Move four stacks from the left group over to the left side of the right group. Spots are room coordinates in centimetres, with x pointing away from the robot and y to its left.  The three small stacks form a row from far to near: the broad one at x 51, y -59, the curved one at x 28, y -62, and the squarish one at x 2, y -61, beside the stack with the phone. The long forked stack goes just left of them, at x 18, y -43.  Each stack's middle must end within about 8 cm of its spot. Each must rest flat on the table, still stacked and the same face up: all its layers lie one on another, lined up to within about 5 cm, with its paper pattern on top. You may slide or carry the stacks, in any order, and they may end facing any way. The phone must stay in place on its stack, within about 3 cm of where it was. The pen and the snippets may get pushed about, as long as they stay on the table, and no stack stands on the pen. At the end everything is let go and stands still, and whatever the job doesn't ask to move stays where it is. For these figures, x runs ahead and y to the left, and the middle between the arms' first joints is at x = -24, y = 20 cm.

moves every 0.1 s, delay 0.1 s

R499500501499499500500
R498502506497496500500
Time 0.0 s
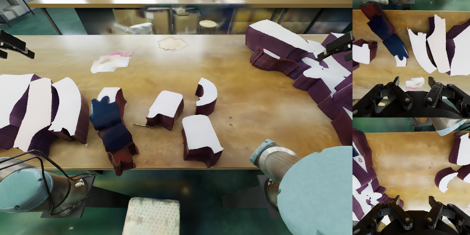C555 R631566358501589546400500502088 L363565358500587549400500500087

R495505513494492499500
R491508523491486498500
R485513533487481497500
R477519544483475495500
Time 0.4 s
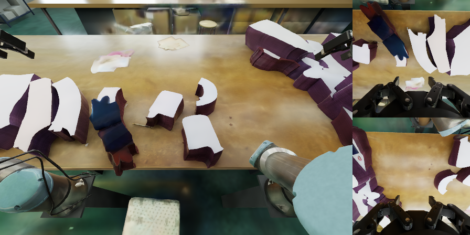C555 R629567361499591542400500497088 L363565358500587549400500500087

R467527556480470493500
R455536566477465490500
R440546575475460488500
R424556580475456485500
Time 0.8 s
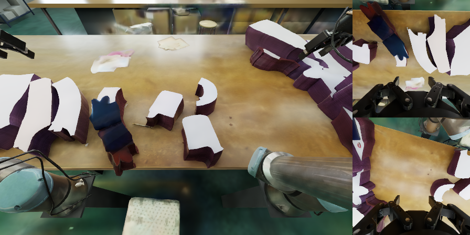C555 R623573373496596527404503473088 L363565358500587549400500500087

R436546563481465488500
R421554563481463486500
R406563561481461484500
R422552547485469487500
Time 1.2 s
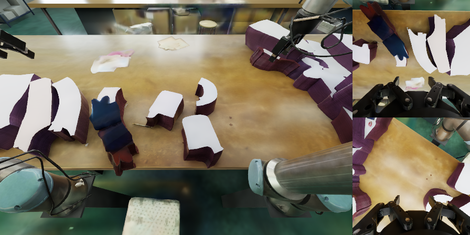C555 R606585390501600508418505443088 L363565358500587549400500500087

R404563546485465484500
R390572541485463482500
R409559531488470486500
R395568526488467484500
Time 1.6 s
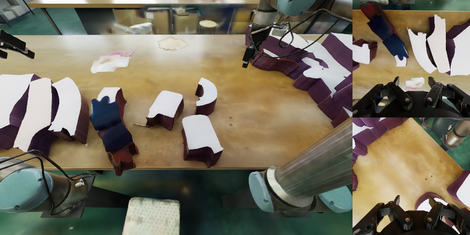C555 R584600401513599497439505421088 L363565358500587549400500500087

R387573518489466483500
R409559512491472486500
R402564505492471485500
R402564499493472485500
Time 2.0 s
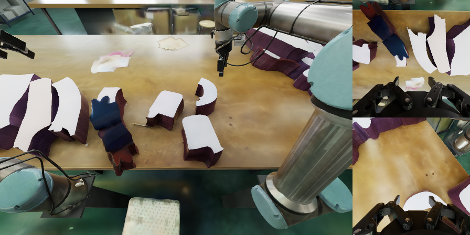C555 R560616407527596493462504408088 L363565358500587549400500500087

R403564494493472485500
R412559491494475487500
R432546490496481490500
R455531492497487493500
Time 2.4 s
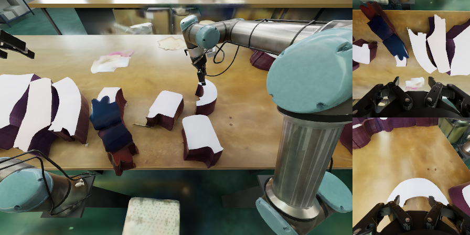C555 R537631406540592495484502401088 L363565358500587549400500500087

R474519495498492496500
R487510497499496498500
R494505499
R497503500
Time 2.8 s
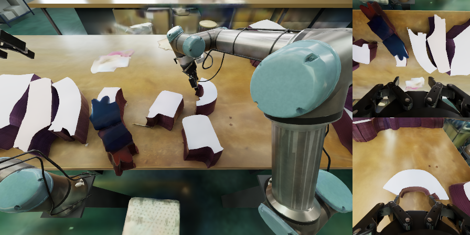C555 R529636404544590497493500400088 L363565358500587549400500500087

R498502500
hold
hold
hold
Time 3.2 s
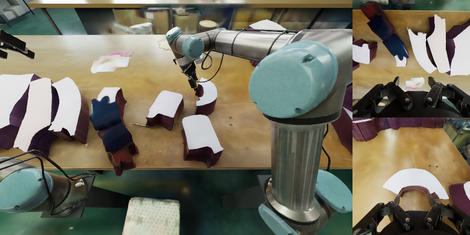C555 R528637404544590497493500400088 L363565358500587549400500500087

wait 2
R499504499500500500487
R498510498500499500487
R498515497500499500479
R498520496500499500480
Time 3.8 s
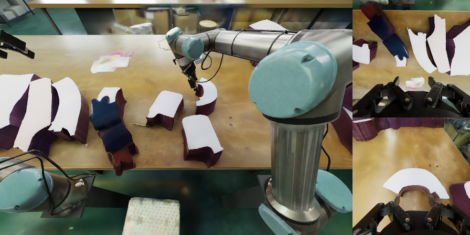C555 R528638404544590497493500400081 L363565358500587549400500500087

R498522496500499500490
R499523497500500500491
R500523498
R500524498
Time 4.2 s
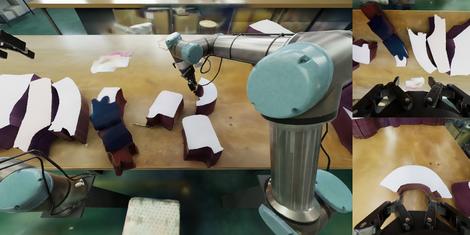C555 R528642404544590498494501400066 L363565358500587549400500500087

R500524498
R500524498
R500524499
R500524499
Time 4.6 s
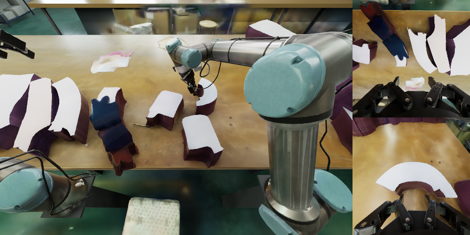C555 R527648403544590498494501400066 L363565358500587549400500500087

R501524499
R501524499
R501524499
R501524499
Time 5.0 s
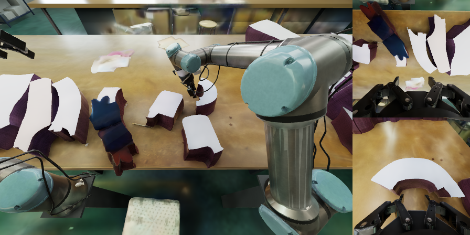C555 R527653403544590498494501400066 L363565358500587549400500500087

R501524499
R501524499
R501524499
R501524499
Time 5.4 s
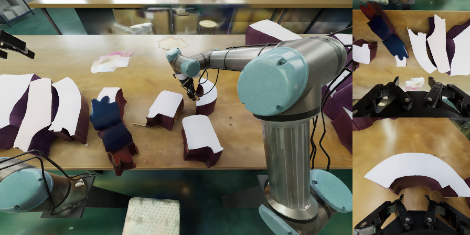C555 R527659403544590498494501400066 L363565358500587549400500500087

R501524498
R502523498
R502518498
R506514498
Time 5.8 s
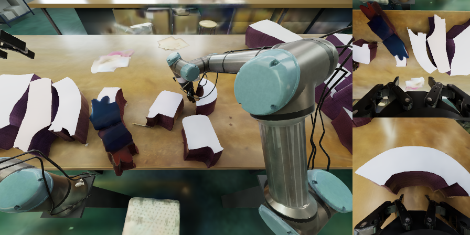C555 R527664403544590498494501400066 L363565358500587549400500500087

R509511499
R511508499
R513506499
R513503499
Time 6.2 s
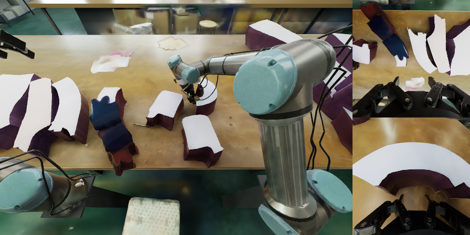C555 R529667403544590498494501400066 L363565358500587549400500500087

R513501499
R512498499
R512498499
R511498499
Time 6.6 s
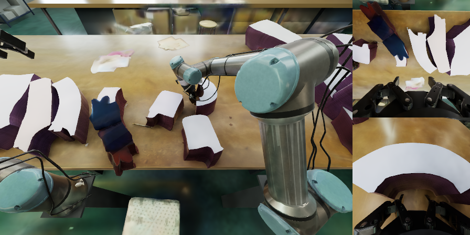C555 R532668403544590497494500400066 L363565358500587549400500500087

R510498499
R509498500
R509498500
R508498500
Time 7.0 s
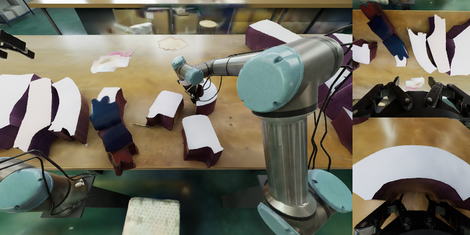C555 R534668403544590497494500400066 L363565358500587549400500500087

R507498500
R507498500
R506498499
R506498499
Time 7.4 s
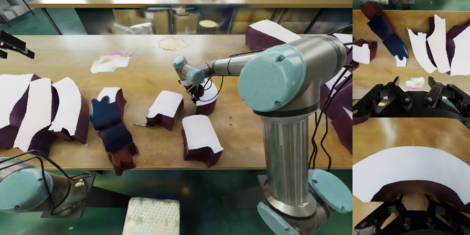C555 R535668403544590497494500400066 L363565358500587549400500500087

R506498499
R506498500
R506498500
R506498500
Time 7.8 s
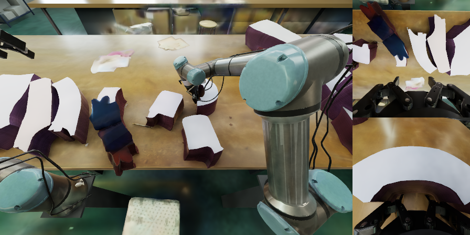C555 R536668402544590498494500400066 L363565358500587549400500500087

R506498500
R506498500
R506498500
R506498500
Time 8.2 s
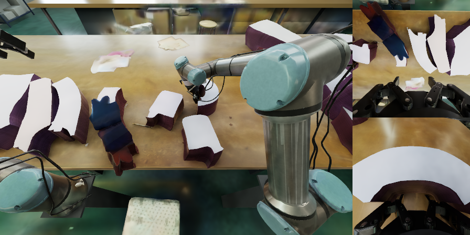C555 R537668403544590498494500400066 L363565358500587549400500500087

R505498500
R504498500
R503498500
R502498500
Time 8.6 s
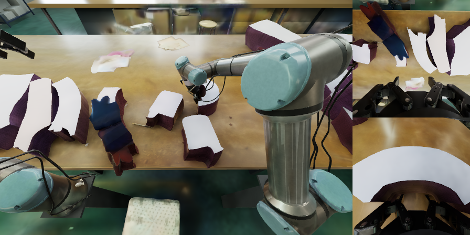C555 R538668403544590497494500400066 L363565358500587549400500500087

R502498500
R501498500
hold
hold
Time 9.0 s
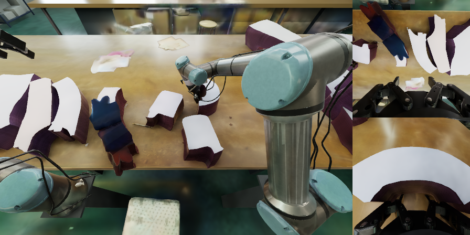C555 R539668403544590498494500400066 L363565358500587549400500500087

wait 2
L501501502499499499500
L504506508497496497500
L509512518494491493500
L514521530491484488500
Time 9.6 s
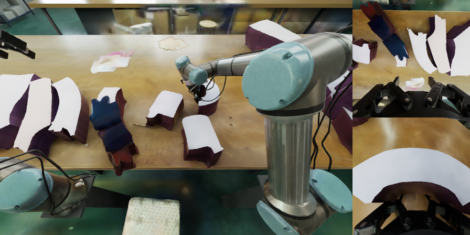C555 R539667403544590498494500400066 L364566359500588548400501498087

L519531542487478484500
L522542553484471480500
L524554563480465477500
L524566570477460476500
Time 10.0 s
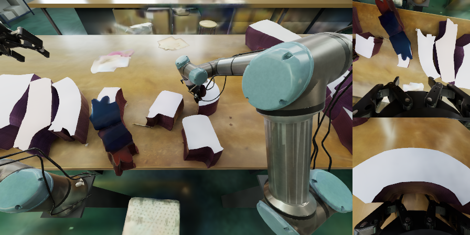C555 R539667403544590498494500400066 L368572368504592540402512482087

L522578574474455475500
L519588575472452475500
L515596574471449475500
L511602570470449477500
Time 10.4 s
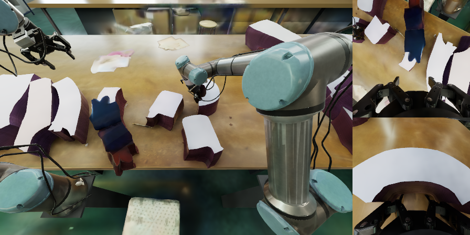C555 R539667403544590498494500400066 L373590385512597523419523446087

L507605565470449479500
L503604557471452481500
L500598549472456484500
L498588540475461486500
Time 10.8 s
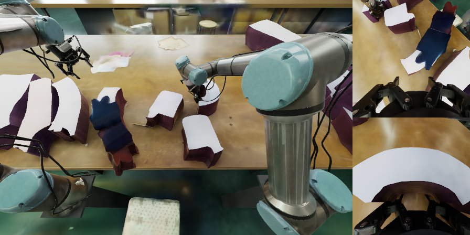C555 R539668403544590498494500400066 L376614401524597506453517413087

L497574531479468489500
L497555521485476492500
L498536513490485495500
L499521508494491497500
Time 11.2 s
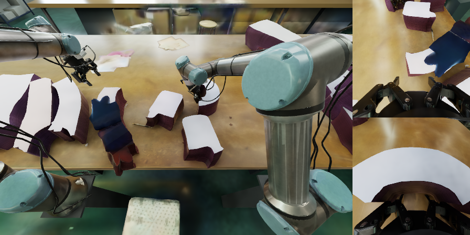C555 R539668403544590498494500400066 L375633409533594497481503402087

L499510504497496499500
L500505503
L500502502
hold
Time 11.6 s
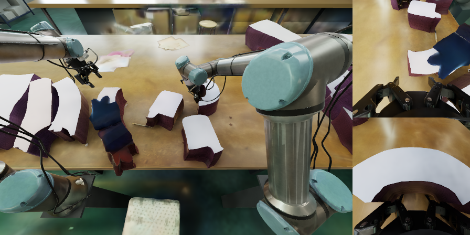C555 R539668403544590498494500400066 L375636410535594495486500401087

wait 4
R506500499 L499505501
R512500498500499500500 L498511502500499500500
R518499497 L497516503
R521498498 L497519503
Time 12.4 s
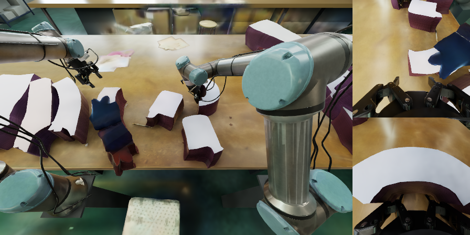C555 R539668402544590498494500400066 L375638411535594495486500401087

R523498498 L497522502
R524498498500499500500 L498523501
R525498498 L498524500
R524498498 L499523500
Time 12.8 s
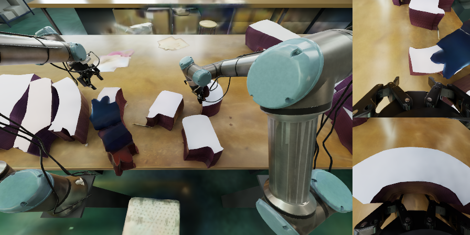C555 R545668402544590498495500400066 L374642412535594495487500401087

R524498498500498500500 L499523499
R524498498 L499524499
R525499498 L499524499
R524499498 L499523499
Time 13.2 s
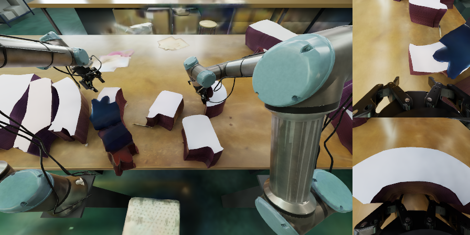C555 R550668401544590498496500400066 L374648412535594495487500401087

R525499498 L499524499
R525498498 L500524499
R525498498 L500524499
R524498498 L500523499
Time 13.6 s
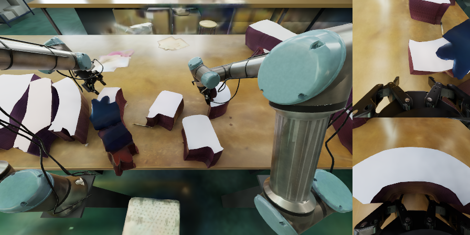C555 R556668401544590498496500400066 L374653412535594495487500401087

R524498498 L500523499
R525499499500499500500 L500524499
R525499499 L500524499
R524499499 L500523499
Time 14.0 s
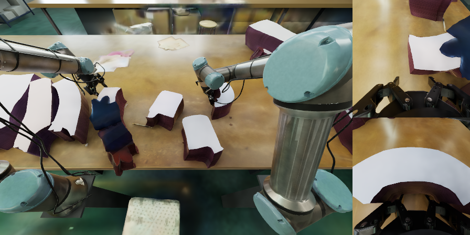C555 R561668400544590498497500400066 L374659412535594495487500401087

R524499498 L500523499
R525498498 L500524499
R525498498 L500524499
R525498498 L500523499
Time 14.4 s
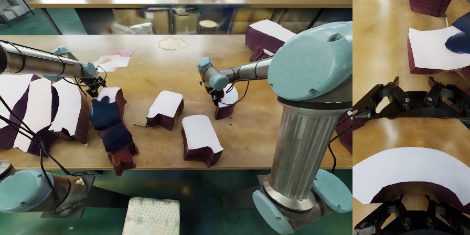C555 R567668400544590499497500400066 L374664412535594495487500401087

R525498499 L501518499
R525499499 L503512499
R525499499 L504507499500499499500
R524499499 L505504499
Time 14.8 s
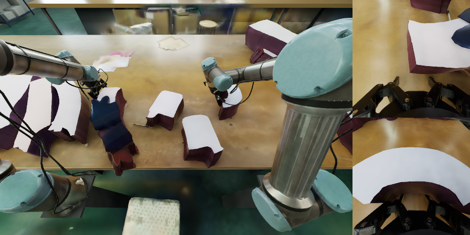C555 R573668399544590499497500400066 L374668412535594495487500401087

R524499499501499500500 L506502499
R524498498 L506501498
R525498498 L506501498
R524498498 L506501498
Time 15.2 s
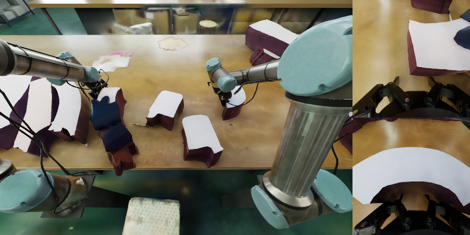C555 R579668399544590499498500400066 L375669411536593495488500401087

R525499499 L506500498500500499500
R525499499 L506500499
R525499499 L507499499
R524499499 L506499499
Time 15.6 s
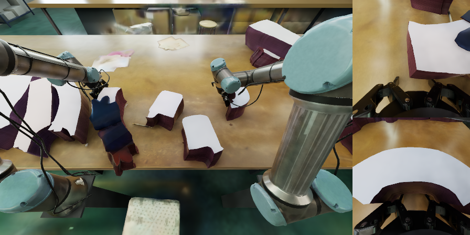C555 R584668399544590500498500400066 L376669411536593495488500401087

R524499499 L511499501500500498500
R525498499 L515499503
R525498498 L519499505
R524498498 L520500507500501498500
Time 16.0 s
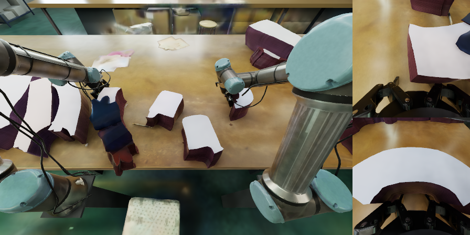C555 R590668398544590500498500400066 L379669411537593495488500401087

R525499498 L522500507500501497500
R525499499 L523500508
R525499499 L524499508
R524499499 L523499507500500498500
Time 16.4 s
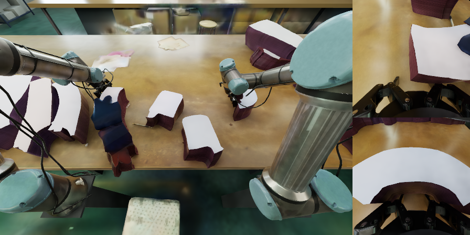C555 R596668398544590500498500400066 L383669413538592495487500401087

R524499499 L524499507
R525499499 L524500506
R525499499 L524500506
R524498499 L523500506
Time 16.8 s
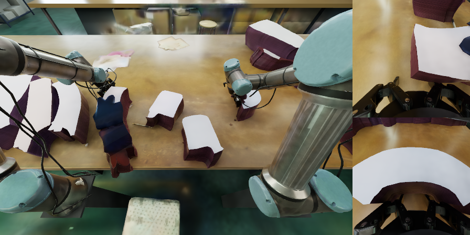C555 R601668398544590500498500400066 L389669415539592495487500401087

R525498498 L518500505
R525498498 L512500503
R525499498 L508500502
R524499499 L504499501
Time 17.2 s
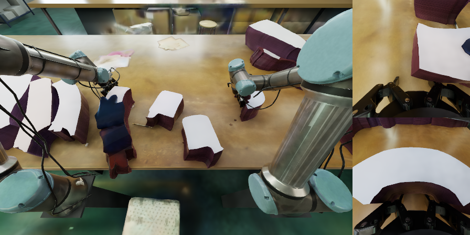C555 R608668397544590500498500400066 L393669416540592495487500401087

R524499499 L503499500
R525499499 L502499500
R525499499
R524499498
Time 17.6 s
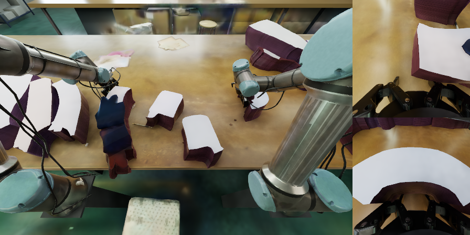C555 R613668397544590500498500400066 L394669416540592495487500401087

R525499498
R525498498
R525498498
R524499499
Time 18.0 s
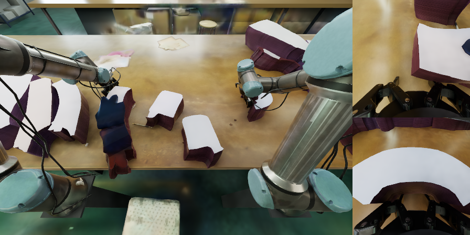C555 R618668397544590500498500400066 L394669416540592495487500401087

R524499499
R524499499
R525499499
R524499499
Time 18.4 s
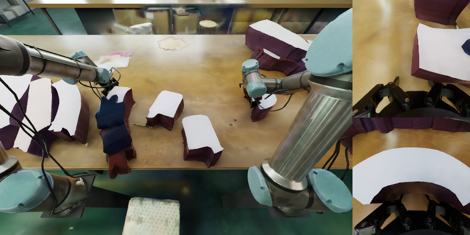C555 R624668396544590500498500400066 L394669416540592495487500401087

R524499499
R524499499
R525499498
R524499498
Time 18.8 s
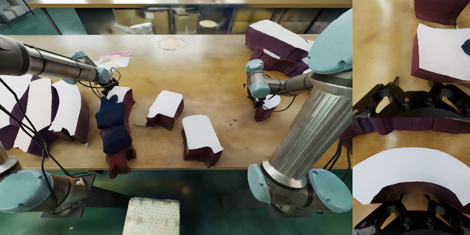C555 R630668396544590500498500400066 L394669416540592495487500401087

R524499498
R524499498
R525499499
R524499499
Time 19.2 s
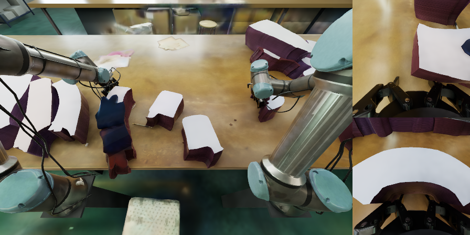C555 R635668396544590500498500400066 L394669416540592495487500401087

R524499499
R524499499
R525499499500499500500
R524499498
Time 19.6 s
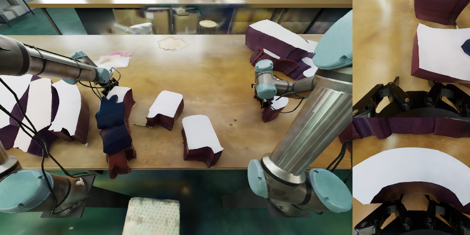C555 R641668395544590500498501400066 L394669416540592495487500401087

R524499498
R524500498
R524500498
R524500499
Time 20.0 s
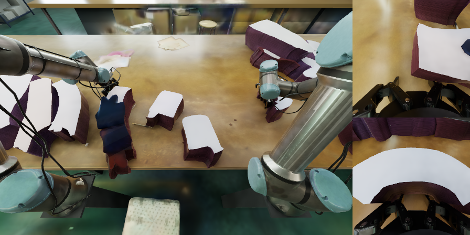C555 R647668395544590500499500400066 L394669416540592495487500401087

R524500499
R524501498
R525501498
R524501498
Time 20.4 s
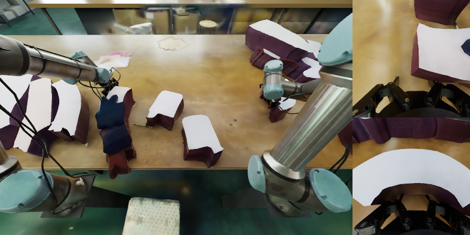C555 R652667395544590500499501400066 L394669416540592495487500401087

R524501498
R524501498
R524500498
R524500499500499500500
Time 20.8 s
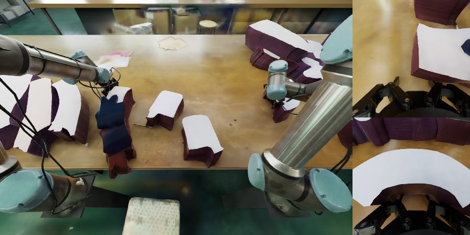C555 R658668394544590500499501400066 L394669416540592495487500401087

R524500499
R524500499
R525500499
R524500499
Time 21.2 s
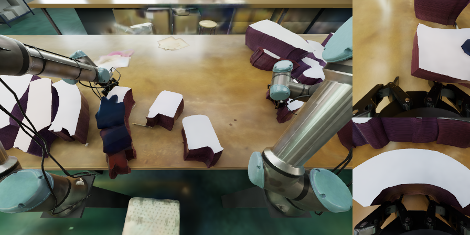C555 R664668394544590500500501400066 L394669416540592495487500401087

R524500499
R525500499500499500500
R525500499
R524500500
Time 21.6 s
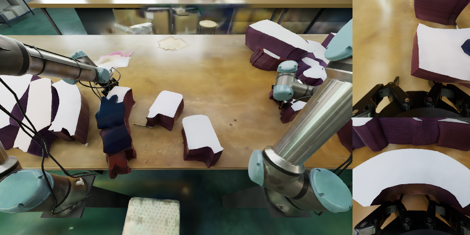C555 R669668393544590501500500400066 L394669416540592495487500401087

R524500500
R525500500500499500500
R525500499
R524500499
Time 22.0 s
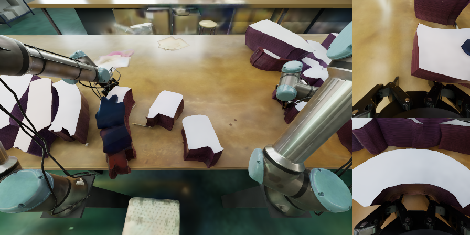C555 R675668393544590501501500400066 L394669416540592495487500401087

R524500499500499500500
R525500499
R525500500500498500500
R524500500
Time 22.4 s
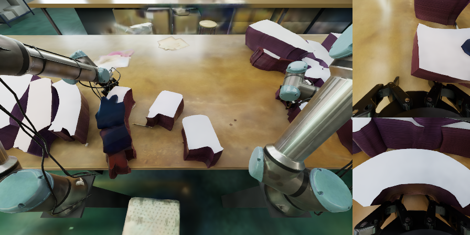C555 R681668393544590501502500400066 L394669416540592495487500401087

R525500500
R525500500
R525500500500498500500
R524500500
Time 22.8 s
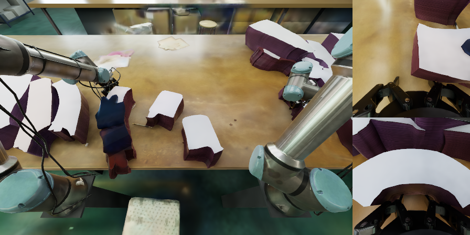C555 R686668393544590502503500400066 L394669416540592495487500401087

R521500500
R519500500
R515500500
R511500500
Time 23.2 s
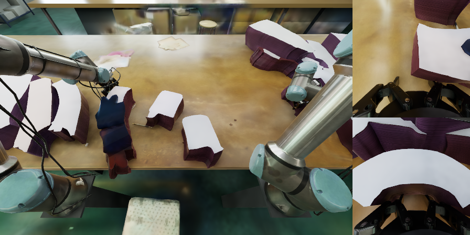C555 R691668393544590502505500400066 L394669416540592495487500401087

R507500500
R505500500
R497499500
R491497500
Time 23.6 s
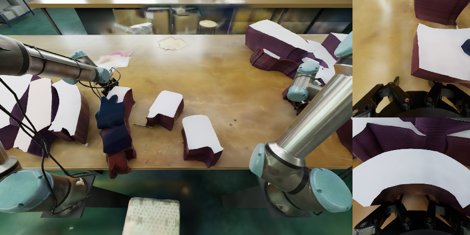C555 R693668393544590502505500400066 L394669416540592495487500401087

R488492500
R486486499
R487481499
R489479499
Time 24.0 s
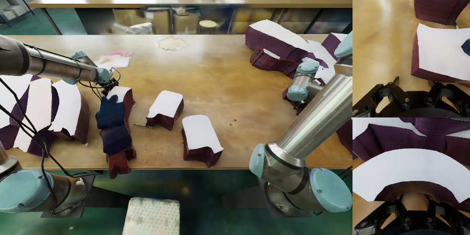C555 R691666393544590502505500400066 L394669416540592495487500401087

R489478499
R490477499
R490476499
R490477499
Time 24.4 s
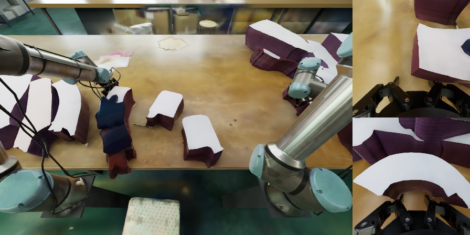C555 R689661392544590502505500400066 L394669416540592495487500401087

R490476500
R490475500
R490475500
R490476500
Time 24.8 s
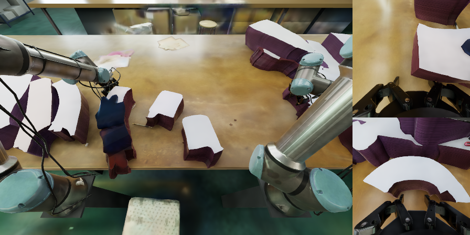C555 R687656392544590502505500400066 L394669416540592495487500401087

R493481500
R493483500
R493484500
R493484500
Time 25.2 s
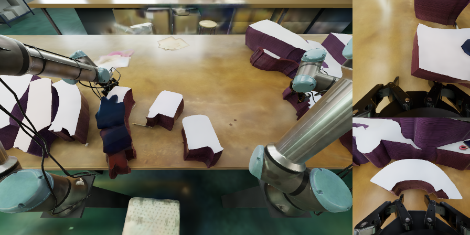C555 R686652392544590502505500400066 L394669416540592495487500401087

R493484500
R494484500
R494485500
R495487500
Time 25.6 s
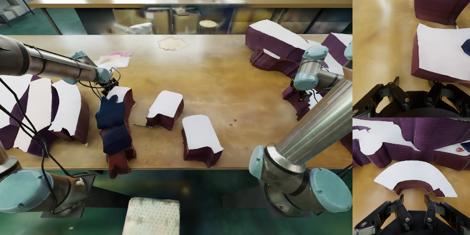C555 R684648392544590502505500400066 L394669416540592495487500401087

R495488500
R495489500
R495490500
R496490500
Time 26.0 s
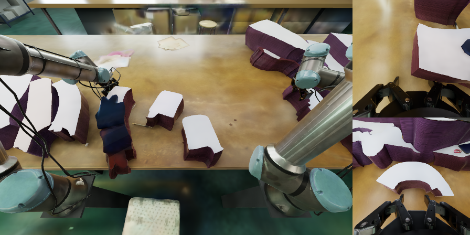C555 R683646392544590502505500400066 L394669416540592495487500401087

R496491501
R496492501
R496492501
R496493500
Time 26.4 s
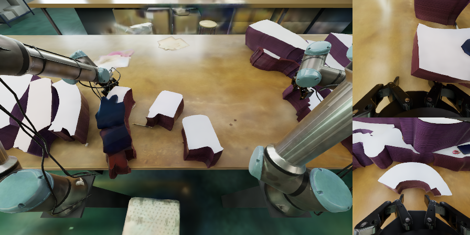C555 R683644392544590502505500400066 L394669416540592495487500401087

R497493500
R497494500
R497494500
R497494500
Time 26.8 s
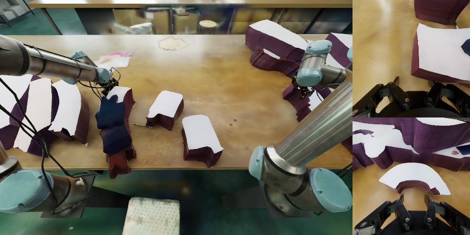C555 R682643392544590502505500400066 L394669416540592495487500401087

R497494500
R497494500
R497494500
R497494500
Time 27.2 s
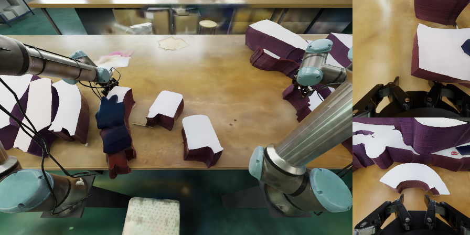C555 R682642392544590502505500400066 L394669416540592495487500401087

R497494500
R497494500
R497495500
R498496501
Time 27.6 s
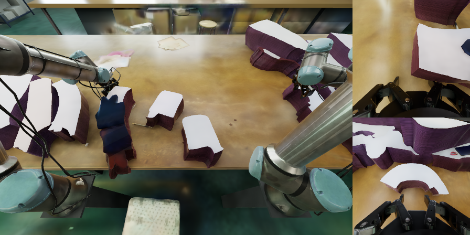C555 R682641392544590502505500400066 L394669416540592495487500401087

R498497501
R498498501
R499498500
hold
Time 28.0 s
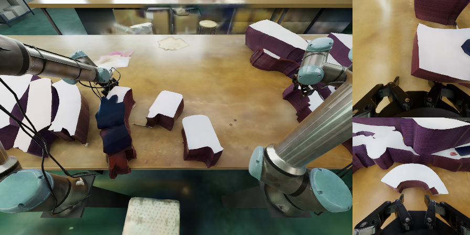C555 R681640392544590502505500400066 L394669416540592495487500401087

hold
hold
hold
hold
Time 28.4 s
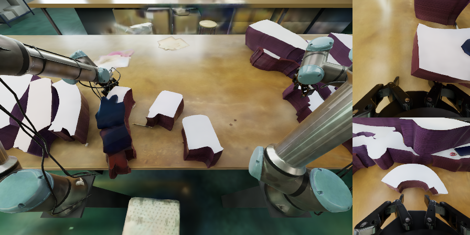C555 R681640392544590502505500400066 L394669416540592495487500401087

hold
R496501502
R484502507500499501500
R464502515501499502500
R440503524501499503500
R413503532502498505500
R387504536501498506500
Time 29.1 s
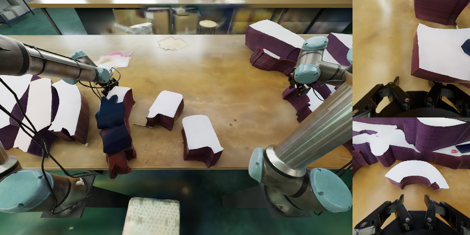C555 R674640395543590503505501400066 L394669416540592495487500401087

R361505535501498507500
R386504525500499505500
R370503519500499505500
R353503509499499505500
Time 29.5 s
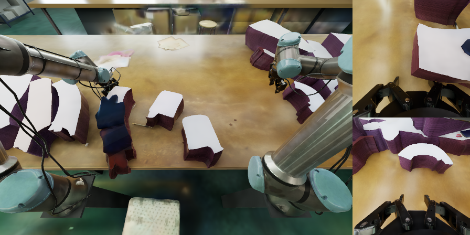C555 R646641403538592505507502400066 L394669416540592495487500401087

R380502505499499504500
R359501494499499504500
R395501492499499503500
R372500480498499503500
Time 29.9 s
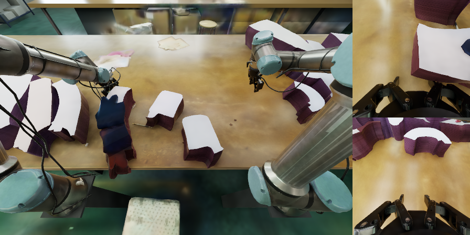C555 R614641405535594505508502400066 L394669416540592495487500401087

R351499465498499502500
R376499468
R359498451498499500500
R397499460
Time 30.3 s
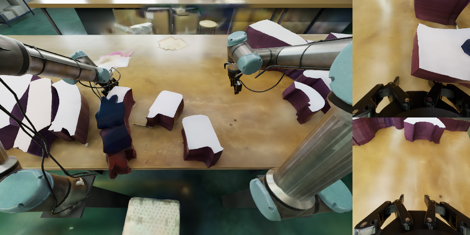C555 R583641399533594504508501400066 L394669416540592495487500401087

R382497442498500499500
R371495423498500498500
R395496434
R388495416498500497500
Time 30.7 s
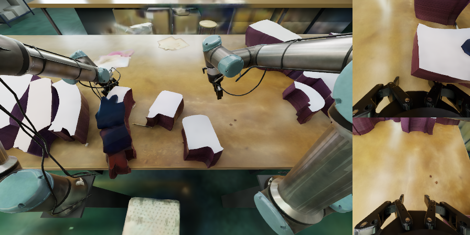C555 R554640386534594503509500400066 L394669416540592495487500401087

R420496436
R414494420499499496500
R412493406500499495500
R430494422500499496500
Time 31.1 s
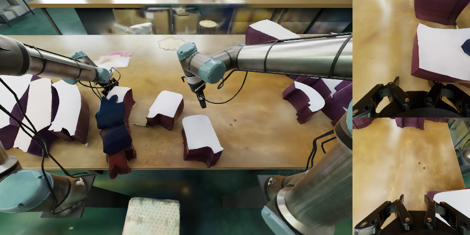C555 R531638368536593502509498400066 L394669416540592495487500401087

R430493411501499495500
R436492407501499495500
R440492403502499495500
R447492406502499495500
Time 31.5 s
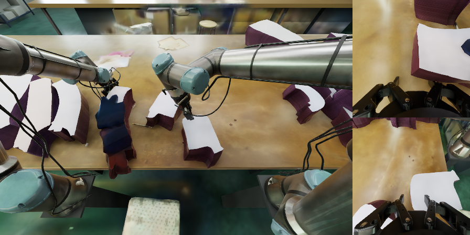C555 R514636347540592503510499400066 L394669416540592495487500401087

R458493419502499495500
R471495439502500496500
R482497460
R490499477
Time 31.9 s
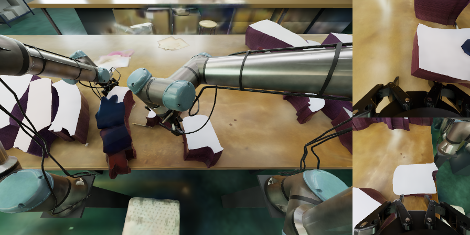C555 R503634327543590505510500401066 L394669416540592495487500401087

R495500488
R497500494
R498501497
R499501500
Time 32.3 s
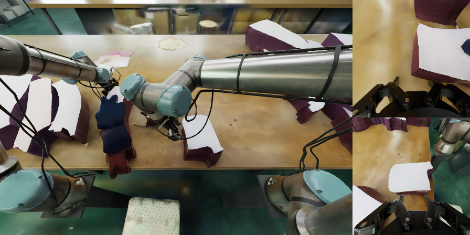C555 R501634323544589505510501401066 L394669416540592495487500401087

hold
R501500502
R501500502
R501500502
R501500502
hold
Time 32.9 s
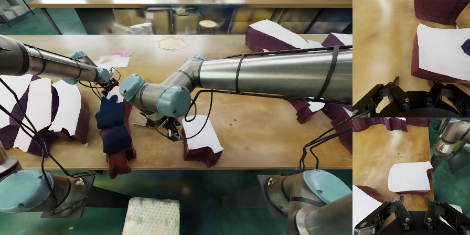C555 R501634323544589505510500401066 L394669416540592495487500401087

hold
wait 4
R500504499
R500510499
R500516499
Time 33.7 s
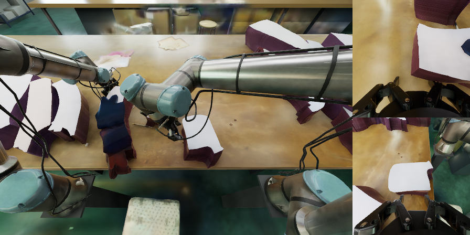C555 R501634323544589505510500401066 L394669416540592495487500401087

R499520499
R499523499
R499524499500499500500
R500525499
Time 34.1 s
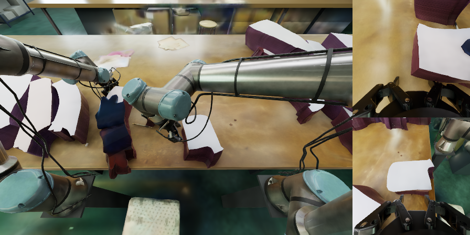C555 R501638323544590505510501401066 L394669416540592495487500401087

R500525500
R500525500
R500525500
R500525500
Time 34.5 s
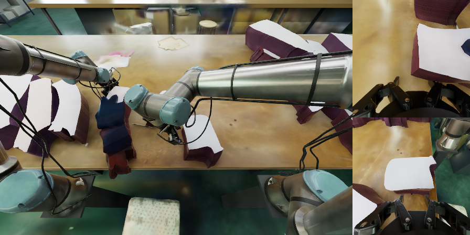C555 R501644323544590506511501401066 L394669416540592495487500401087

R500525500
R500525500
R500525500
R500525500
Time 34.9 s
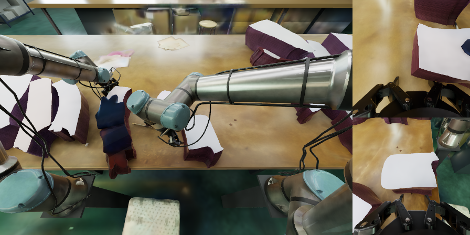C555 R501649323544590506511501401066 L394669416540592495487500401087

R500525500
R500525500
R500525499
R500526499
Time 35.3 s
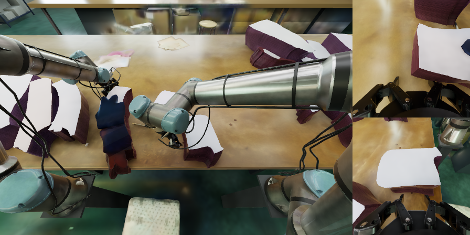C555 R501655323544590506511501401066 L394669416540592495487500401087

R500526499
R500525499
R500525500
R500520500
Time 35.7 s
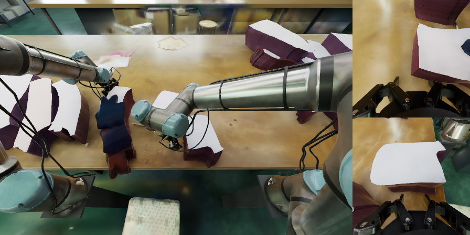C555 R501660323544590506511501401066 L394669416540592495487500401087

R501518500
R502517500
R503515500
R506513500
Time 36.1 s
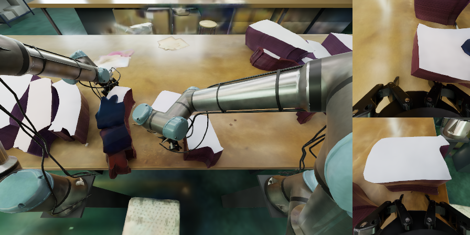C555 R501665323544590506511501401066 L394669416540592495487500401087

R508509501
R510507501
R510505501
R510503502
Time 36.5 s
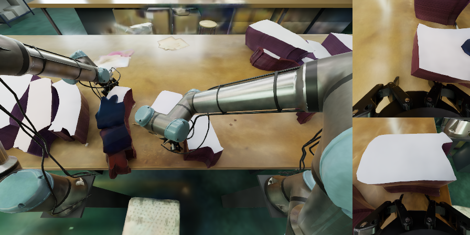C555 R503667323544590505511501401066 L394669416540592495487500401087

R509501502
R509500502
R508500501
R508500501
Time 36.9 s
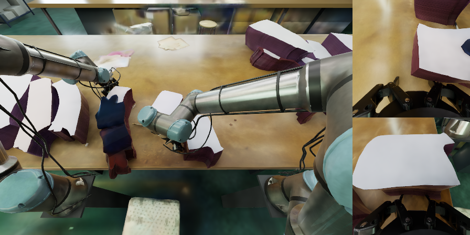C555 R505668323544590505511501401066 L394669416540592495487500401087

R507500501
R506500501
R505500501
R505500501
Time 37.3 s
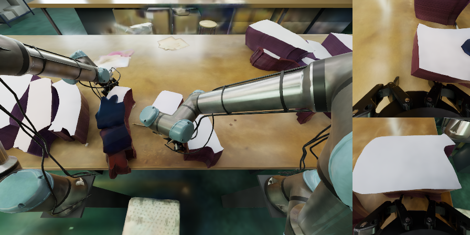C555 R507668323544590505511501401066 L394669416540592495487500401087

R505500501
R505500501
R504500501
R504500501
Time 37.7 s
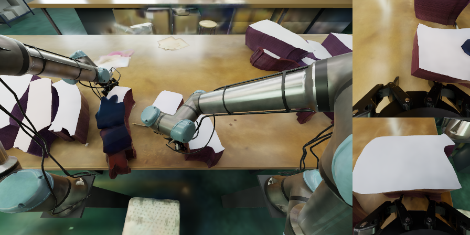C555 R508668323544590505511501401066 L394669416540592495487500401087

R504500501
R504500501
R505500501
R505500501
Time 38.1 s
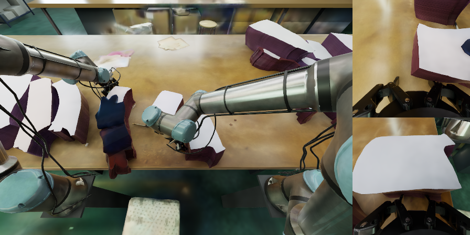C555 R509668323544590505511501401066 L394669416540592495487500401087

R505500502
R504500501
R503500501
hold
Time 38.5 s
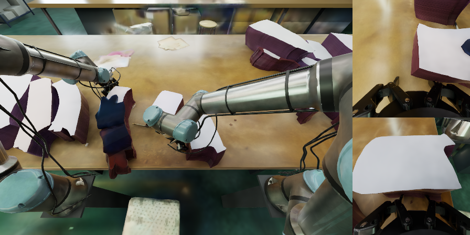C555 R510668323544590505511501401066 L394669416540592495487500401087

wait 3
R506500501500498500500 L495501497
R512500501500495500500 L490501494500498501500
R517500501500493500500 L485501491
R521500500500492500500 L482500489500497502500
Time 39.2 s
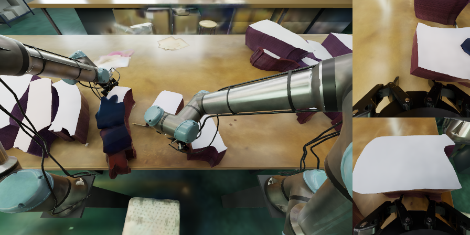C555 R511668324544590506512501401066 L393669415540592495488500401087

R523500500500491500500 L480500488500497503500
R522500500500492500500 L481500489501497503500
R522500500500492500500 L482500487501496502500
R522500501500491500500 L483499486501496501500
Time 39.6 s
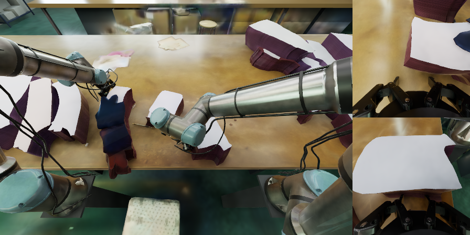C555 R517668324543590509519501402066 L389670413538592496490500400087

R523500501500491500500 L483499484500496501500
R524500502500491500500 L483499484500496500500
R524500502500491500500 L483499483500496500500
R523500502500491500500 L484499484500496500500
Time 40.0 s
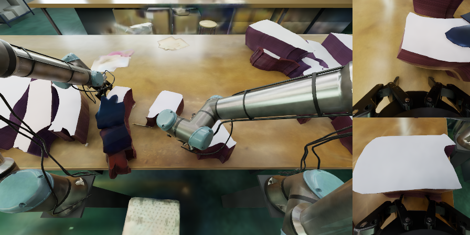C555 R522668324543590512526501404066 L385670409537593497493500400087

R523500502500491500500 L486499483500496500500
R523500503500491500500 L489499481500495500500
R523500504500491500500 L490499480500495500500
R523500504500491500500 L491499479500495500500
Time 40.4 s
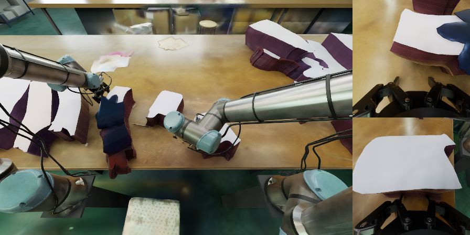C555 R528668325542590515534501406066 L381670405537593498497500400087

R524500504500491500500 L491499478500495500500
R522500504500491500500 L492499479501496500500
R522500504500492500500 L494499479501496500500
R522500505500492500500 L496499478501495500500
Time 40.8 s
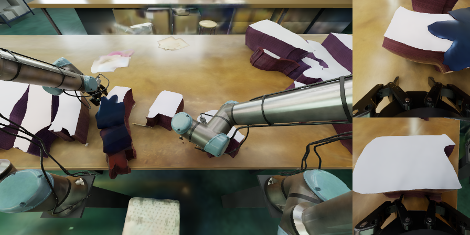C555 R534668326540590518541501409066 L379670400537593500501500400087

R522500506500492500500 L497499478500495500500
R523500507500492500500 L498499477500495500500
R523500507500492500500 L498499476500495500500
R522500507500492500500 L498499478500495500500
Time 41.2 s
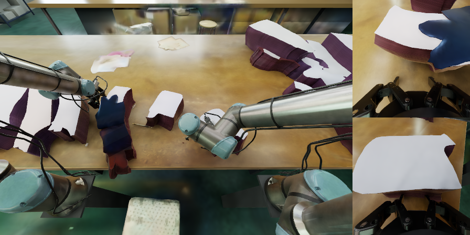C555 R539668327539590521547500412066 L378670394537593502505500400087

R521500507500493500500 L500499478500495500500
R521500508500493500500 L501499478500495500500
R522500509500493500500 L502499477500495500500
R522500510500493500500 L503499477500495500500
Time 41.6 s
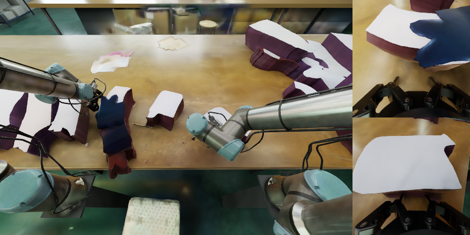C555 R544668329538590523552500415066 L378670389537593503509500400087

R522500510500493500500 L503499476500495501500
R520500509500494500500 L503499478500495501500
R520500510500494500500 L504499478500495501500
R520500511500494500500 L504499478501495500500
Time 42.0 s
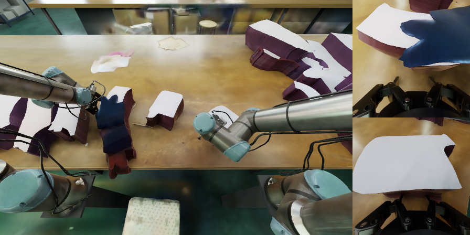C555 R550668331536590525557500418066 L379670383537593504513499401087

R521500512500495500500 L505499478501496500500
R521500512500495500500 L505499477501496500500
R521500512500495500500 L506499477500496501500
R519500511500495500500 L505499478500496501500
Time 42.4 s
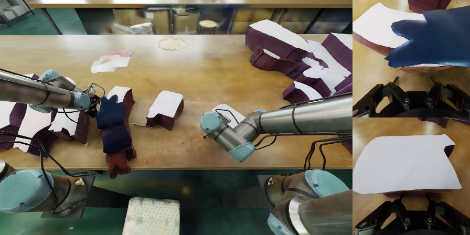C555 R555668334535590527560500420066 L380670378536593506517500401087

R519500512500495500500 L505499478500496501500
R519500513500496500500 L505499478500497501500
R519500514500496500500 L505499477
R520500514500496500500 L505500477500497500500
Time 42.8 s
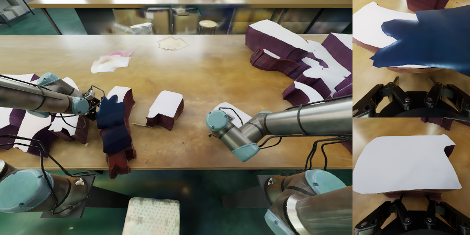C555 R559668336534590528564500423066 L381669373535593507520500402087

R520500514500496500500 L505500476
R518500513500496500500 L504500478
R518500513500496500500 L504500478500497500500
R517500514500497500500 L504499478
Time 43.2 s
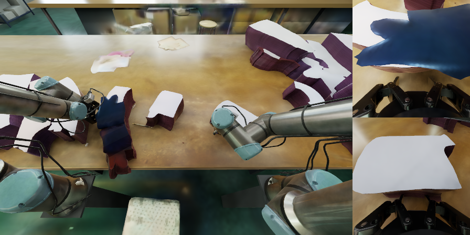C555 R564668340533590529566500425066 L382670367535593508522500402087

R518500515500497500500 L504499477500497501500
R518500515 L504499477500497501500
R518500516500497501500 L504499477500497501500
R517500514 L504500478
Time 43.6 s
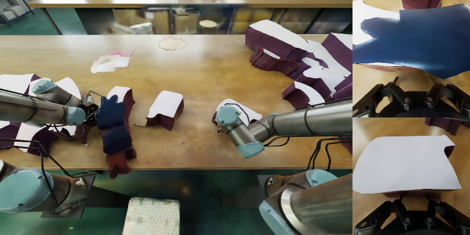C555 R569667343533590530568500427066 L383669362535593508524500403087

R517501515500497501500 L506500479500497501500
R517501515 L507500479500496501500
R517500516 L509500479500496501500
R518501516500498500500 L509500479500495501500
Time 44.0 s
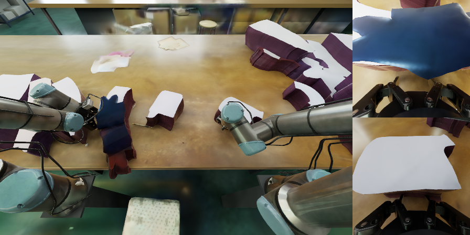C555 R573667347532590531570500428066 L384670357534594509527500404087

R518501516 L510499479500495501500
R516501515500498500500 L509499480500495500500
R516501515 L509499485500496500500
R516501516500498500500 L508499489501496499500
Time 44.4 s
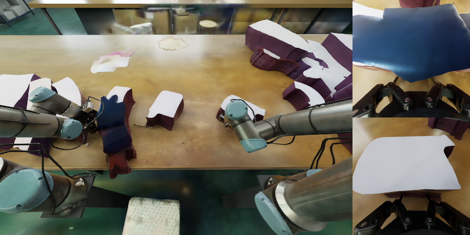C555 R577667351531590532571500429066 L386669352533594510531500405087

R517501516 L508500493501496498500
R517501517500498500500 L508500495501497498500
R517501517 L508499496501497497500
R516501516 L508499497501497498500
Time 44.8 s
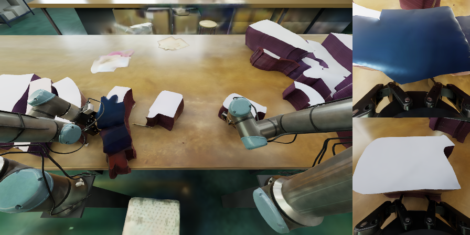C555 R581667354531590532572501430066 L388669350533594512534500406087

R516501516500498500500 L508499498501498496500
R516501517 L508499500502498495500
R516501518 L509499501502499494500
R516501519 L509499502502499494500
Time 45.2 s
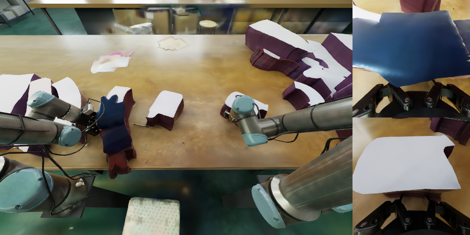C555 R585667358531589533572500431066 L390669349536592514536500407087

R516501519500498500500 L508499502502500493500
R515501518 L508499502502500494500
R515500518 L507499502502500494500
R515500518 L507500502502500494500
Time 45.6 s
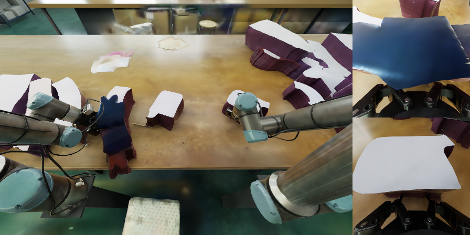C555 R589667362530589533573500432066 L392669350541590515536500407087

R515500518 L508500503502500495500
R516500519 L508500503502500495500
R516500519500499501500 L508499503503500495500
R515501518 L508499503502500495500
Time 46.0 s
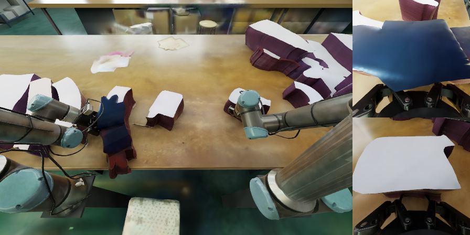C555 R593667366530589533574500432066 L394669350544588517536500407087

R515501518 L508499503502500495500
R515501519 L508499503502500496500
R515501519 L508499503501500496500
R516500520500499500500 L508499503501500497500
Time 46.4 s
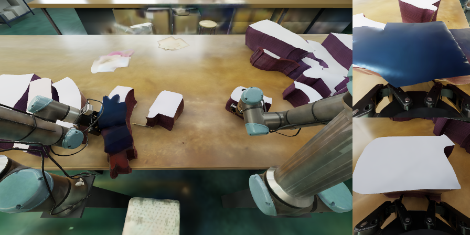C555 R597667370529590533574501433066 L396669351548586518536500407087

R516500520 L508499502501500497500
R515500518 L508499502501500497500
R515500518 L505499501501500499500
R515501518 L502499499
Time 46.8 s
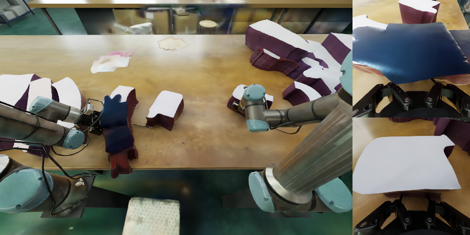C555 R601667375529590533575500433066 L397669352550585519536500407087

R515501519 L499500497499500502500
R515501520500499500500 L497500495
R516501520 L496500494498500504500
R514500519 L496500494499500504500
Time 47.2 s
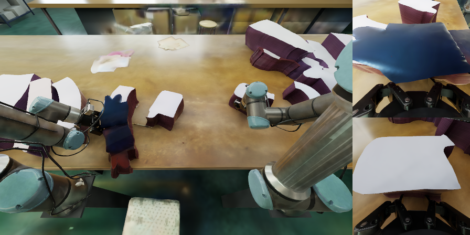C555 R605667379529590533575500434066 L397669351549585519536500407087

R515500519 L496500494499500503500
R515500519 L496500494499500503500
R515501519 L496501493499500503500
R515501519 L497501493499500503500
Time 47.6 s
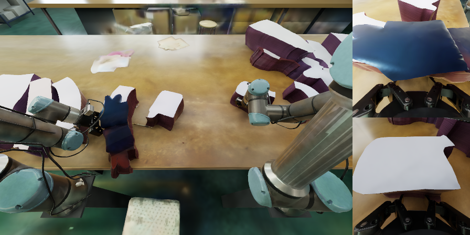C555 R609667384529589534575500434066 L396669350546587518536500407087

R515501519500499500500 L497501492499500503500
R514501518 L497500493499500503500
R515501518 L498500492
R515501519 L500500492
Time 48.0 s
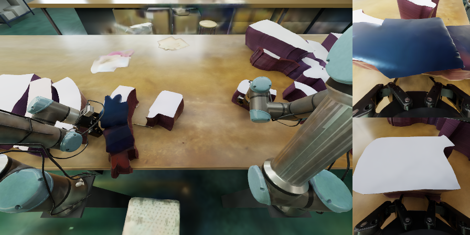C555 R612667387529589534575500434066 L395669348544588518536500407087

R515501519 L501500492
R516501520500499501500 L502500492
R516501520 L503500492
R514501519 L503499493
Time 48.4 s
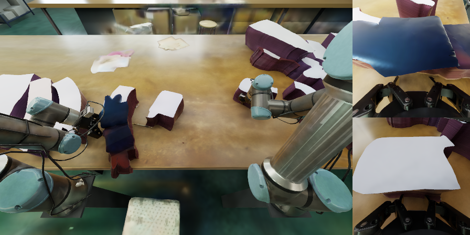C555 R616667392529589534576500435066 L395669346543588517536500407087

R514501518 L503499493
R514501518499499500500 L503499493
R515501519 L503500493
R516501519 L503500492500500501500
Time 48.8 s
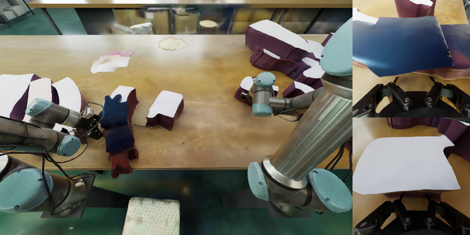C555 R620667396529590534576500435066 L396669345543588517536500407087

R516502520500499500500 L503500492
R515502518 L503500493
R514502519 L503499493
R514501519500498500500 L503499493
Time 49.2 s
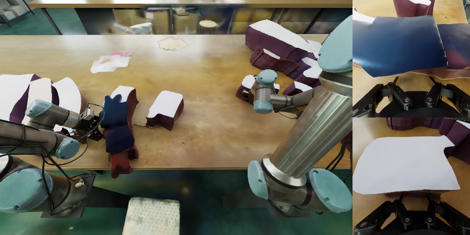C555 R624667400529590534577500436066 L397669343543589517536500407087

R515501519 L503499493
R515501520 L503500492
R515501520 L503500492
R514501519 L503500493
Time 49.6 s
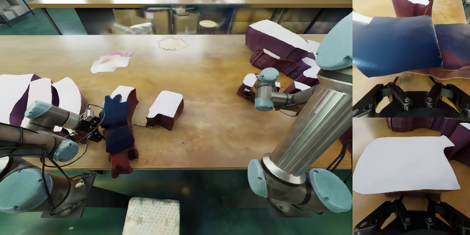C555 R627667404528589534577500437066 L397669341543589517536500407087

R514501519 L504500494
R514501519 L505499495
R514501520 L506499496
R515502520 L507499496
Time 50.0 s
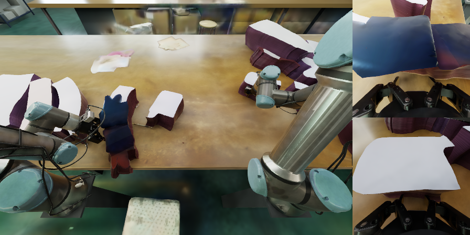C555 R631667409528589534578500437066 L398669340543589517536500407087

R515502520 L507499497
R514502519 L506500497
R513502519500501501500 L507500498500500499500
R513502520500503501500 L507500500
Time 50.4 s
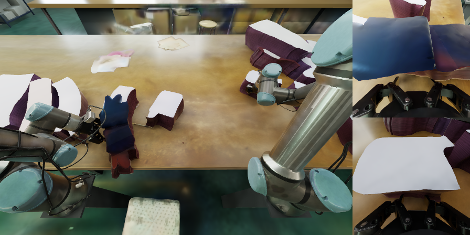C555 R634667413528589535578500437066 L400669339543589517536500407087

R513502520500504501500 L508500501
R513501521500504501500 L508499502500500498500
R514501521500504500500 L509499502
R513501520500504500500 L508499502
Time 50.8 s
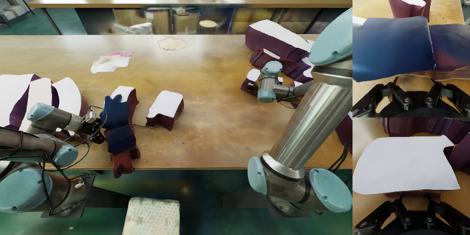C555 R637667418529590534576500435066 L401669339543589517537500407087

R513501520500505500500 L509499503
R513502520500506500500 L509499504
R513502520500507500500 L509499504501501499500
R514502521500508500500 L509499505
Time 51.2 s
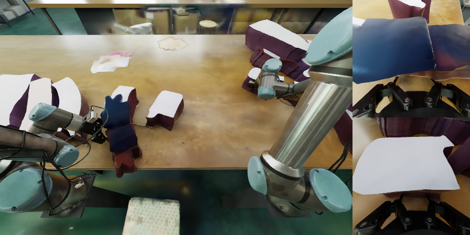C555 R641667423530590533573500432066 L403669339544588517537500407087

R514502521500508500500 L509499505501500498500
R513502519499508500500 L508499504
R513502519499509500500 L508499504
R513502519499509501500 L508498504
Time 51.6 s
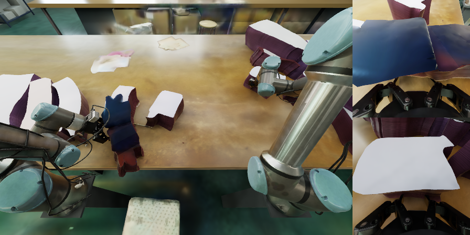C555 R644667427532589531569500427066 L405669340545588517536500407087

R514502520500510501500 L509498504
R514502520500511501500 L509498504501501499500
R514502520500511500500 L509499505
R513502518500510500500 L508499505
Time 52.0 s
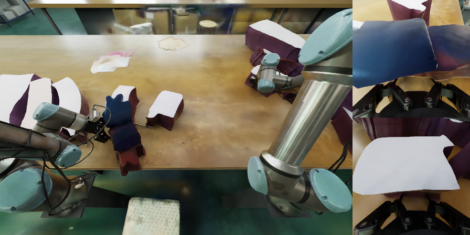C555 R647667432534590528563500422066 L406669341545587517536500407087

R514502518500510500500 L506499504
R514502517500511500500 L505499503
R515502518500511500500 L503499502
R516502518500512500500 L502499501
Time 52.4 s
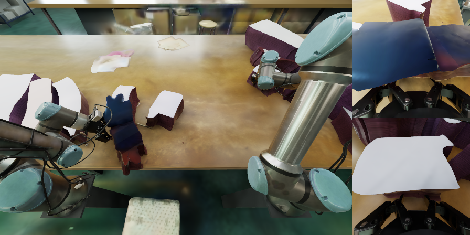C555 R651667436537590525555500417066 L408669341546587517536500407087

R517502518500512500500 L502499501
R516502516500510500500 L501499501
R517502515500510500500
R517502514500510500500
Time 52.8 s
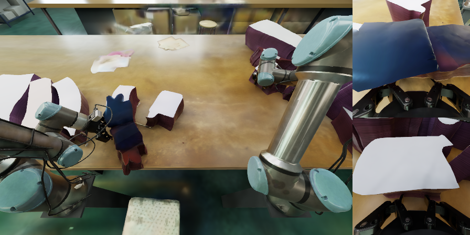C555 R655667440539590521547500412066 L408669341546587517536500407087

R518502514500511500500
R519502515500511500500
R520502515499512500500
R519502514499511500500
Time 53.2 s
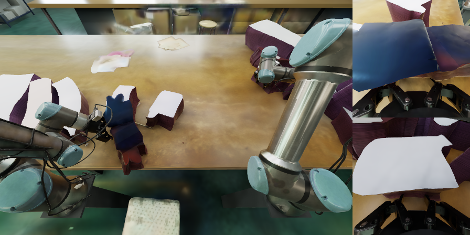C555 R659667443541589518540501408066 L408669342546587518536500407087

R519502513499511500500
R520502512500511501500
R521502511500511501500
R522502511500511501500
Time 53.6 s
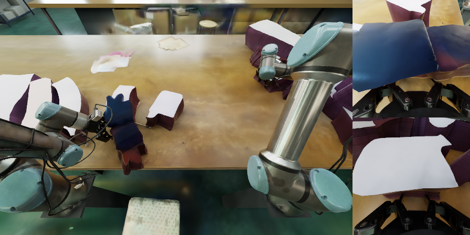C555 R664667447542590514531500405066 L408669342546587518536500407087

R522502511500511500500
R520502510500510500500
R518502508500509500500
R515502507500508500500
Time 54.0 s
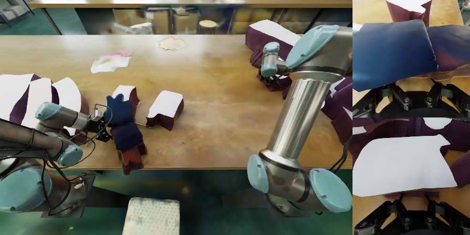C555 R669667449543590510522500403066 L408669342546587518536500407087

R512502505500506500500
R509503504500505500500
R506503503500503500500
R503503502
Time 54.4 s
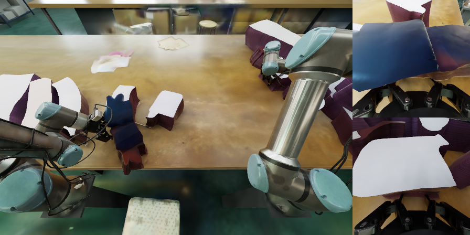C555 R672667450544590508517501401066 L408669342546587518536500407087

R496501500
R490500499
R488494498
R486488498
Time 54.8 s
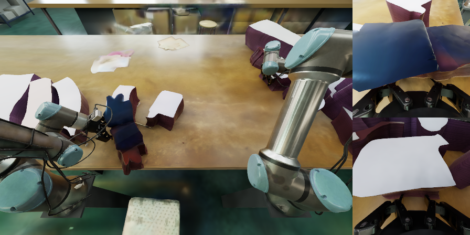C555 R672667450544590507516501401066 L408669342546587518536500407087

R487482499
R488479499
R489479499
R490478499
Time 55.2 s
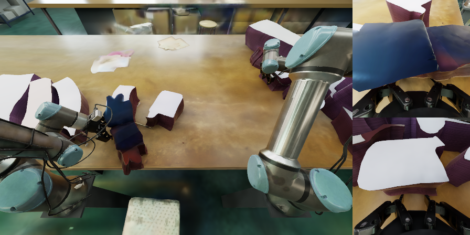C555 R669664450544590507516500401066 L408669342546587518536500407087

R490478500
R490477500
R490476500
R490477500
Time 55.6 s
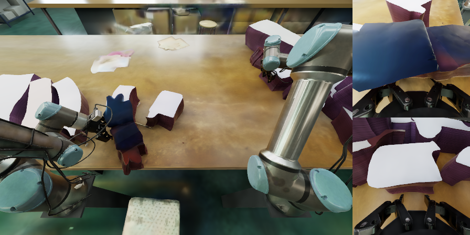C555 R667659449544590507516500401066 L408669342546587518536500407087

R490477500
R491478500
R491478501
R492479501
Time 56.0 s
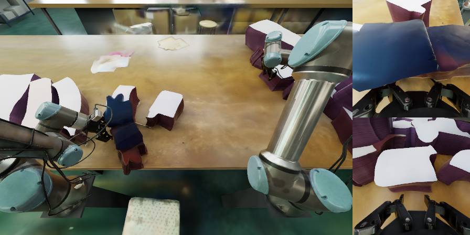C555 R665654449544590507516500401066 L408669342546587518536500407087

R492481501
R493482501
R493485501
R494487501
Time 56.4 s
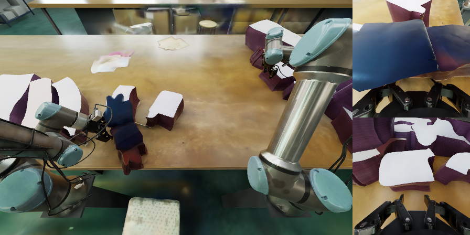C555 R664649449544590507516500401066 L408669342546587518536500407087

R494488501
R495488501
R495489501
R495490501
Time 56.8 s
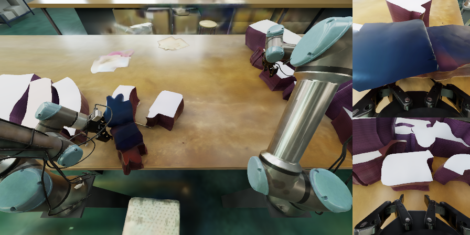C555 R663646449544590507516500401066 L408669342546587518536500407087

R495490501
R495491501
R496492501
R496493501
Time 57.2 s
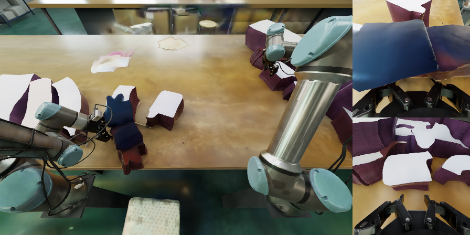C555 R662644449544590507516500401066 L408669342546587518536500407087

R497493501
R497494501
R497494501
R497494501
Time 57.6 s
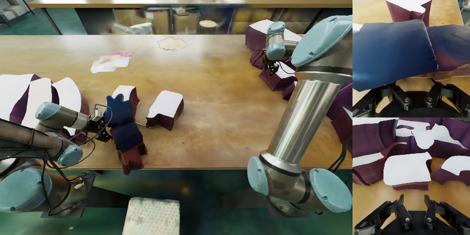C555 R662643449544590507516500401066 L408669342546587518536500407087

R497494501
R497494501
R497495501
R497495501
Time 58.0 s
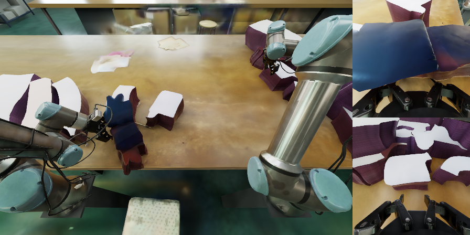C555 R661642449544590507516500401066 L408669342546587518536500407087

R496495501
R496495501
R496494501
R497495502
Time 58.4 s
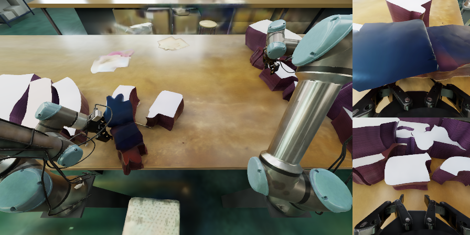C555 R661641448544590507516500401066 L408669342546587518536500407087

R498496502
R498497502
R498498501
R498498501
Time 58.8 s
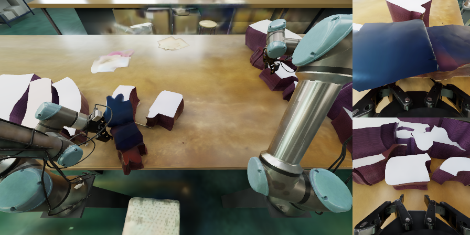C555 R661640449544590507516500401066 L408669342546587518536500407087

R498499501
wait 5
R497500502
R486501506500501501500
R468501512501502503500
R445502519502503504500
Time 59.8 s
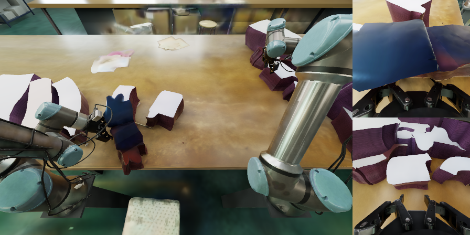C555 R659640449544590508516501401066 L408669342546587518536500407087

R419504525503505506500
R394504529504506507500
R370505530504507509500
R393504522503506507500
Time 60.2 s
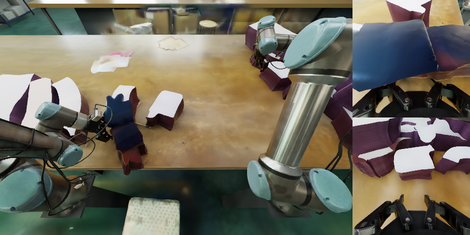C555 R642639455540591509512504401066 L408669342546587518536500407087

R377504518503507508500
R359504512502509509500
R385504508501507507500
R363504501501509508500
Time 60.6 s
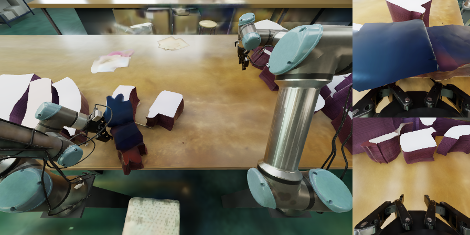C555 R612640460534594509506508400066 L408669342546587518536500407087

R398503498500507506500
R372503489500508506500
R348502478499510507500
R373503479499508506500
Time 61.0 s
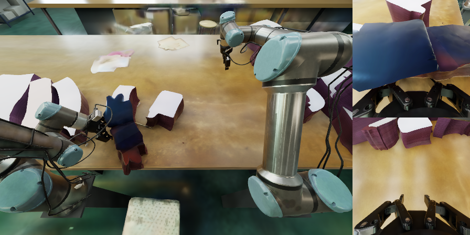C555 R582640460529595508499509400066 L408669342546587518536500407087

R352502466499510506500
R392502471499508504500
R371502457498510504500
R403502465498508503500
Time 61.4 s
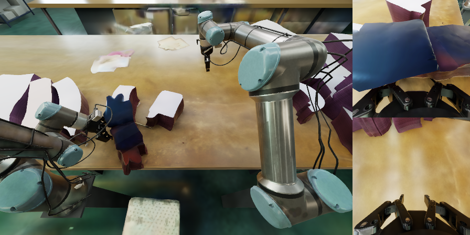C555 R550639454525597506491508401066 L408669342546587518536500407087

R380501448497510503500
R409502458498507502500
R387501440497509502500
R373500423496511502500
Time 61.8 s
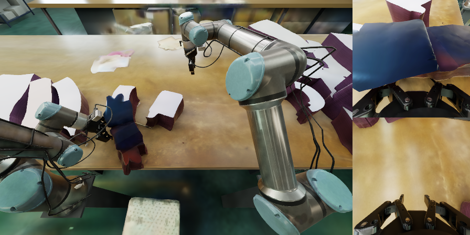C555 R523639444523597503483507402066 L408669342546587518536500407087

R396501435497509501500
R387500420496511501500
R420501440497508500500
R412501427497509500500
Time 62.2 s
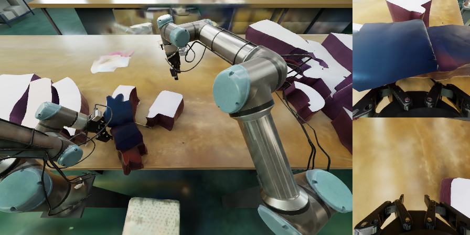C555 R496638428521598498475504403066 L408669342546587518536500407087

R409500416497510499500
R428501431497508499500
R427500423497508498500
R432500423497508498500
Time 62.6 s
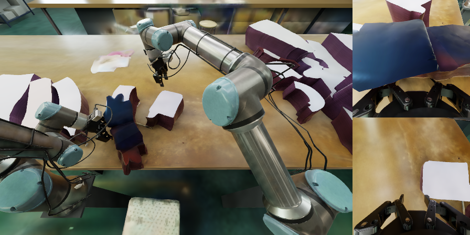C555 R476637410521598495468502405066 L408669342546587518536500407087

R436500423498508498500
R445501430498507498500
R459502445498505498500
R474502464499503498500
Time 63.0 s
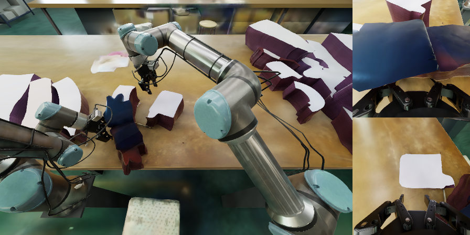C555 R460636392522597492462501408066 L408669342546587518536500407087

R485503479
R493503489
R497504495
R499504498
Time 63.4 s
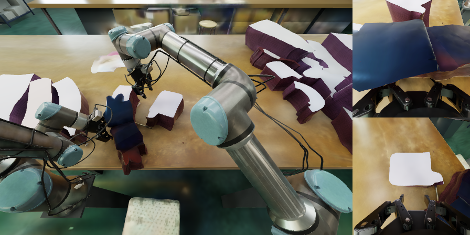C555 R456636386523597491460501408066 L408669342546587518536500407087

R500504499
R500503500
R500502500
hold
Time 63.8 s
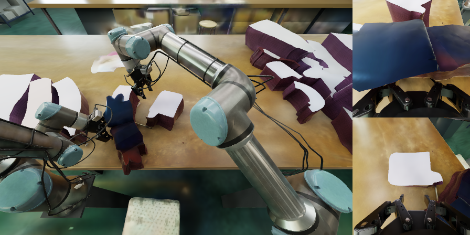C555 R455637385523597491460501408066 L408669342546587518536500407087

hold
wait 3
R501505500
R502510501
R502516501
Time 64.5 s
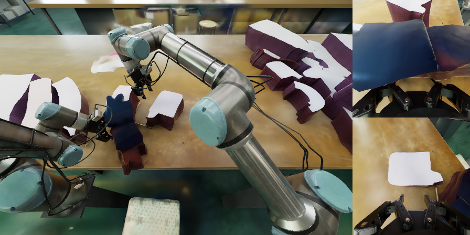C555 R455638385523597491460501408066 L408669342546587518536500407087

R502518501
R502518501
R502519501
R501519501
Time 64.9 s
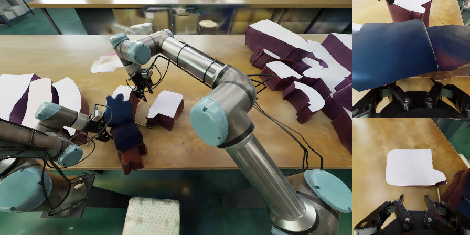C555 R456642385523597490460500408066 L408669342546587518536500407087

R501519501
R501519501
R501519501
R501519501
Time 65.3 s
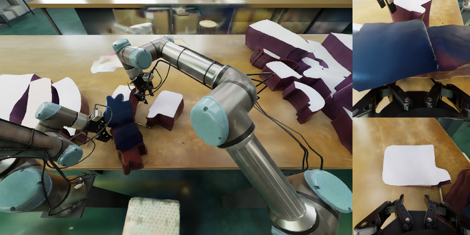C555 R456648385523597490460500408066 L408669342546587518536500407087

R501519501
R501520501
R500520501
R500521501
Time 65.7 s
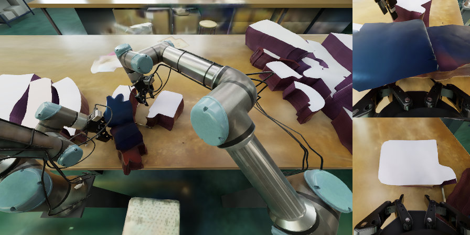C555 R456653385523597490460501408066 L408669342546587518536500407087

R500521501
R501523501
R501524500
R501524500
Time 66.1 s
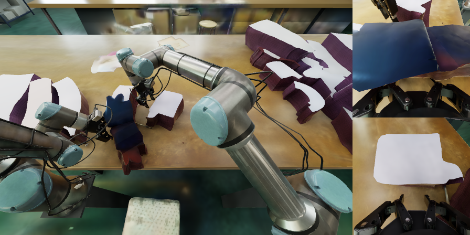C555 R456657385523597491460501408066 L408669342546587518536500407087

R501524500
R501524500
R501523500
R501518500
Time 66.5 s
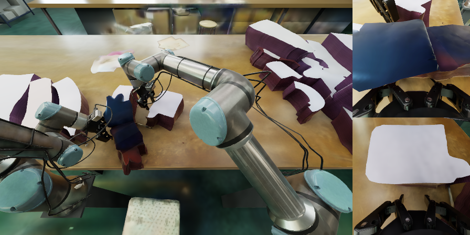C555 R456663385523597491460501408066 L408669342546587518536500407087

R504516499499500498500
R507513498498500497500
R508511498498500496500
R510507497497500495500
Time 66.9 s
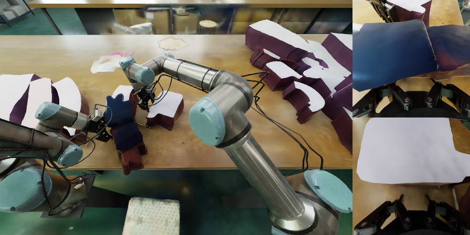C555 R456667385524597490460501408066 L408669342546587518536500407087

R510504497498500495500
R511502496498501494500
R511501496498501495500
R510500496498501495500
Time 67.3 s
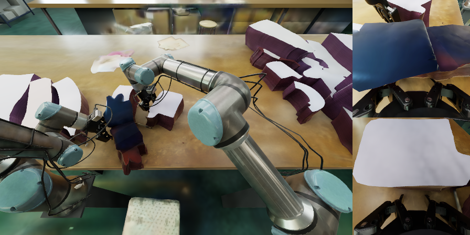C555 R459668384528595488460500408066 L408669342546587518536500407087

R509500496498500495500
R508500497498500496500
R508500497498500496500
R507500497498500496500
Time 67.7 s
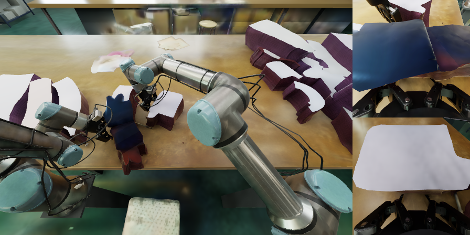C555 R461668383532594487460501408066 L408669342546587518536500407087

R506500497498500497500
R505500497499500497500
R505500498
R504500498499500498500
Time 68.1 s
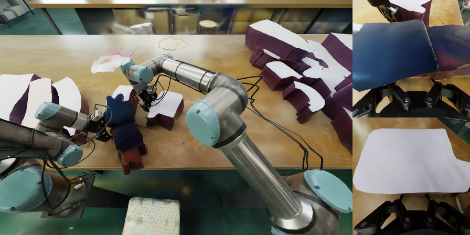C555 R463668382534593485460500408066 L408669342546587518536500407087

R504500498
R504500498499500498500
R504500498
R504500498499500497500
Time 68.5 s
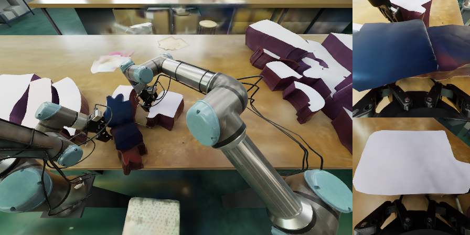C555 R464668382536592485460500408066 L408669342546587518536500407087

R504500498
R504500498
R504500498499500498500
R504499498
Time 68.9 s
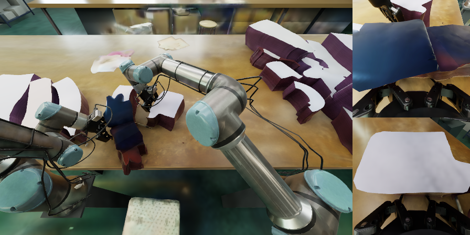C555 R464668382538591484460500408066 L408669342546587518536500407087

R504500498499500498500
R503500499
R502500499
hold
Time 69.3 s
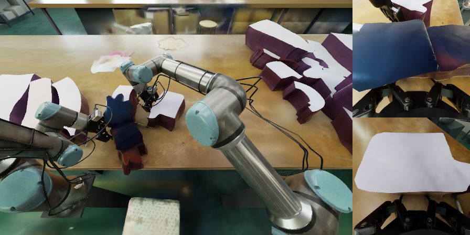C555 R465668381539591483460500408066 L408669342546587518536500407087

hold
hold
hold
R505500497500498500500
R510500494500497500500
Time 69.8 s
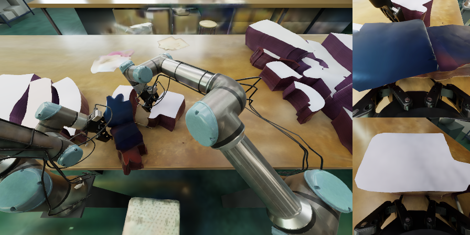C555 R466668381539590483460500408066 L408669342546587518536500407087

R515500491500495500500
R518496489500495500500
R520496488500494500500
R521497487500494500500
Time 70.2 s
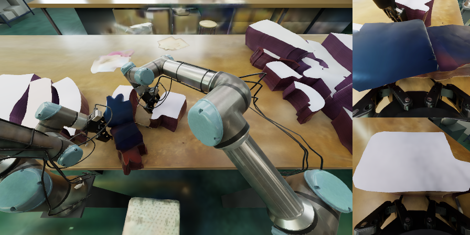C555 R469669379540590484463500407066 L408669342546587518536500407087

R519497488500494501500
R520497489500494501500 L506500503
R520497490501494501500 L511500505500501499500
R521497490501495501500 L516500508500502499500
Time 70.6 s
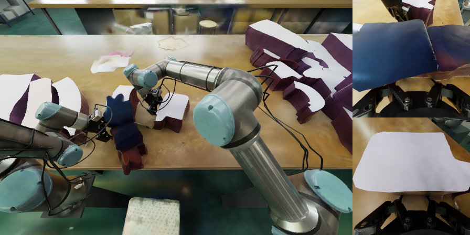C555 R473669376541590486468500405066 L408669342546587518536500407087

R522497490501495500500 L520500510500503499500
R523497490500495500500 L522500510500504499500
R523497491500495500500 L523500511500504499500
R521497492500495500500 L521500510500504500500
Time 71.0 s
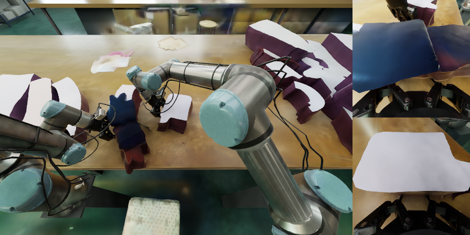C555 R478669373542590488472500404066 L412669344547587517534500406087

R522497492500496501500 L521500509500504500500
R522497493500496501500 L522500509500504500500
R523497493501496501500 L522500509500504500500
R523497493501496501500 L523500509500504500500
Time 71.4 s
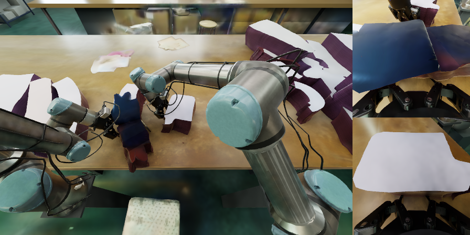C555 R484669371542590489475500403066 L417669346548587515531500405087

R524497493501496500500 L523500509500504500500
R524497493500497500500 L524500509500504500500
R522497493500497500500 L522500508500503500500
R522498494 L522500508
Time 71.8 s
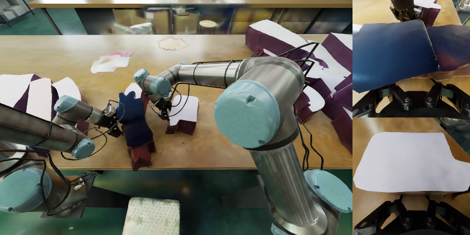C555 R489668369542590491479500402066 L423669348548587514528500404087

R523498494500497501500 L522500507500503499500
R523498494 L523500507500503499500
R524498494501497501500 L523500507500503499500
R524497494 L523500507500503500500
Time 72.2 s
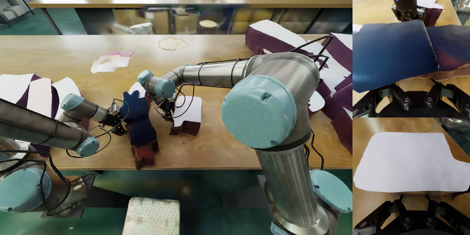C555 R494669367542590492481500402066 L428669350549586513526500403087

R523497495501497500500 L523500507500503500500
R522497495 L521500507
R517498497 L517500505
R516498497 L516500505500502500500
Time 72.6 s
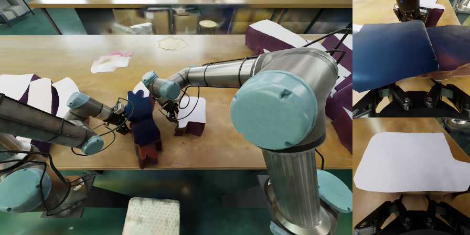C555 R500668366543590493483500401066 L433669352549586512523500403087

R515498498 L514500504
R515498498 L514500504
R514498498500499501500 L514500504500502500500
R513498498 L513500503
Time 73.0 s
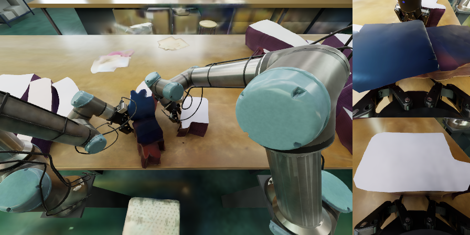C555 R503668365543590493484500401066 L437669353549586511522500402087

R512498498 L512500503
R511498499 L511500503
R510498499 L510500502
R510497499 L509500502500501500500
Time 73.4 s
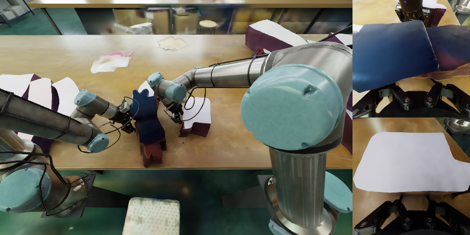C555 R506668364542590493484500401066 L439669354549586511521500402087

R509497499500499500500 L508500502
R508497499 L508500502
R507498500 L507500502
R506498500 L506500501500501500500
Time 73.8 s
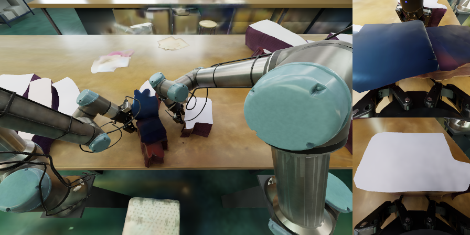C555 R508668364543590493485500401066 L441669354549586511520500402087

R506498500 L506500501
R505498500 L505500501
R505498500 L505500501
R505498500 L505500501
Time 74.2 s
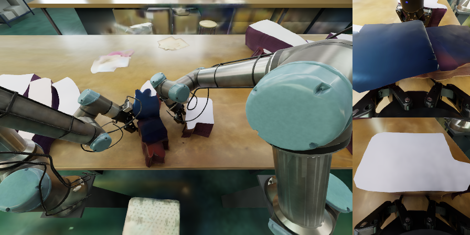C555 R509668364543590493485500401066 L442669355549586510520500402087

R505498500 L505500501
R505498500 L505500501500501500500
R505498500 L505500501
R505498500 L505500501
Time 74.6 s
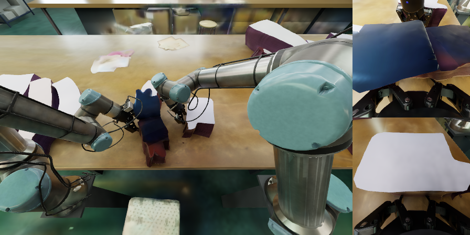C555 R510668364543590493485500401066 L443669355549586510520500402087

R505498500 L505500501
R505498500 L505500501
R504498500 L504500501
R503498500 L503500500
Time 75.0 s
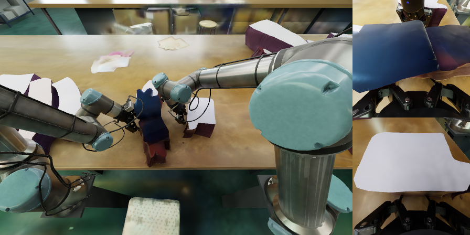C555 R511668363543590493485500401066 L444669355550586510519501402087

R502498500 L502500500
R501498501
R501498501
hold
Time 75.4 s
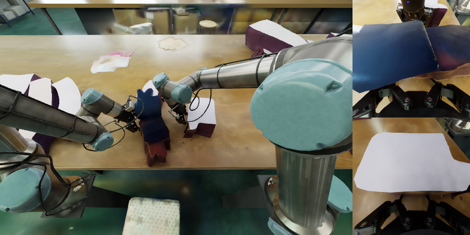C555 R512668363543590494485500401066 L445669355550586510519500402087

hold
hold
hold
hold
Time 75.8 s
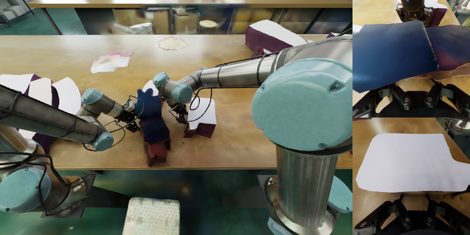C555 R512668364542590494485500401066 L445669355550586510519500402087

hold
R505500499500499500500
R511500497
R517500496
R521500496500498500500
R523500496
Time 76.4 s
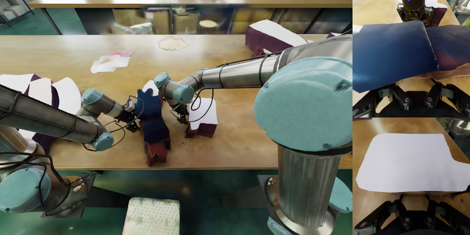C555 R514668363542590494486500401066 L445669355550586510519500402087

R522500496
R523500496
R523500496
R524500496
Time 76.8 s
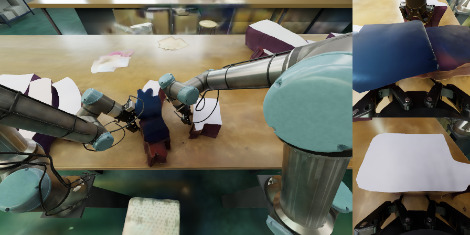C555 R520668362543590495487500401066 L445669355550586510519500402087

R524500496
R524500496500499500500
R523500496
R523500496
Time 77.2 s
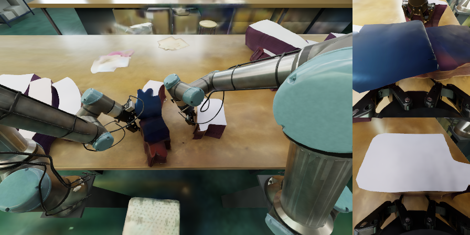C555 R525668361543590495488500401066 L445669355550586510519500402087

R523500496
R524501496
R524501496
R524501496
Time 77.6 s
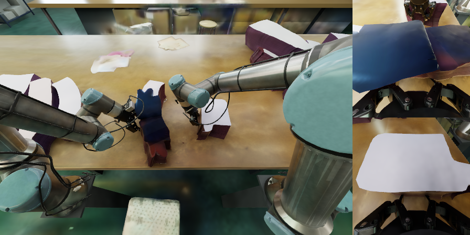C555 R531668360543590495488500401066 L445669355550586510519500402087

R523500497
R523500497
R523500497
R524500497
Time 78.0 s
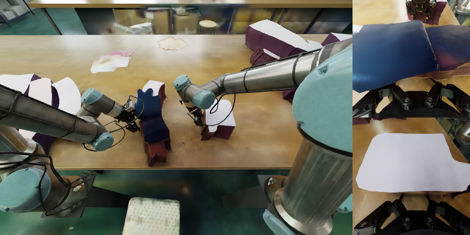C555 R536668360543590495488500401066 L445669355550586510519500402087

R524500497
R524500497
R523500497
R523500497
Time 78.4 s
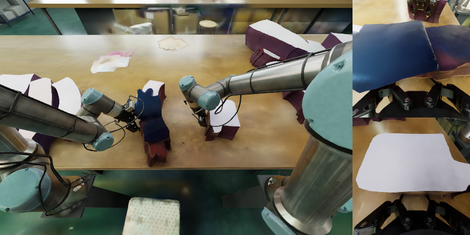C555 R542668359543590495488500401066 L445669355550586510519500402087

R523500497
R524500497
R524500497
R525500497
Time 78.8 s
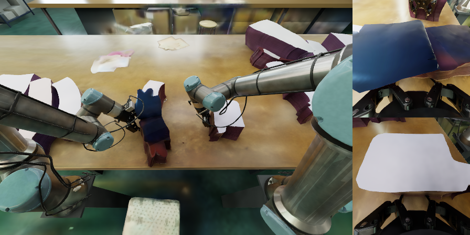C555 R548668358543590495488500401066 L445669355550586510519500402087

R523500497
R523500497
R523500497
R523500497
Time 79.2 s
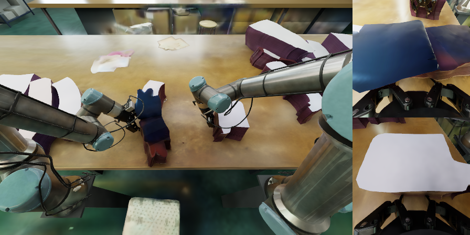C555 R553668358543590495488500401066 L445669355550586510519500402087

R524501497
R524501498500501500500
R523501498
R523500498
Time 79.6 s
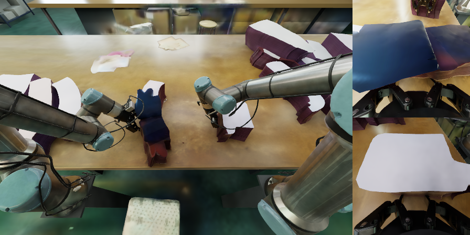C555 R559668357543590495488500401066 L445669355550586510519500402087

R523500497500502500500
R524500497
R524500497
R525500497
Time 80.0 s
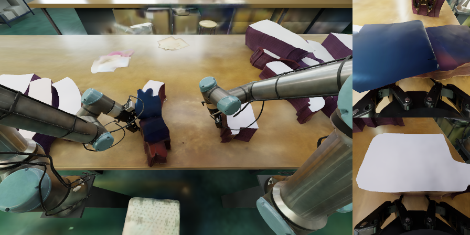C555 R565668356542590494487500401066 L445669355550586510519500402087

R523500498500502500500
R523500498
R523500498
R524500497
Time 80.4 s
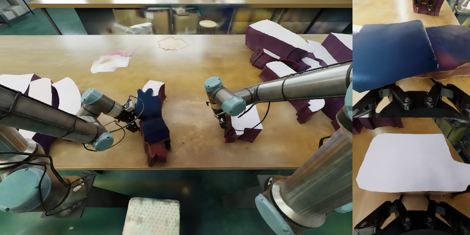C555 R570668356542590494485500401066 L445669355550586510519500402087

R524500497500502500500
R524500497
R523501497
R523501497500502500500 L506500502500501499500
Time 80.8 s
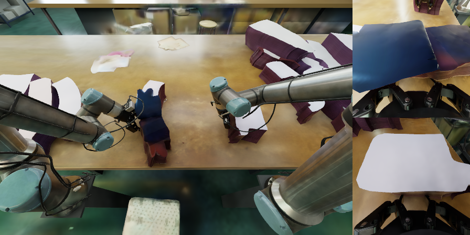C555 R576668355542590493484500401066 L445669355550586510519500402087

R523501497 L512500503
R523500497500503500500 L517500504
R524500497 L522500505500502500500
R524500497 L524500505
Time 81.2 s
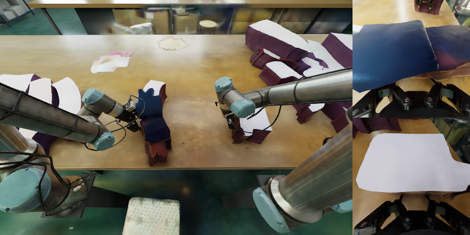C555 R581668355542590493483500402066 L447669356550586510518500402087

R523500497500502500500 L524500505
R523500497 L524500505500502500500
R523500496500502500500 L524500505
R523500496500503500500 L525500505
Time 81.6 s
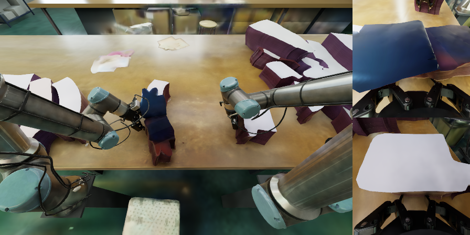C555 R587668354542590492481500402066 L452669357550586509517500401087

R524501496 L525500505500502500500
R524501496 L526500505
R523501496500502501500 L524500504500502500500
R523500496 L524500504
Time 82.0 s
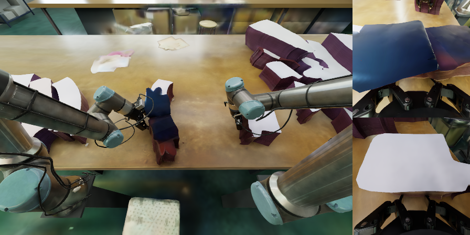C555 R593668353542590491479500402066 L458669358550586508516500401087

R523500495500502501500 L524500504500502499500
R523500495 L525500504
R523500495 L526500504500502499500
R523500495500502500500 L526500504
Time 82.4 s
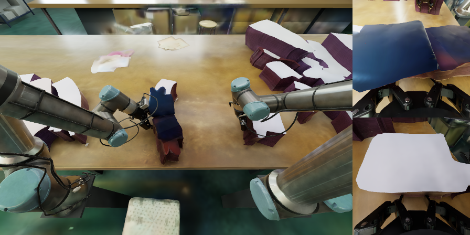C555 R598668352541591491477500403066 L463669359551586508515500401087

R522500495 L525500504500502500500
R522501495 L524500504
R523501494 L524500504500502500500
R523501494500501500500 L525500504
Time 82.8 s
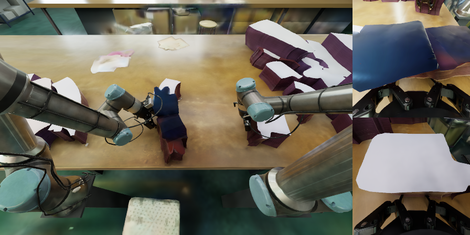C555 R604668351541591490476500403066 L470669360551586507513500401087

R524500494 L526501504500502500500
R524500494 L526500504
R522500494 L525500503500502500500
R522500494500501500500 L524500503
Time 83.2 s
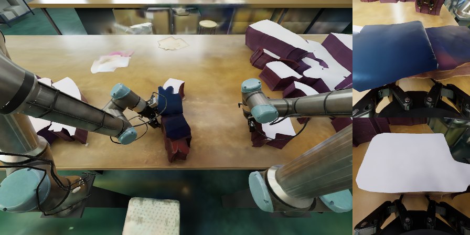C555 R609668350541591490476500403066 L475669361551586507512500401087

R522500494 L524500503500502500500
R523500493 L525500503
R523500493 L526501503500502500500
R523500493 L526501503
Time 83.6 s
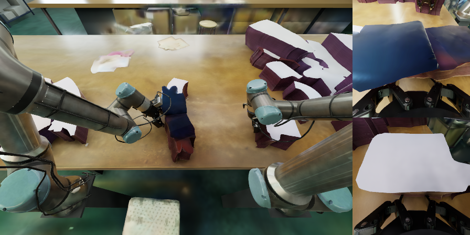C555 R615668348541591490475500403066 L480669362551586506511500401087

R522501493 L525501503500502500500
R522501493 L524500503
R522501493 L524500503500502500500
R523500493 L525500502
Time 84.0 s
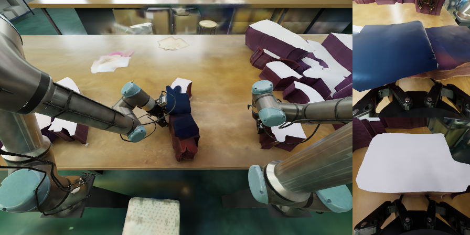C555 R620668347541591490475500403066 L486669363552585505509500400087

R523500493500500501500 L526500502500502500500
R523500493 L526500502500502500500
R522500493 L525500502
R522501493 L525501502500502500500
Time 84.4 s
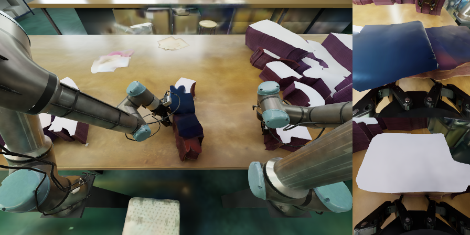C555 R626668345540591490475500403066 L492669364552585504508500400087

R522501493500499501500 L525501502
R522501493 L525500502500502499500
R522500493 L525500502
R523500493500498500500 L526500502499502500500
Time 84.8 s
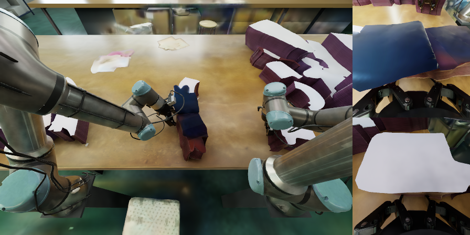C555 R631668343540591490475500403066 L498669364552585504507501400087

R521500493 L525500502
R522500493 L525500501499502500500
R522500493500498500500 L525501501
R522500492 L525501501
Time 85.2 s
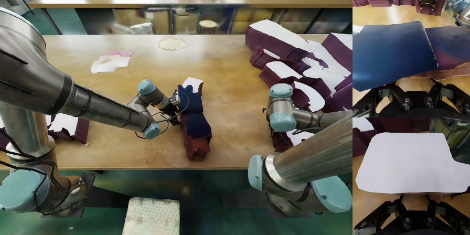C555 R636668342540591490476500403066 L503669365552585503505500400087

R522501492500498501500 L526501501500502500500
R523501492500498501500 L526501501
R521501493501498501500 L525501501
R522501493501497501500 L525501500500502500500
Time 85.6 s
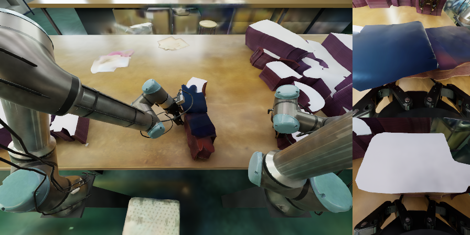C555 R642668340540591491478500402066 L509669366552585502504500400087

R522500493501497500500 L525501500
R522500493500497500500 L525500500
R522500493500497500500 L525501500
R523500493500497500500 L525501500500502500500
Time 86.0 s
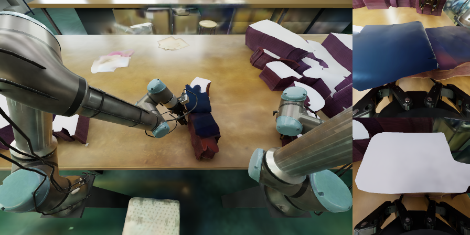C555 R647668338540591492480500402066 L515669366553585502503500400087

R521500493500497500500 L524501500
R522500493500497500500 L525500500
R522501493500496501500 L525500500500501499500
R522501494500496501500 L526500500
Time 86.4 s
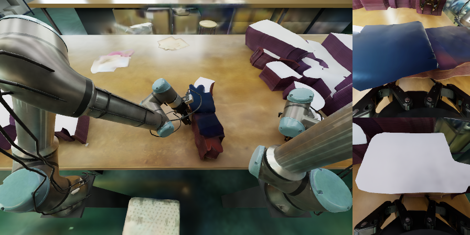C555 R653668336540591493483500402066 L521669366553585501502500400087

R523501494500496501500 L526500500500501498500
R523501494500496501500 L526500500
R521501494500496500500 L525500500500501498500
R521501494500496500500 L525500500
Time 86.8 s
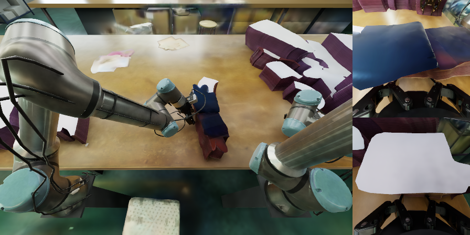C555 R658668335540592495486500401066 L526669366554584501501500400087

R522501494500497500500 L525500500500501498500
R522501494500497500500 L526500499500501498500
R523501494500497501500 L526500499500501497500
R523501494500496501500 L526500499500501497500
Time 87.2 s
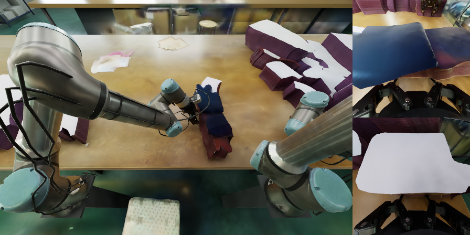C555 R664668334540591496489500401066 L532669367555584501501500400087

R522501495500496501500 L525500499
R522501495500496501500 L525500499
R522501496500497500500 L526500499500501498500
R523501496500497500500 L526500499
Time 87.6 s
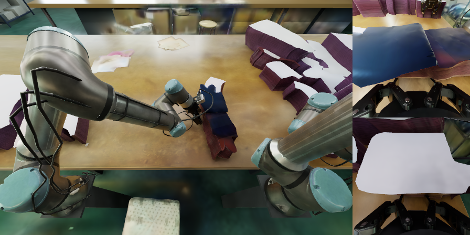C555 R669667332540592497492500400066 L538669367557582500500500400087

R523501496500497500500 L526500499500501498500
R524501497500497500500 L527500499
R523501497500497500500 L525500499500501498500
R518501498 L525500499500501498500
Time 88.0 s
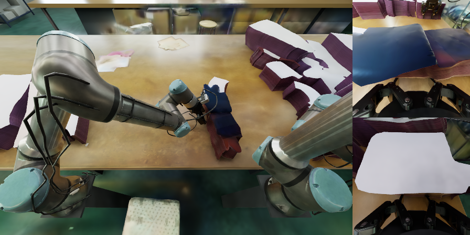C555 R674668331540592498494500400066 L544669367558582500500500400087

R514501499 L525500499500501497500
R510500499 L526500499
R507500500500499501500 L526500498
R506500500 L527499498500501498500
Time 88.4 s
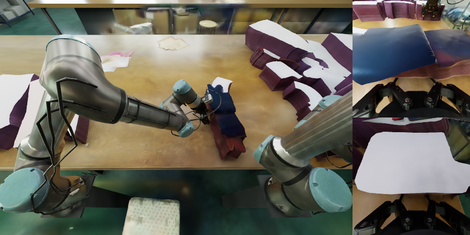C555 R678668331540592498496500400066 L549669367559580500499500400087

R505500500 L525499498
R504501500 L525499499499501498500
R503501501 L526500499
R503501501 L526500499499501497500
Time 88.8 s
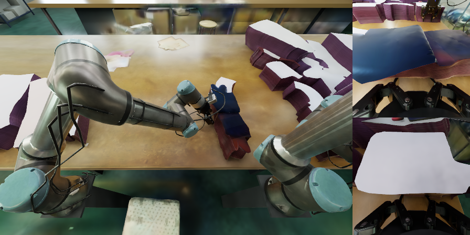C555 R679668330539592499496500400066 L555668367561580499498500400087

R502501501 L527500498
R502501501 L527500498
L525500498500500498500
L525500498
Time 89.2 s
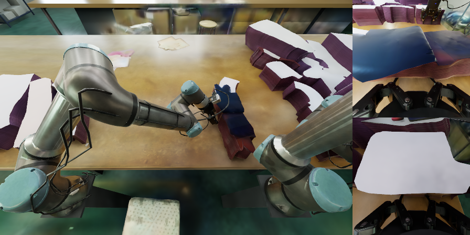C555 R680668330539592499496500400066 L561668367562578499498500400087

L525500498500500498500
L525500498
L526500498500500497500
L526500498
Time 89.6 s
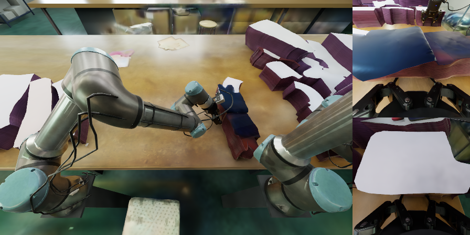C555 R680668331539592499496500400066 L567668367563577499498500400087

L525500498
R498499500 L525499498500501498500
R496498500 L525499498500501498500
R494498500 L526499498
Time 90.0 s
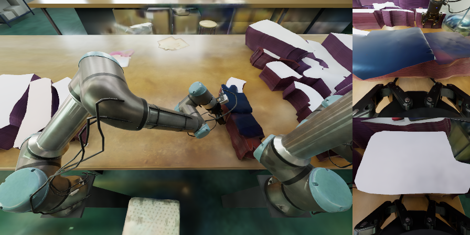C555 R680668331539592499496500400066 L573668367565576499498500400087

R492497500 L526499498500500498500
R491498499 L527499498500500497500
R491498499 L525500498
R493493499 L525500498
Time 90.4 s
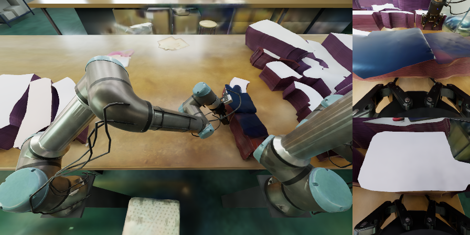C555 R679667331539592499496500400066 L578668367566575498498500400087

R494488499 L525500498500500498500
R495483499 L526499498
R496480499 L526499498500500498500
R497477500 L526499498
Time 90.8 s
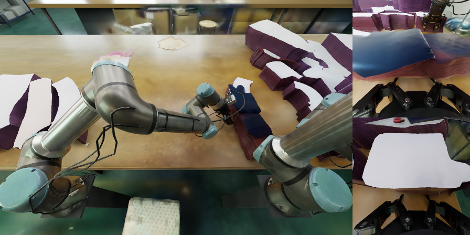C555 R677665331539592499496500400066 L584668366567574499498500400087

R498478500 L525499498500499497500
R498477500 L525499498
R498477499 L525499497
R498477499 L526499497500499497500
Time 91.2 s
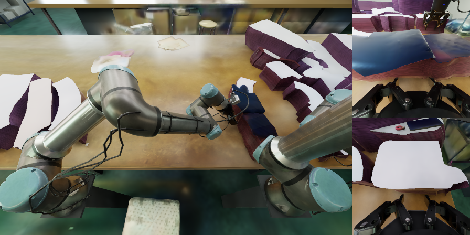C555 R677660331539592499496500400066 L590668366569573499499500400087

R498476499 L526500497
R498476500 L527500497
R498477500 L525499498500499498500
R498477500 L525499498
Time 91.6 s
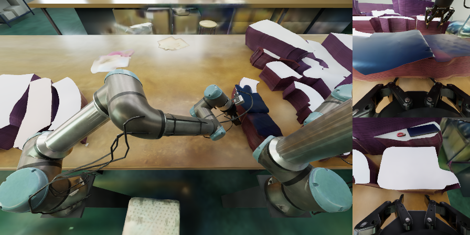C555 R677654331539592499496500400066 L596668366570571500499500400087

R497477500 L525499498500499498500
R497477500 L526499498
R497477499 L526499497500499497500
R498476499 L526499497
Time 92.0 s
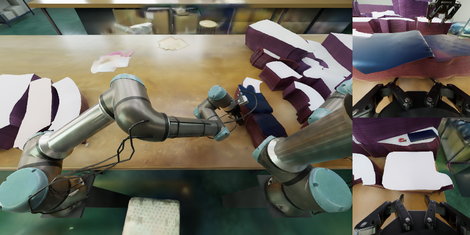C555 R676649331539592499496500400066 L602668366571571500500500400087

R498477499 L525499497
R498477501500499500500 L525499497500498498500
R498478502500499501500 L525499497500498498500
R498477503 L526499497500498498500
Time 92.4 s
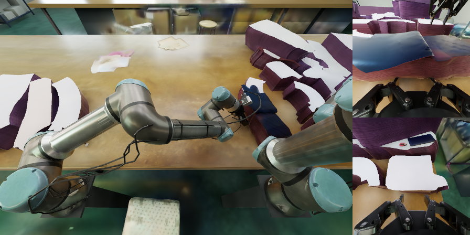C555 R676643331539592499496500400066 L607668366572569501501500400087

R499477504500499502500 L526499497500498497500
R499477505500500503500 L526499497500498497500
R499478505500500503500 L525499498500498498500
R499480507500500504508 L525499498500498498500
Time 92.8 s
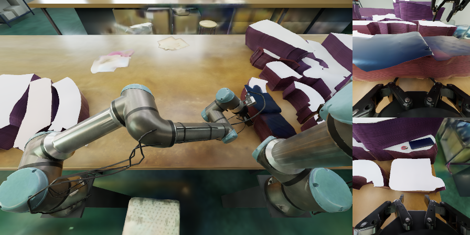C555 R676638332538593499497500400066 L613668365574568502503500400087

R500481509500500506508 L525499498500497498500
R500481512500500507508 L525499497501497498500
R501481513500500508507 L526499497501497498500
R501482514500500508500 L526499497501497498500
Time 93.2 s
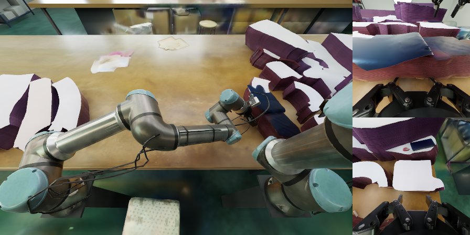C555 R676633334534594499497500400073 L619668365574567504505500400087

R501483513500500508500 L525499497500497498500
R501485515500500509507 L520500498
R502486516500500510507 L515500498
R502486518500500511507 L510500498
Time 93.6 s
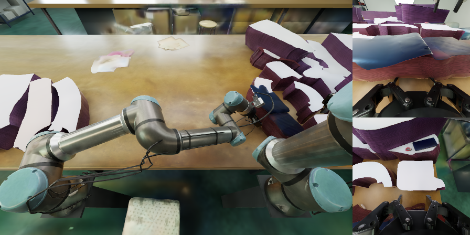C555 R676629337527596499497500400073 L625668365575565506508500400087

R503486518500500511507 L508500498
R503486519501500511500 L506500498
R502488516500500510500 L505500498500500499500
R502489517500500510507 L504500498
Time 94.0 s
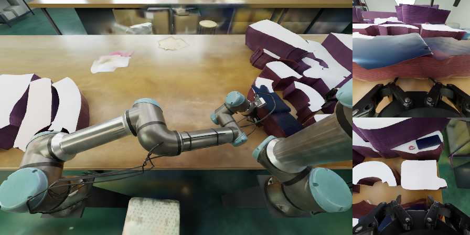C555 R677626342519598500497500400081 L626668365576565506509500400087

R502489517500500510507 L504500498
R502488518500500511507 L503500498
R503487519500500511507 L503500498
R503487519500500512500 L503500498
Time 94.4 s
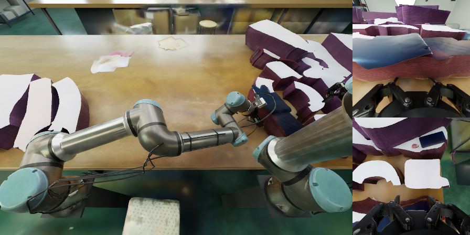C555 R678623346511599500497500400087 L627668365576565506509500400087

R502489517500500510500 L503500498
R501492512500500508500 L502500498
R501495507500500505500 L502500498
R500497504 L495498498
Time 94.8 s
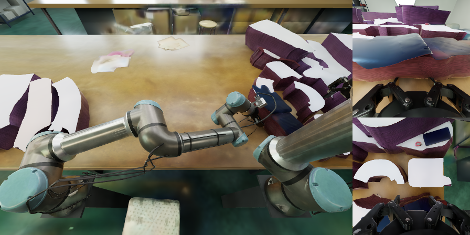C555 R679620350502600500497500400088 L628668365576565506509500400087

L490497498
L486492498
L483487499
L482483499
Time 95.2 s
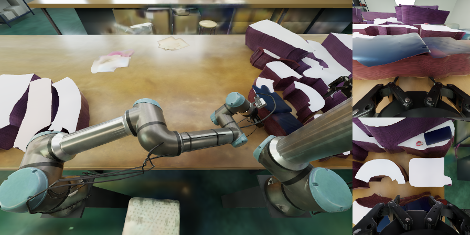C555 R679619351501600500497500400088 L626667364576565506508500400087

L482481500
L482480500
L482480500
L482481501
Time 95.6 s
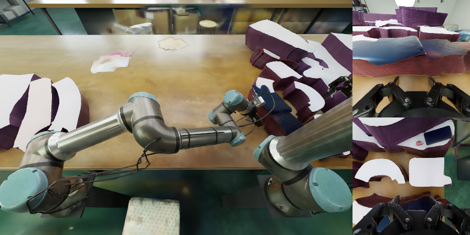C555 R679619351500600500497500400088 L622664363576565506508500400087

L483481501
L484482501
L485484501
L487485501
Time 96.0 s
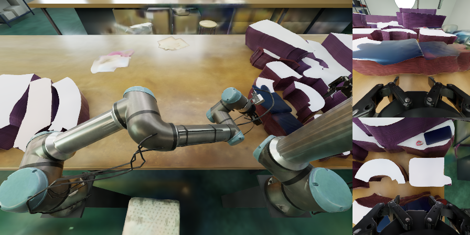C555 R679619351500600500497500400088 L619659363576565506508500400087

L489487501
L490488501
L490489501
L491490501
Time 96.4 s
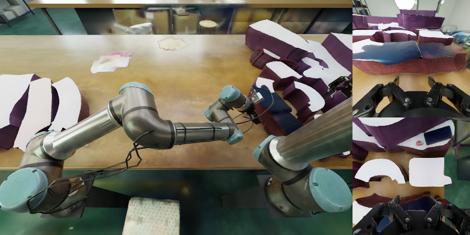C555 R679619351500600500497500400088 L616656363576565506508500400087

L491491501
L492491501
L492492501
L493492501
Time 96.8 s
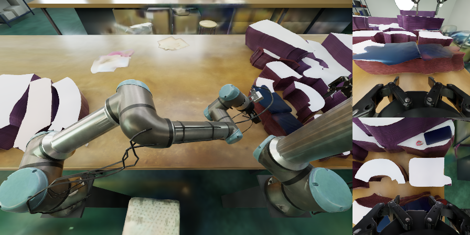C555 R679619351500600500497500400088 L614655363576565506508500400087

L493493502
L494494502
L494494502
L495495502
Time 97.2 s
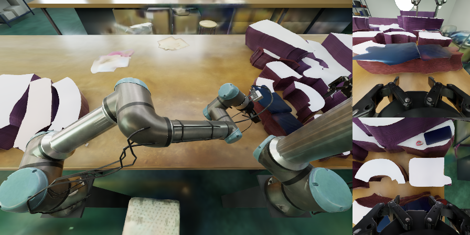C555 R679619351500600500497500400088 L613653363576565506508500400087

L495495501
L495495501
L495495501
L495495501
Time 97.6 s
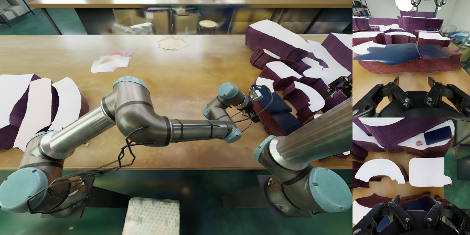C555 R679619351500600500497500400088 L612652362576565506508500400087

L495495502
L495495502
L496495502
L496495502
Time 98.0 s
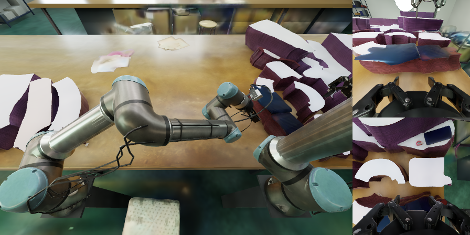C555 R679619351500600500497500400088 L612651362576565506508500400087

L496496501
L496496501
L496497501
L497497502
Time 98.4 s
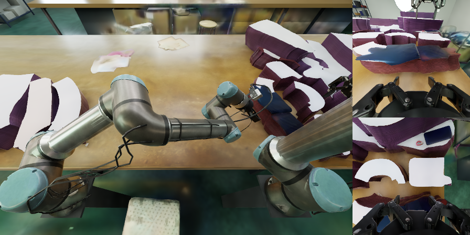C555 R679619351500600500497500400088 L611651362576565506508500400087

L497498502
L498498502
L498499502
L498499502
L499499501
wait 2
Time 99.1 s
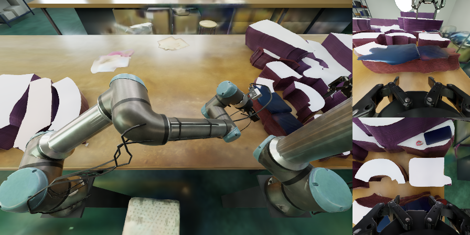C555 R679619351500600500497500400088 L611650363576565506508500400087

hold
hold
hold
hold
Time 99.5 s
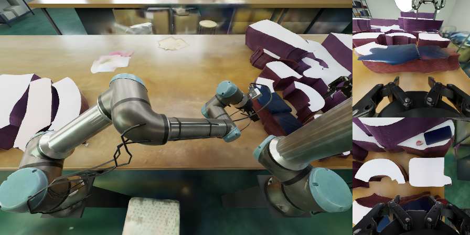C555 R679619351500600500497500400088 L610650363576565506508500400087

hold
hold
hold
hold
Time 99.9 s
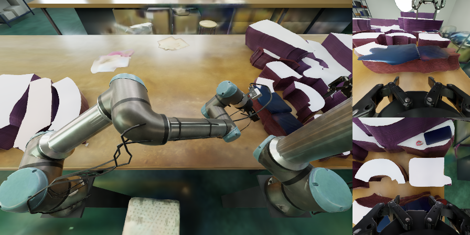C555 R679619351500600500497500400088 L610650363576565506508500400087

hold
hold
hold
hold
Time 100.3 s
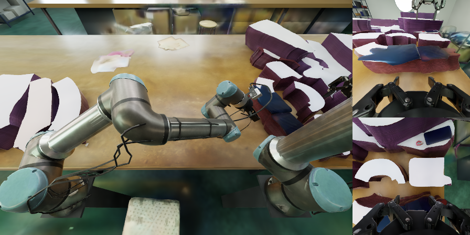C555 R679619351500600500497500400088 L611650363576564506508500400087

done
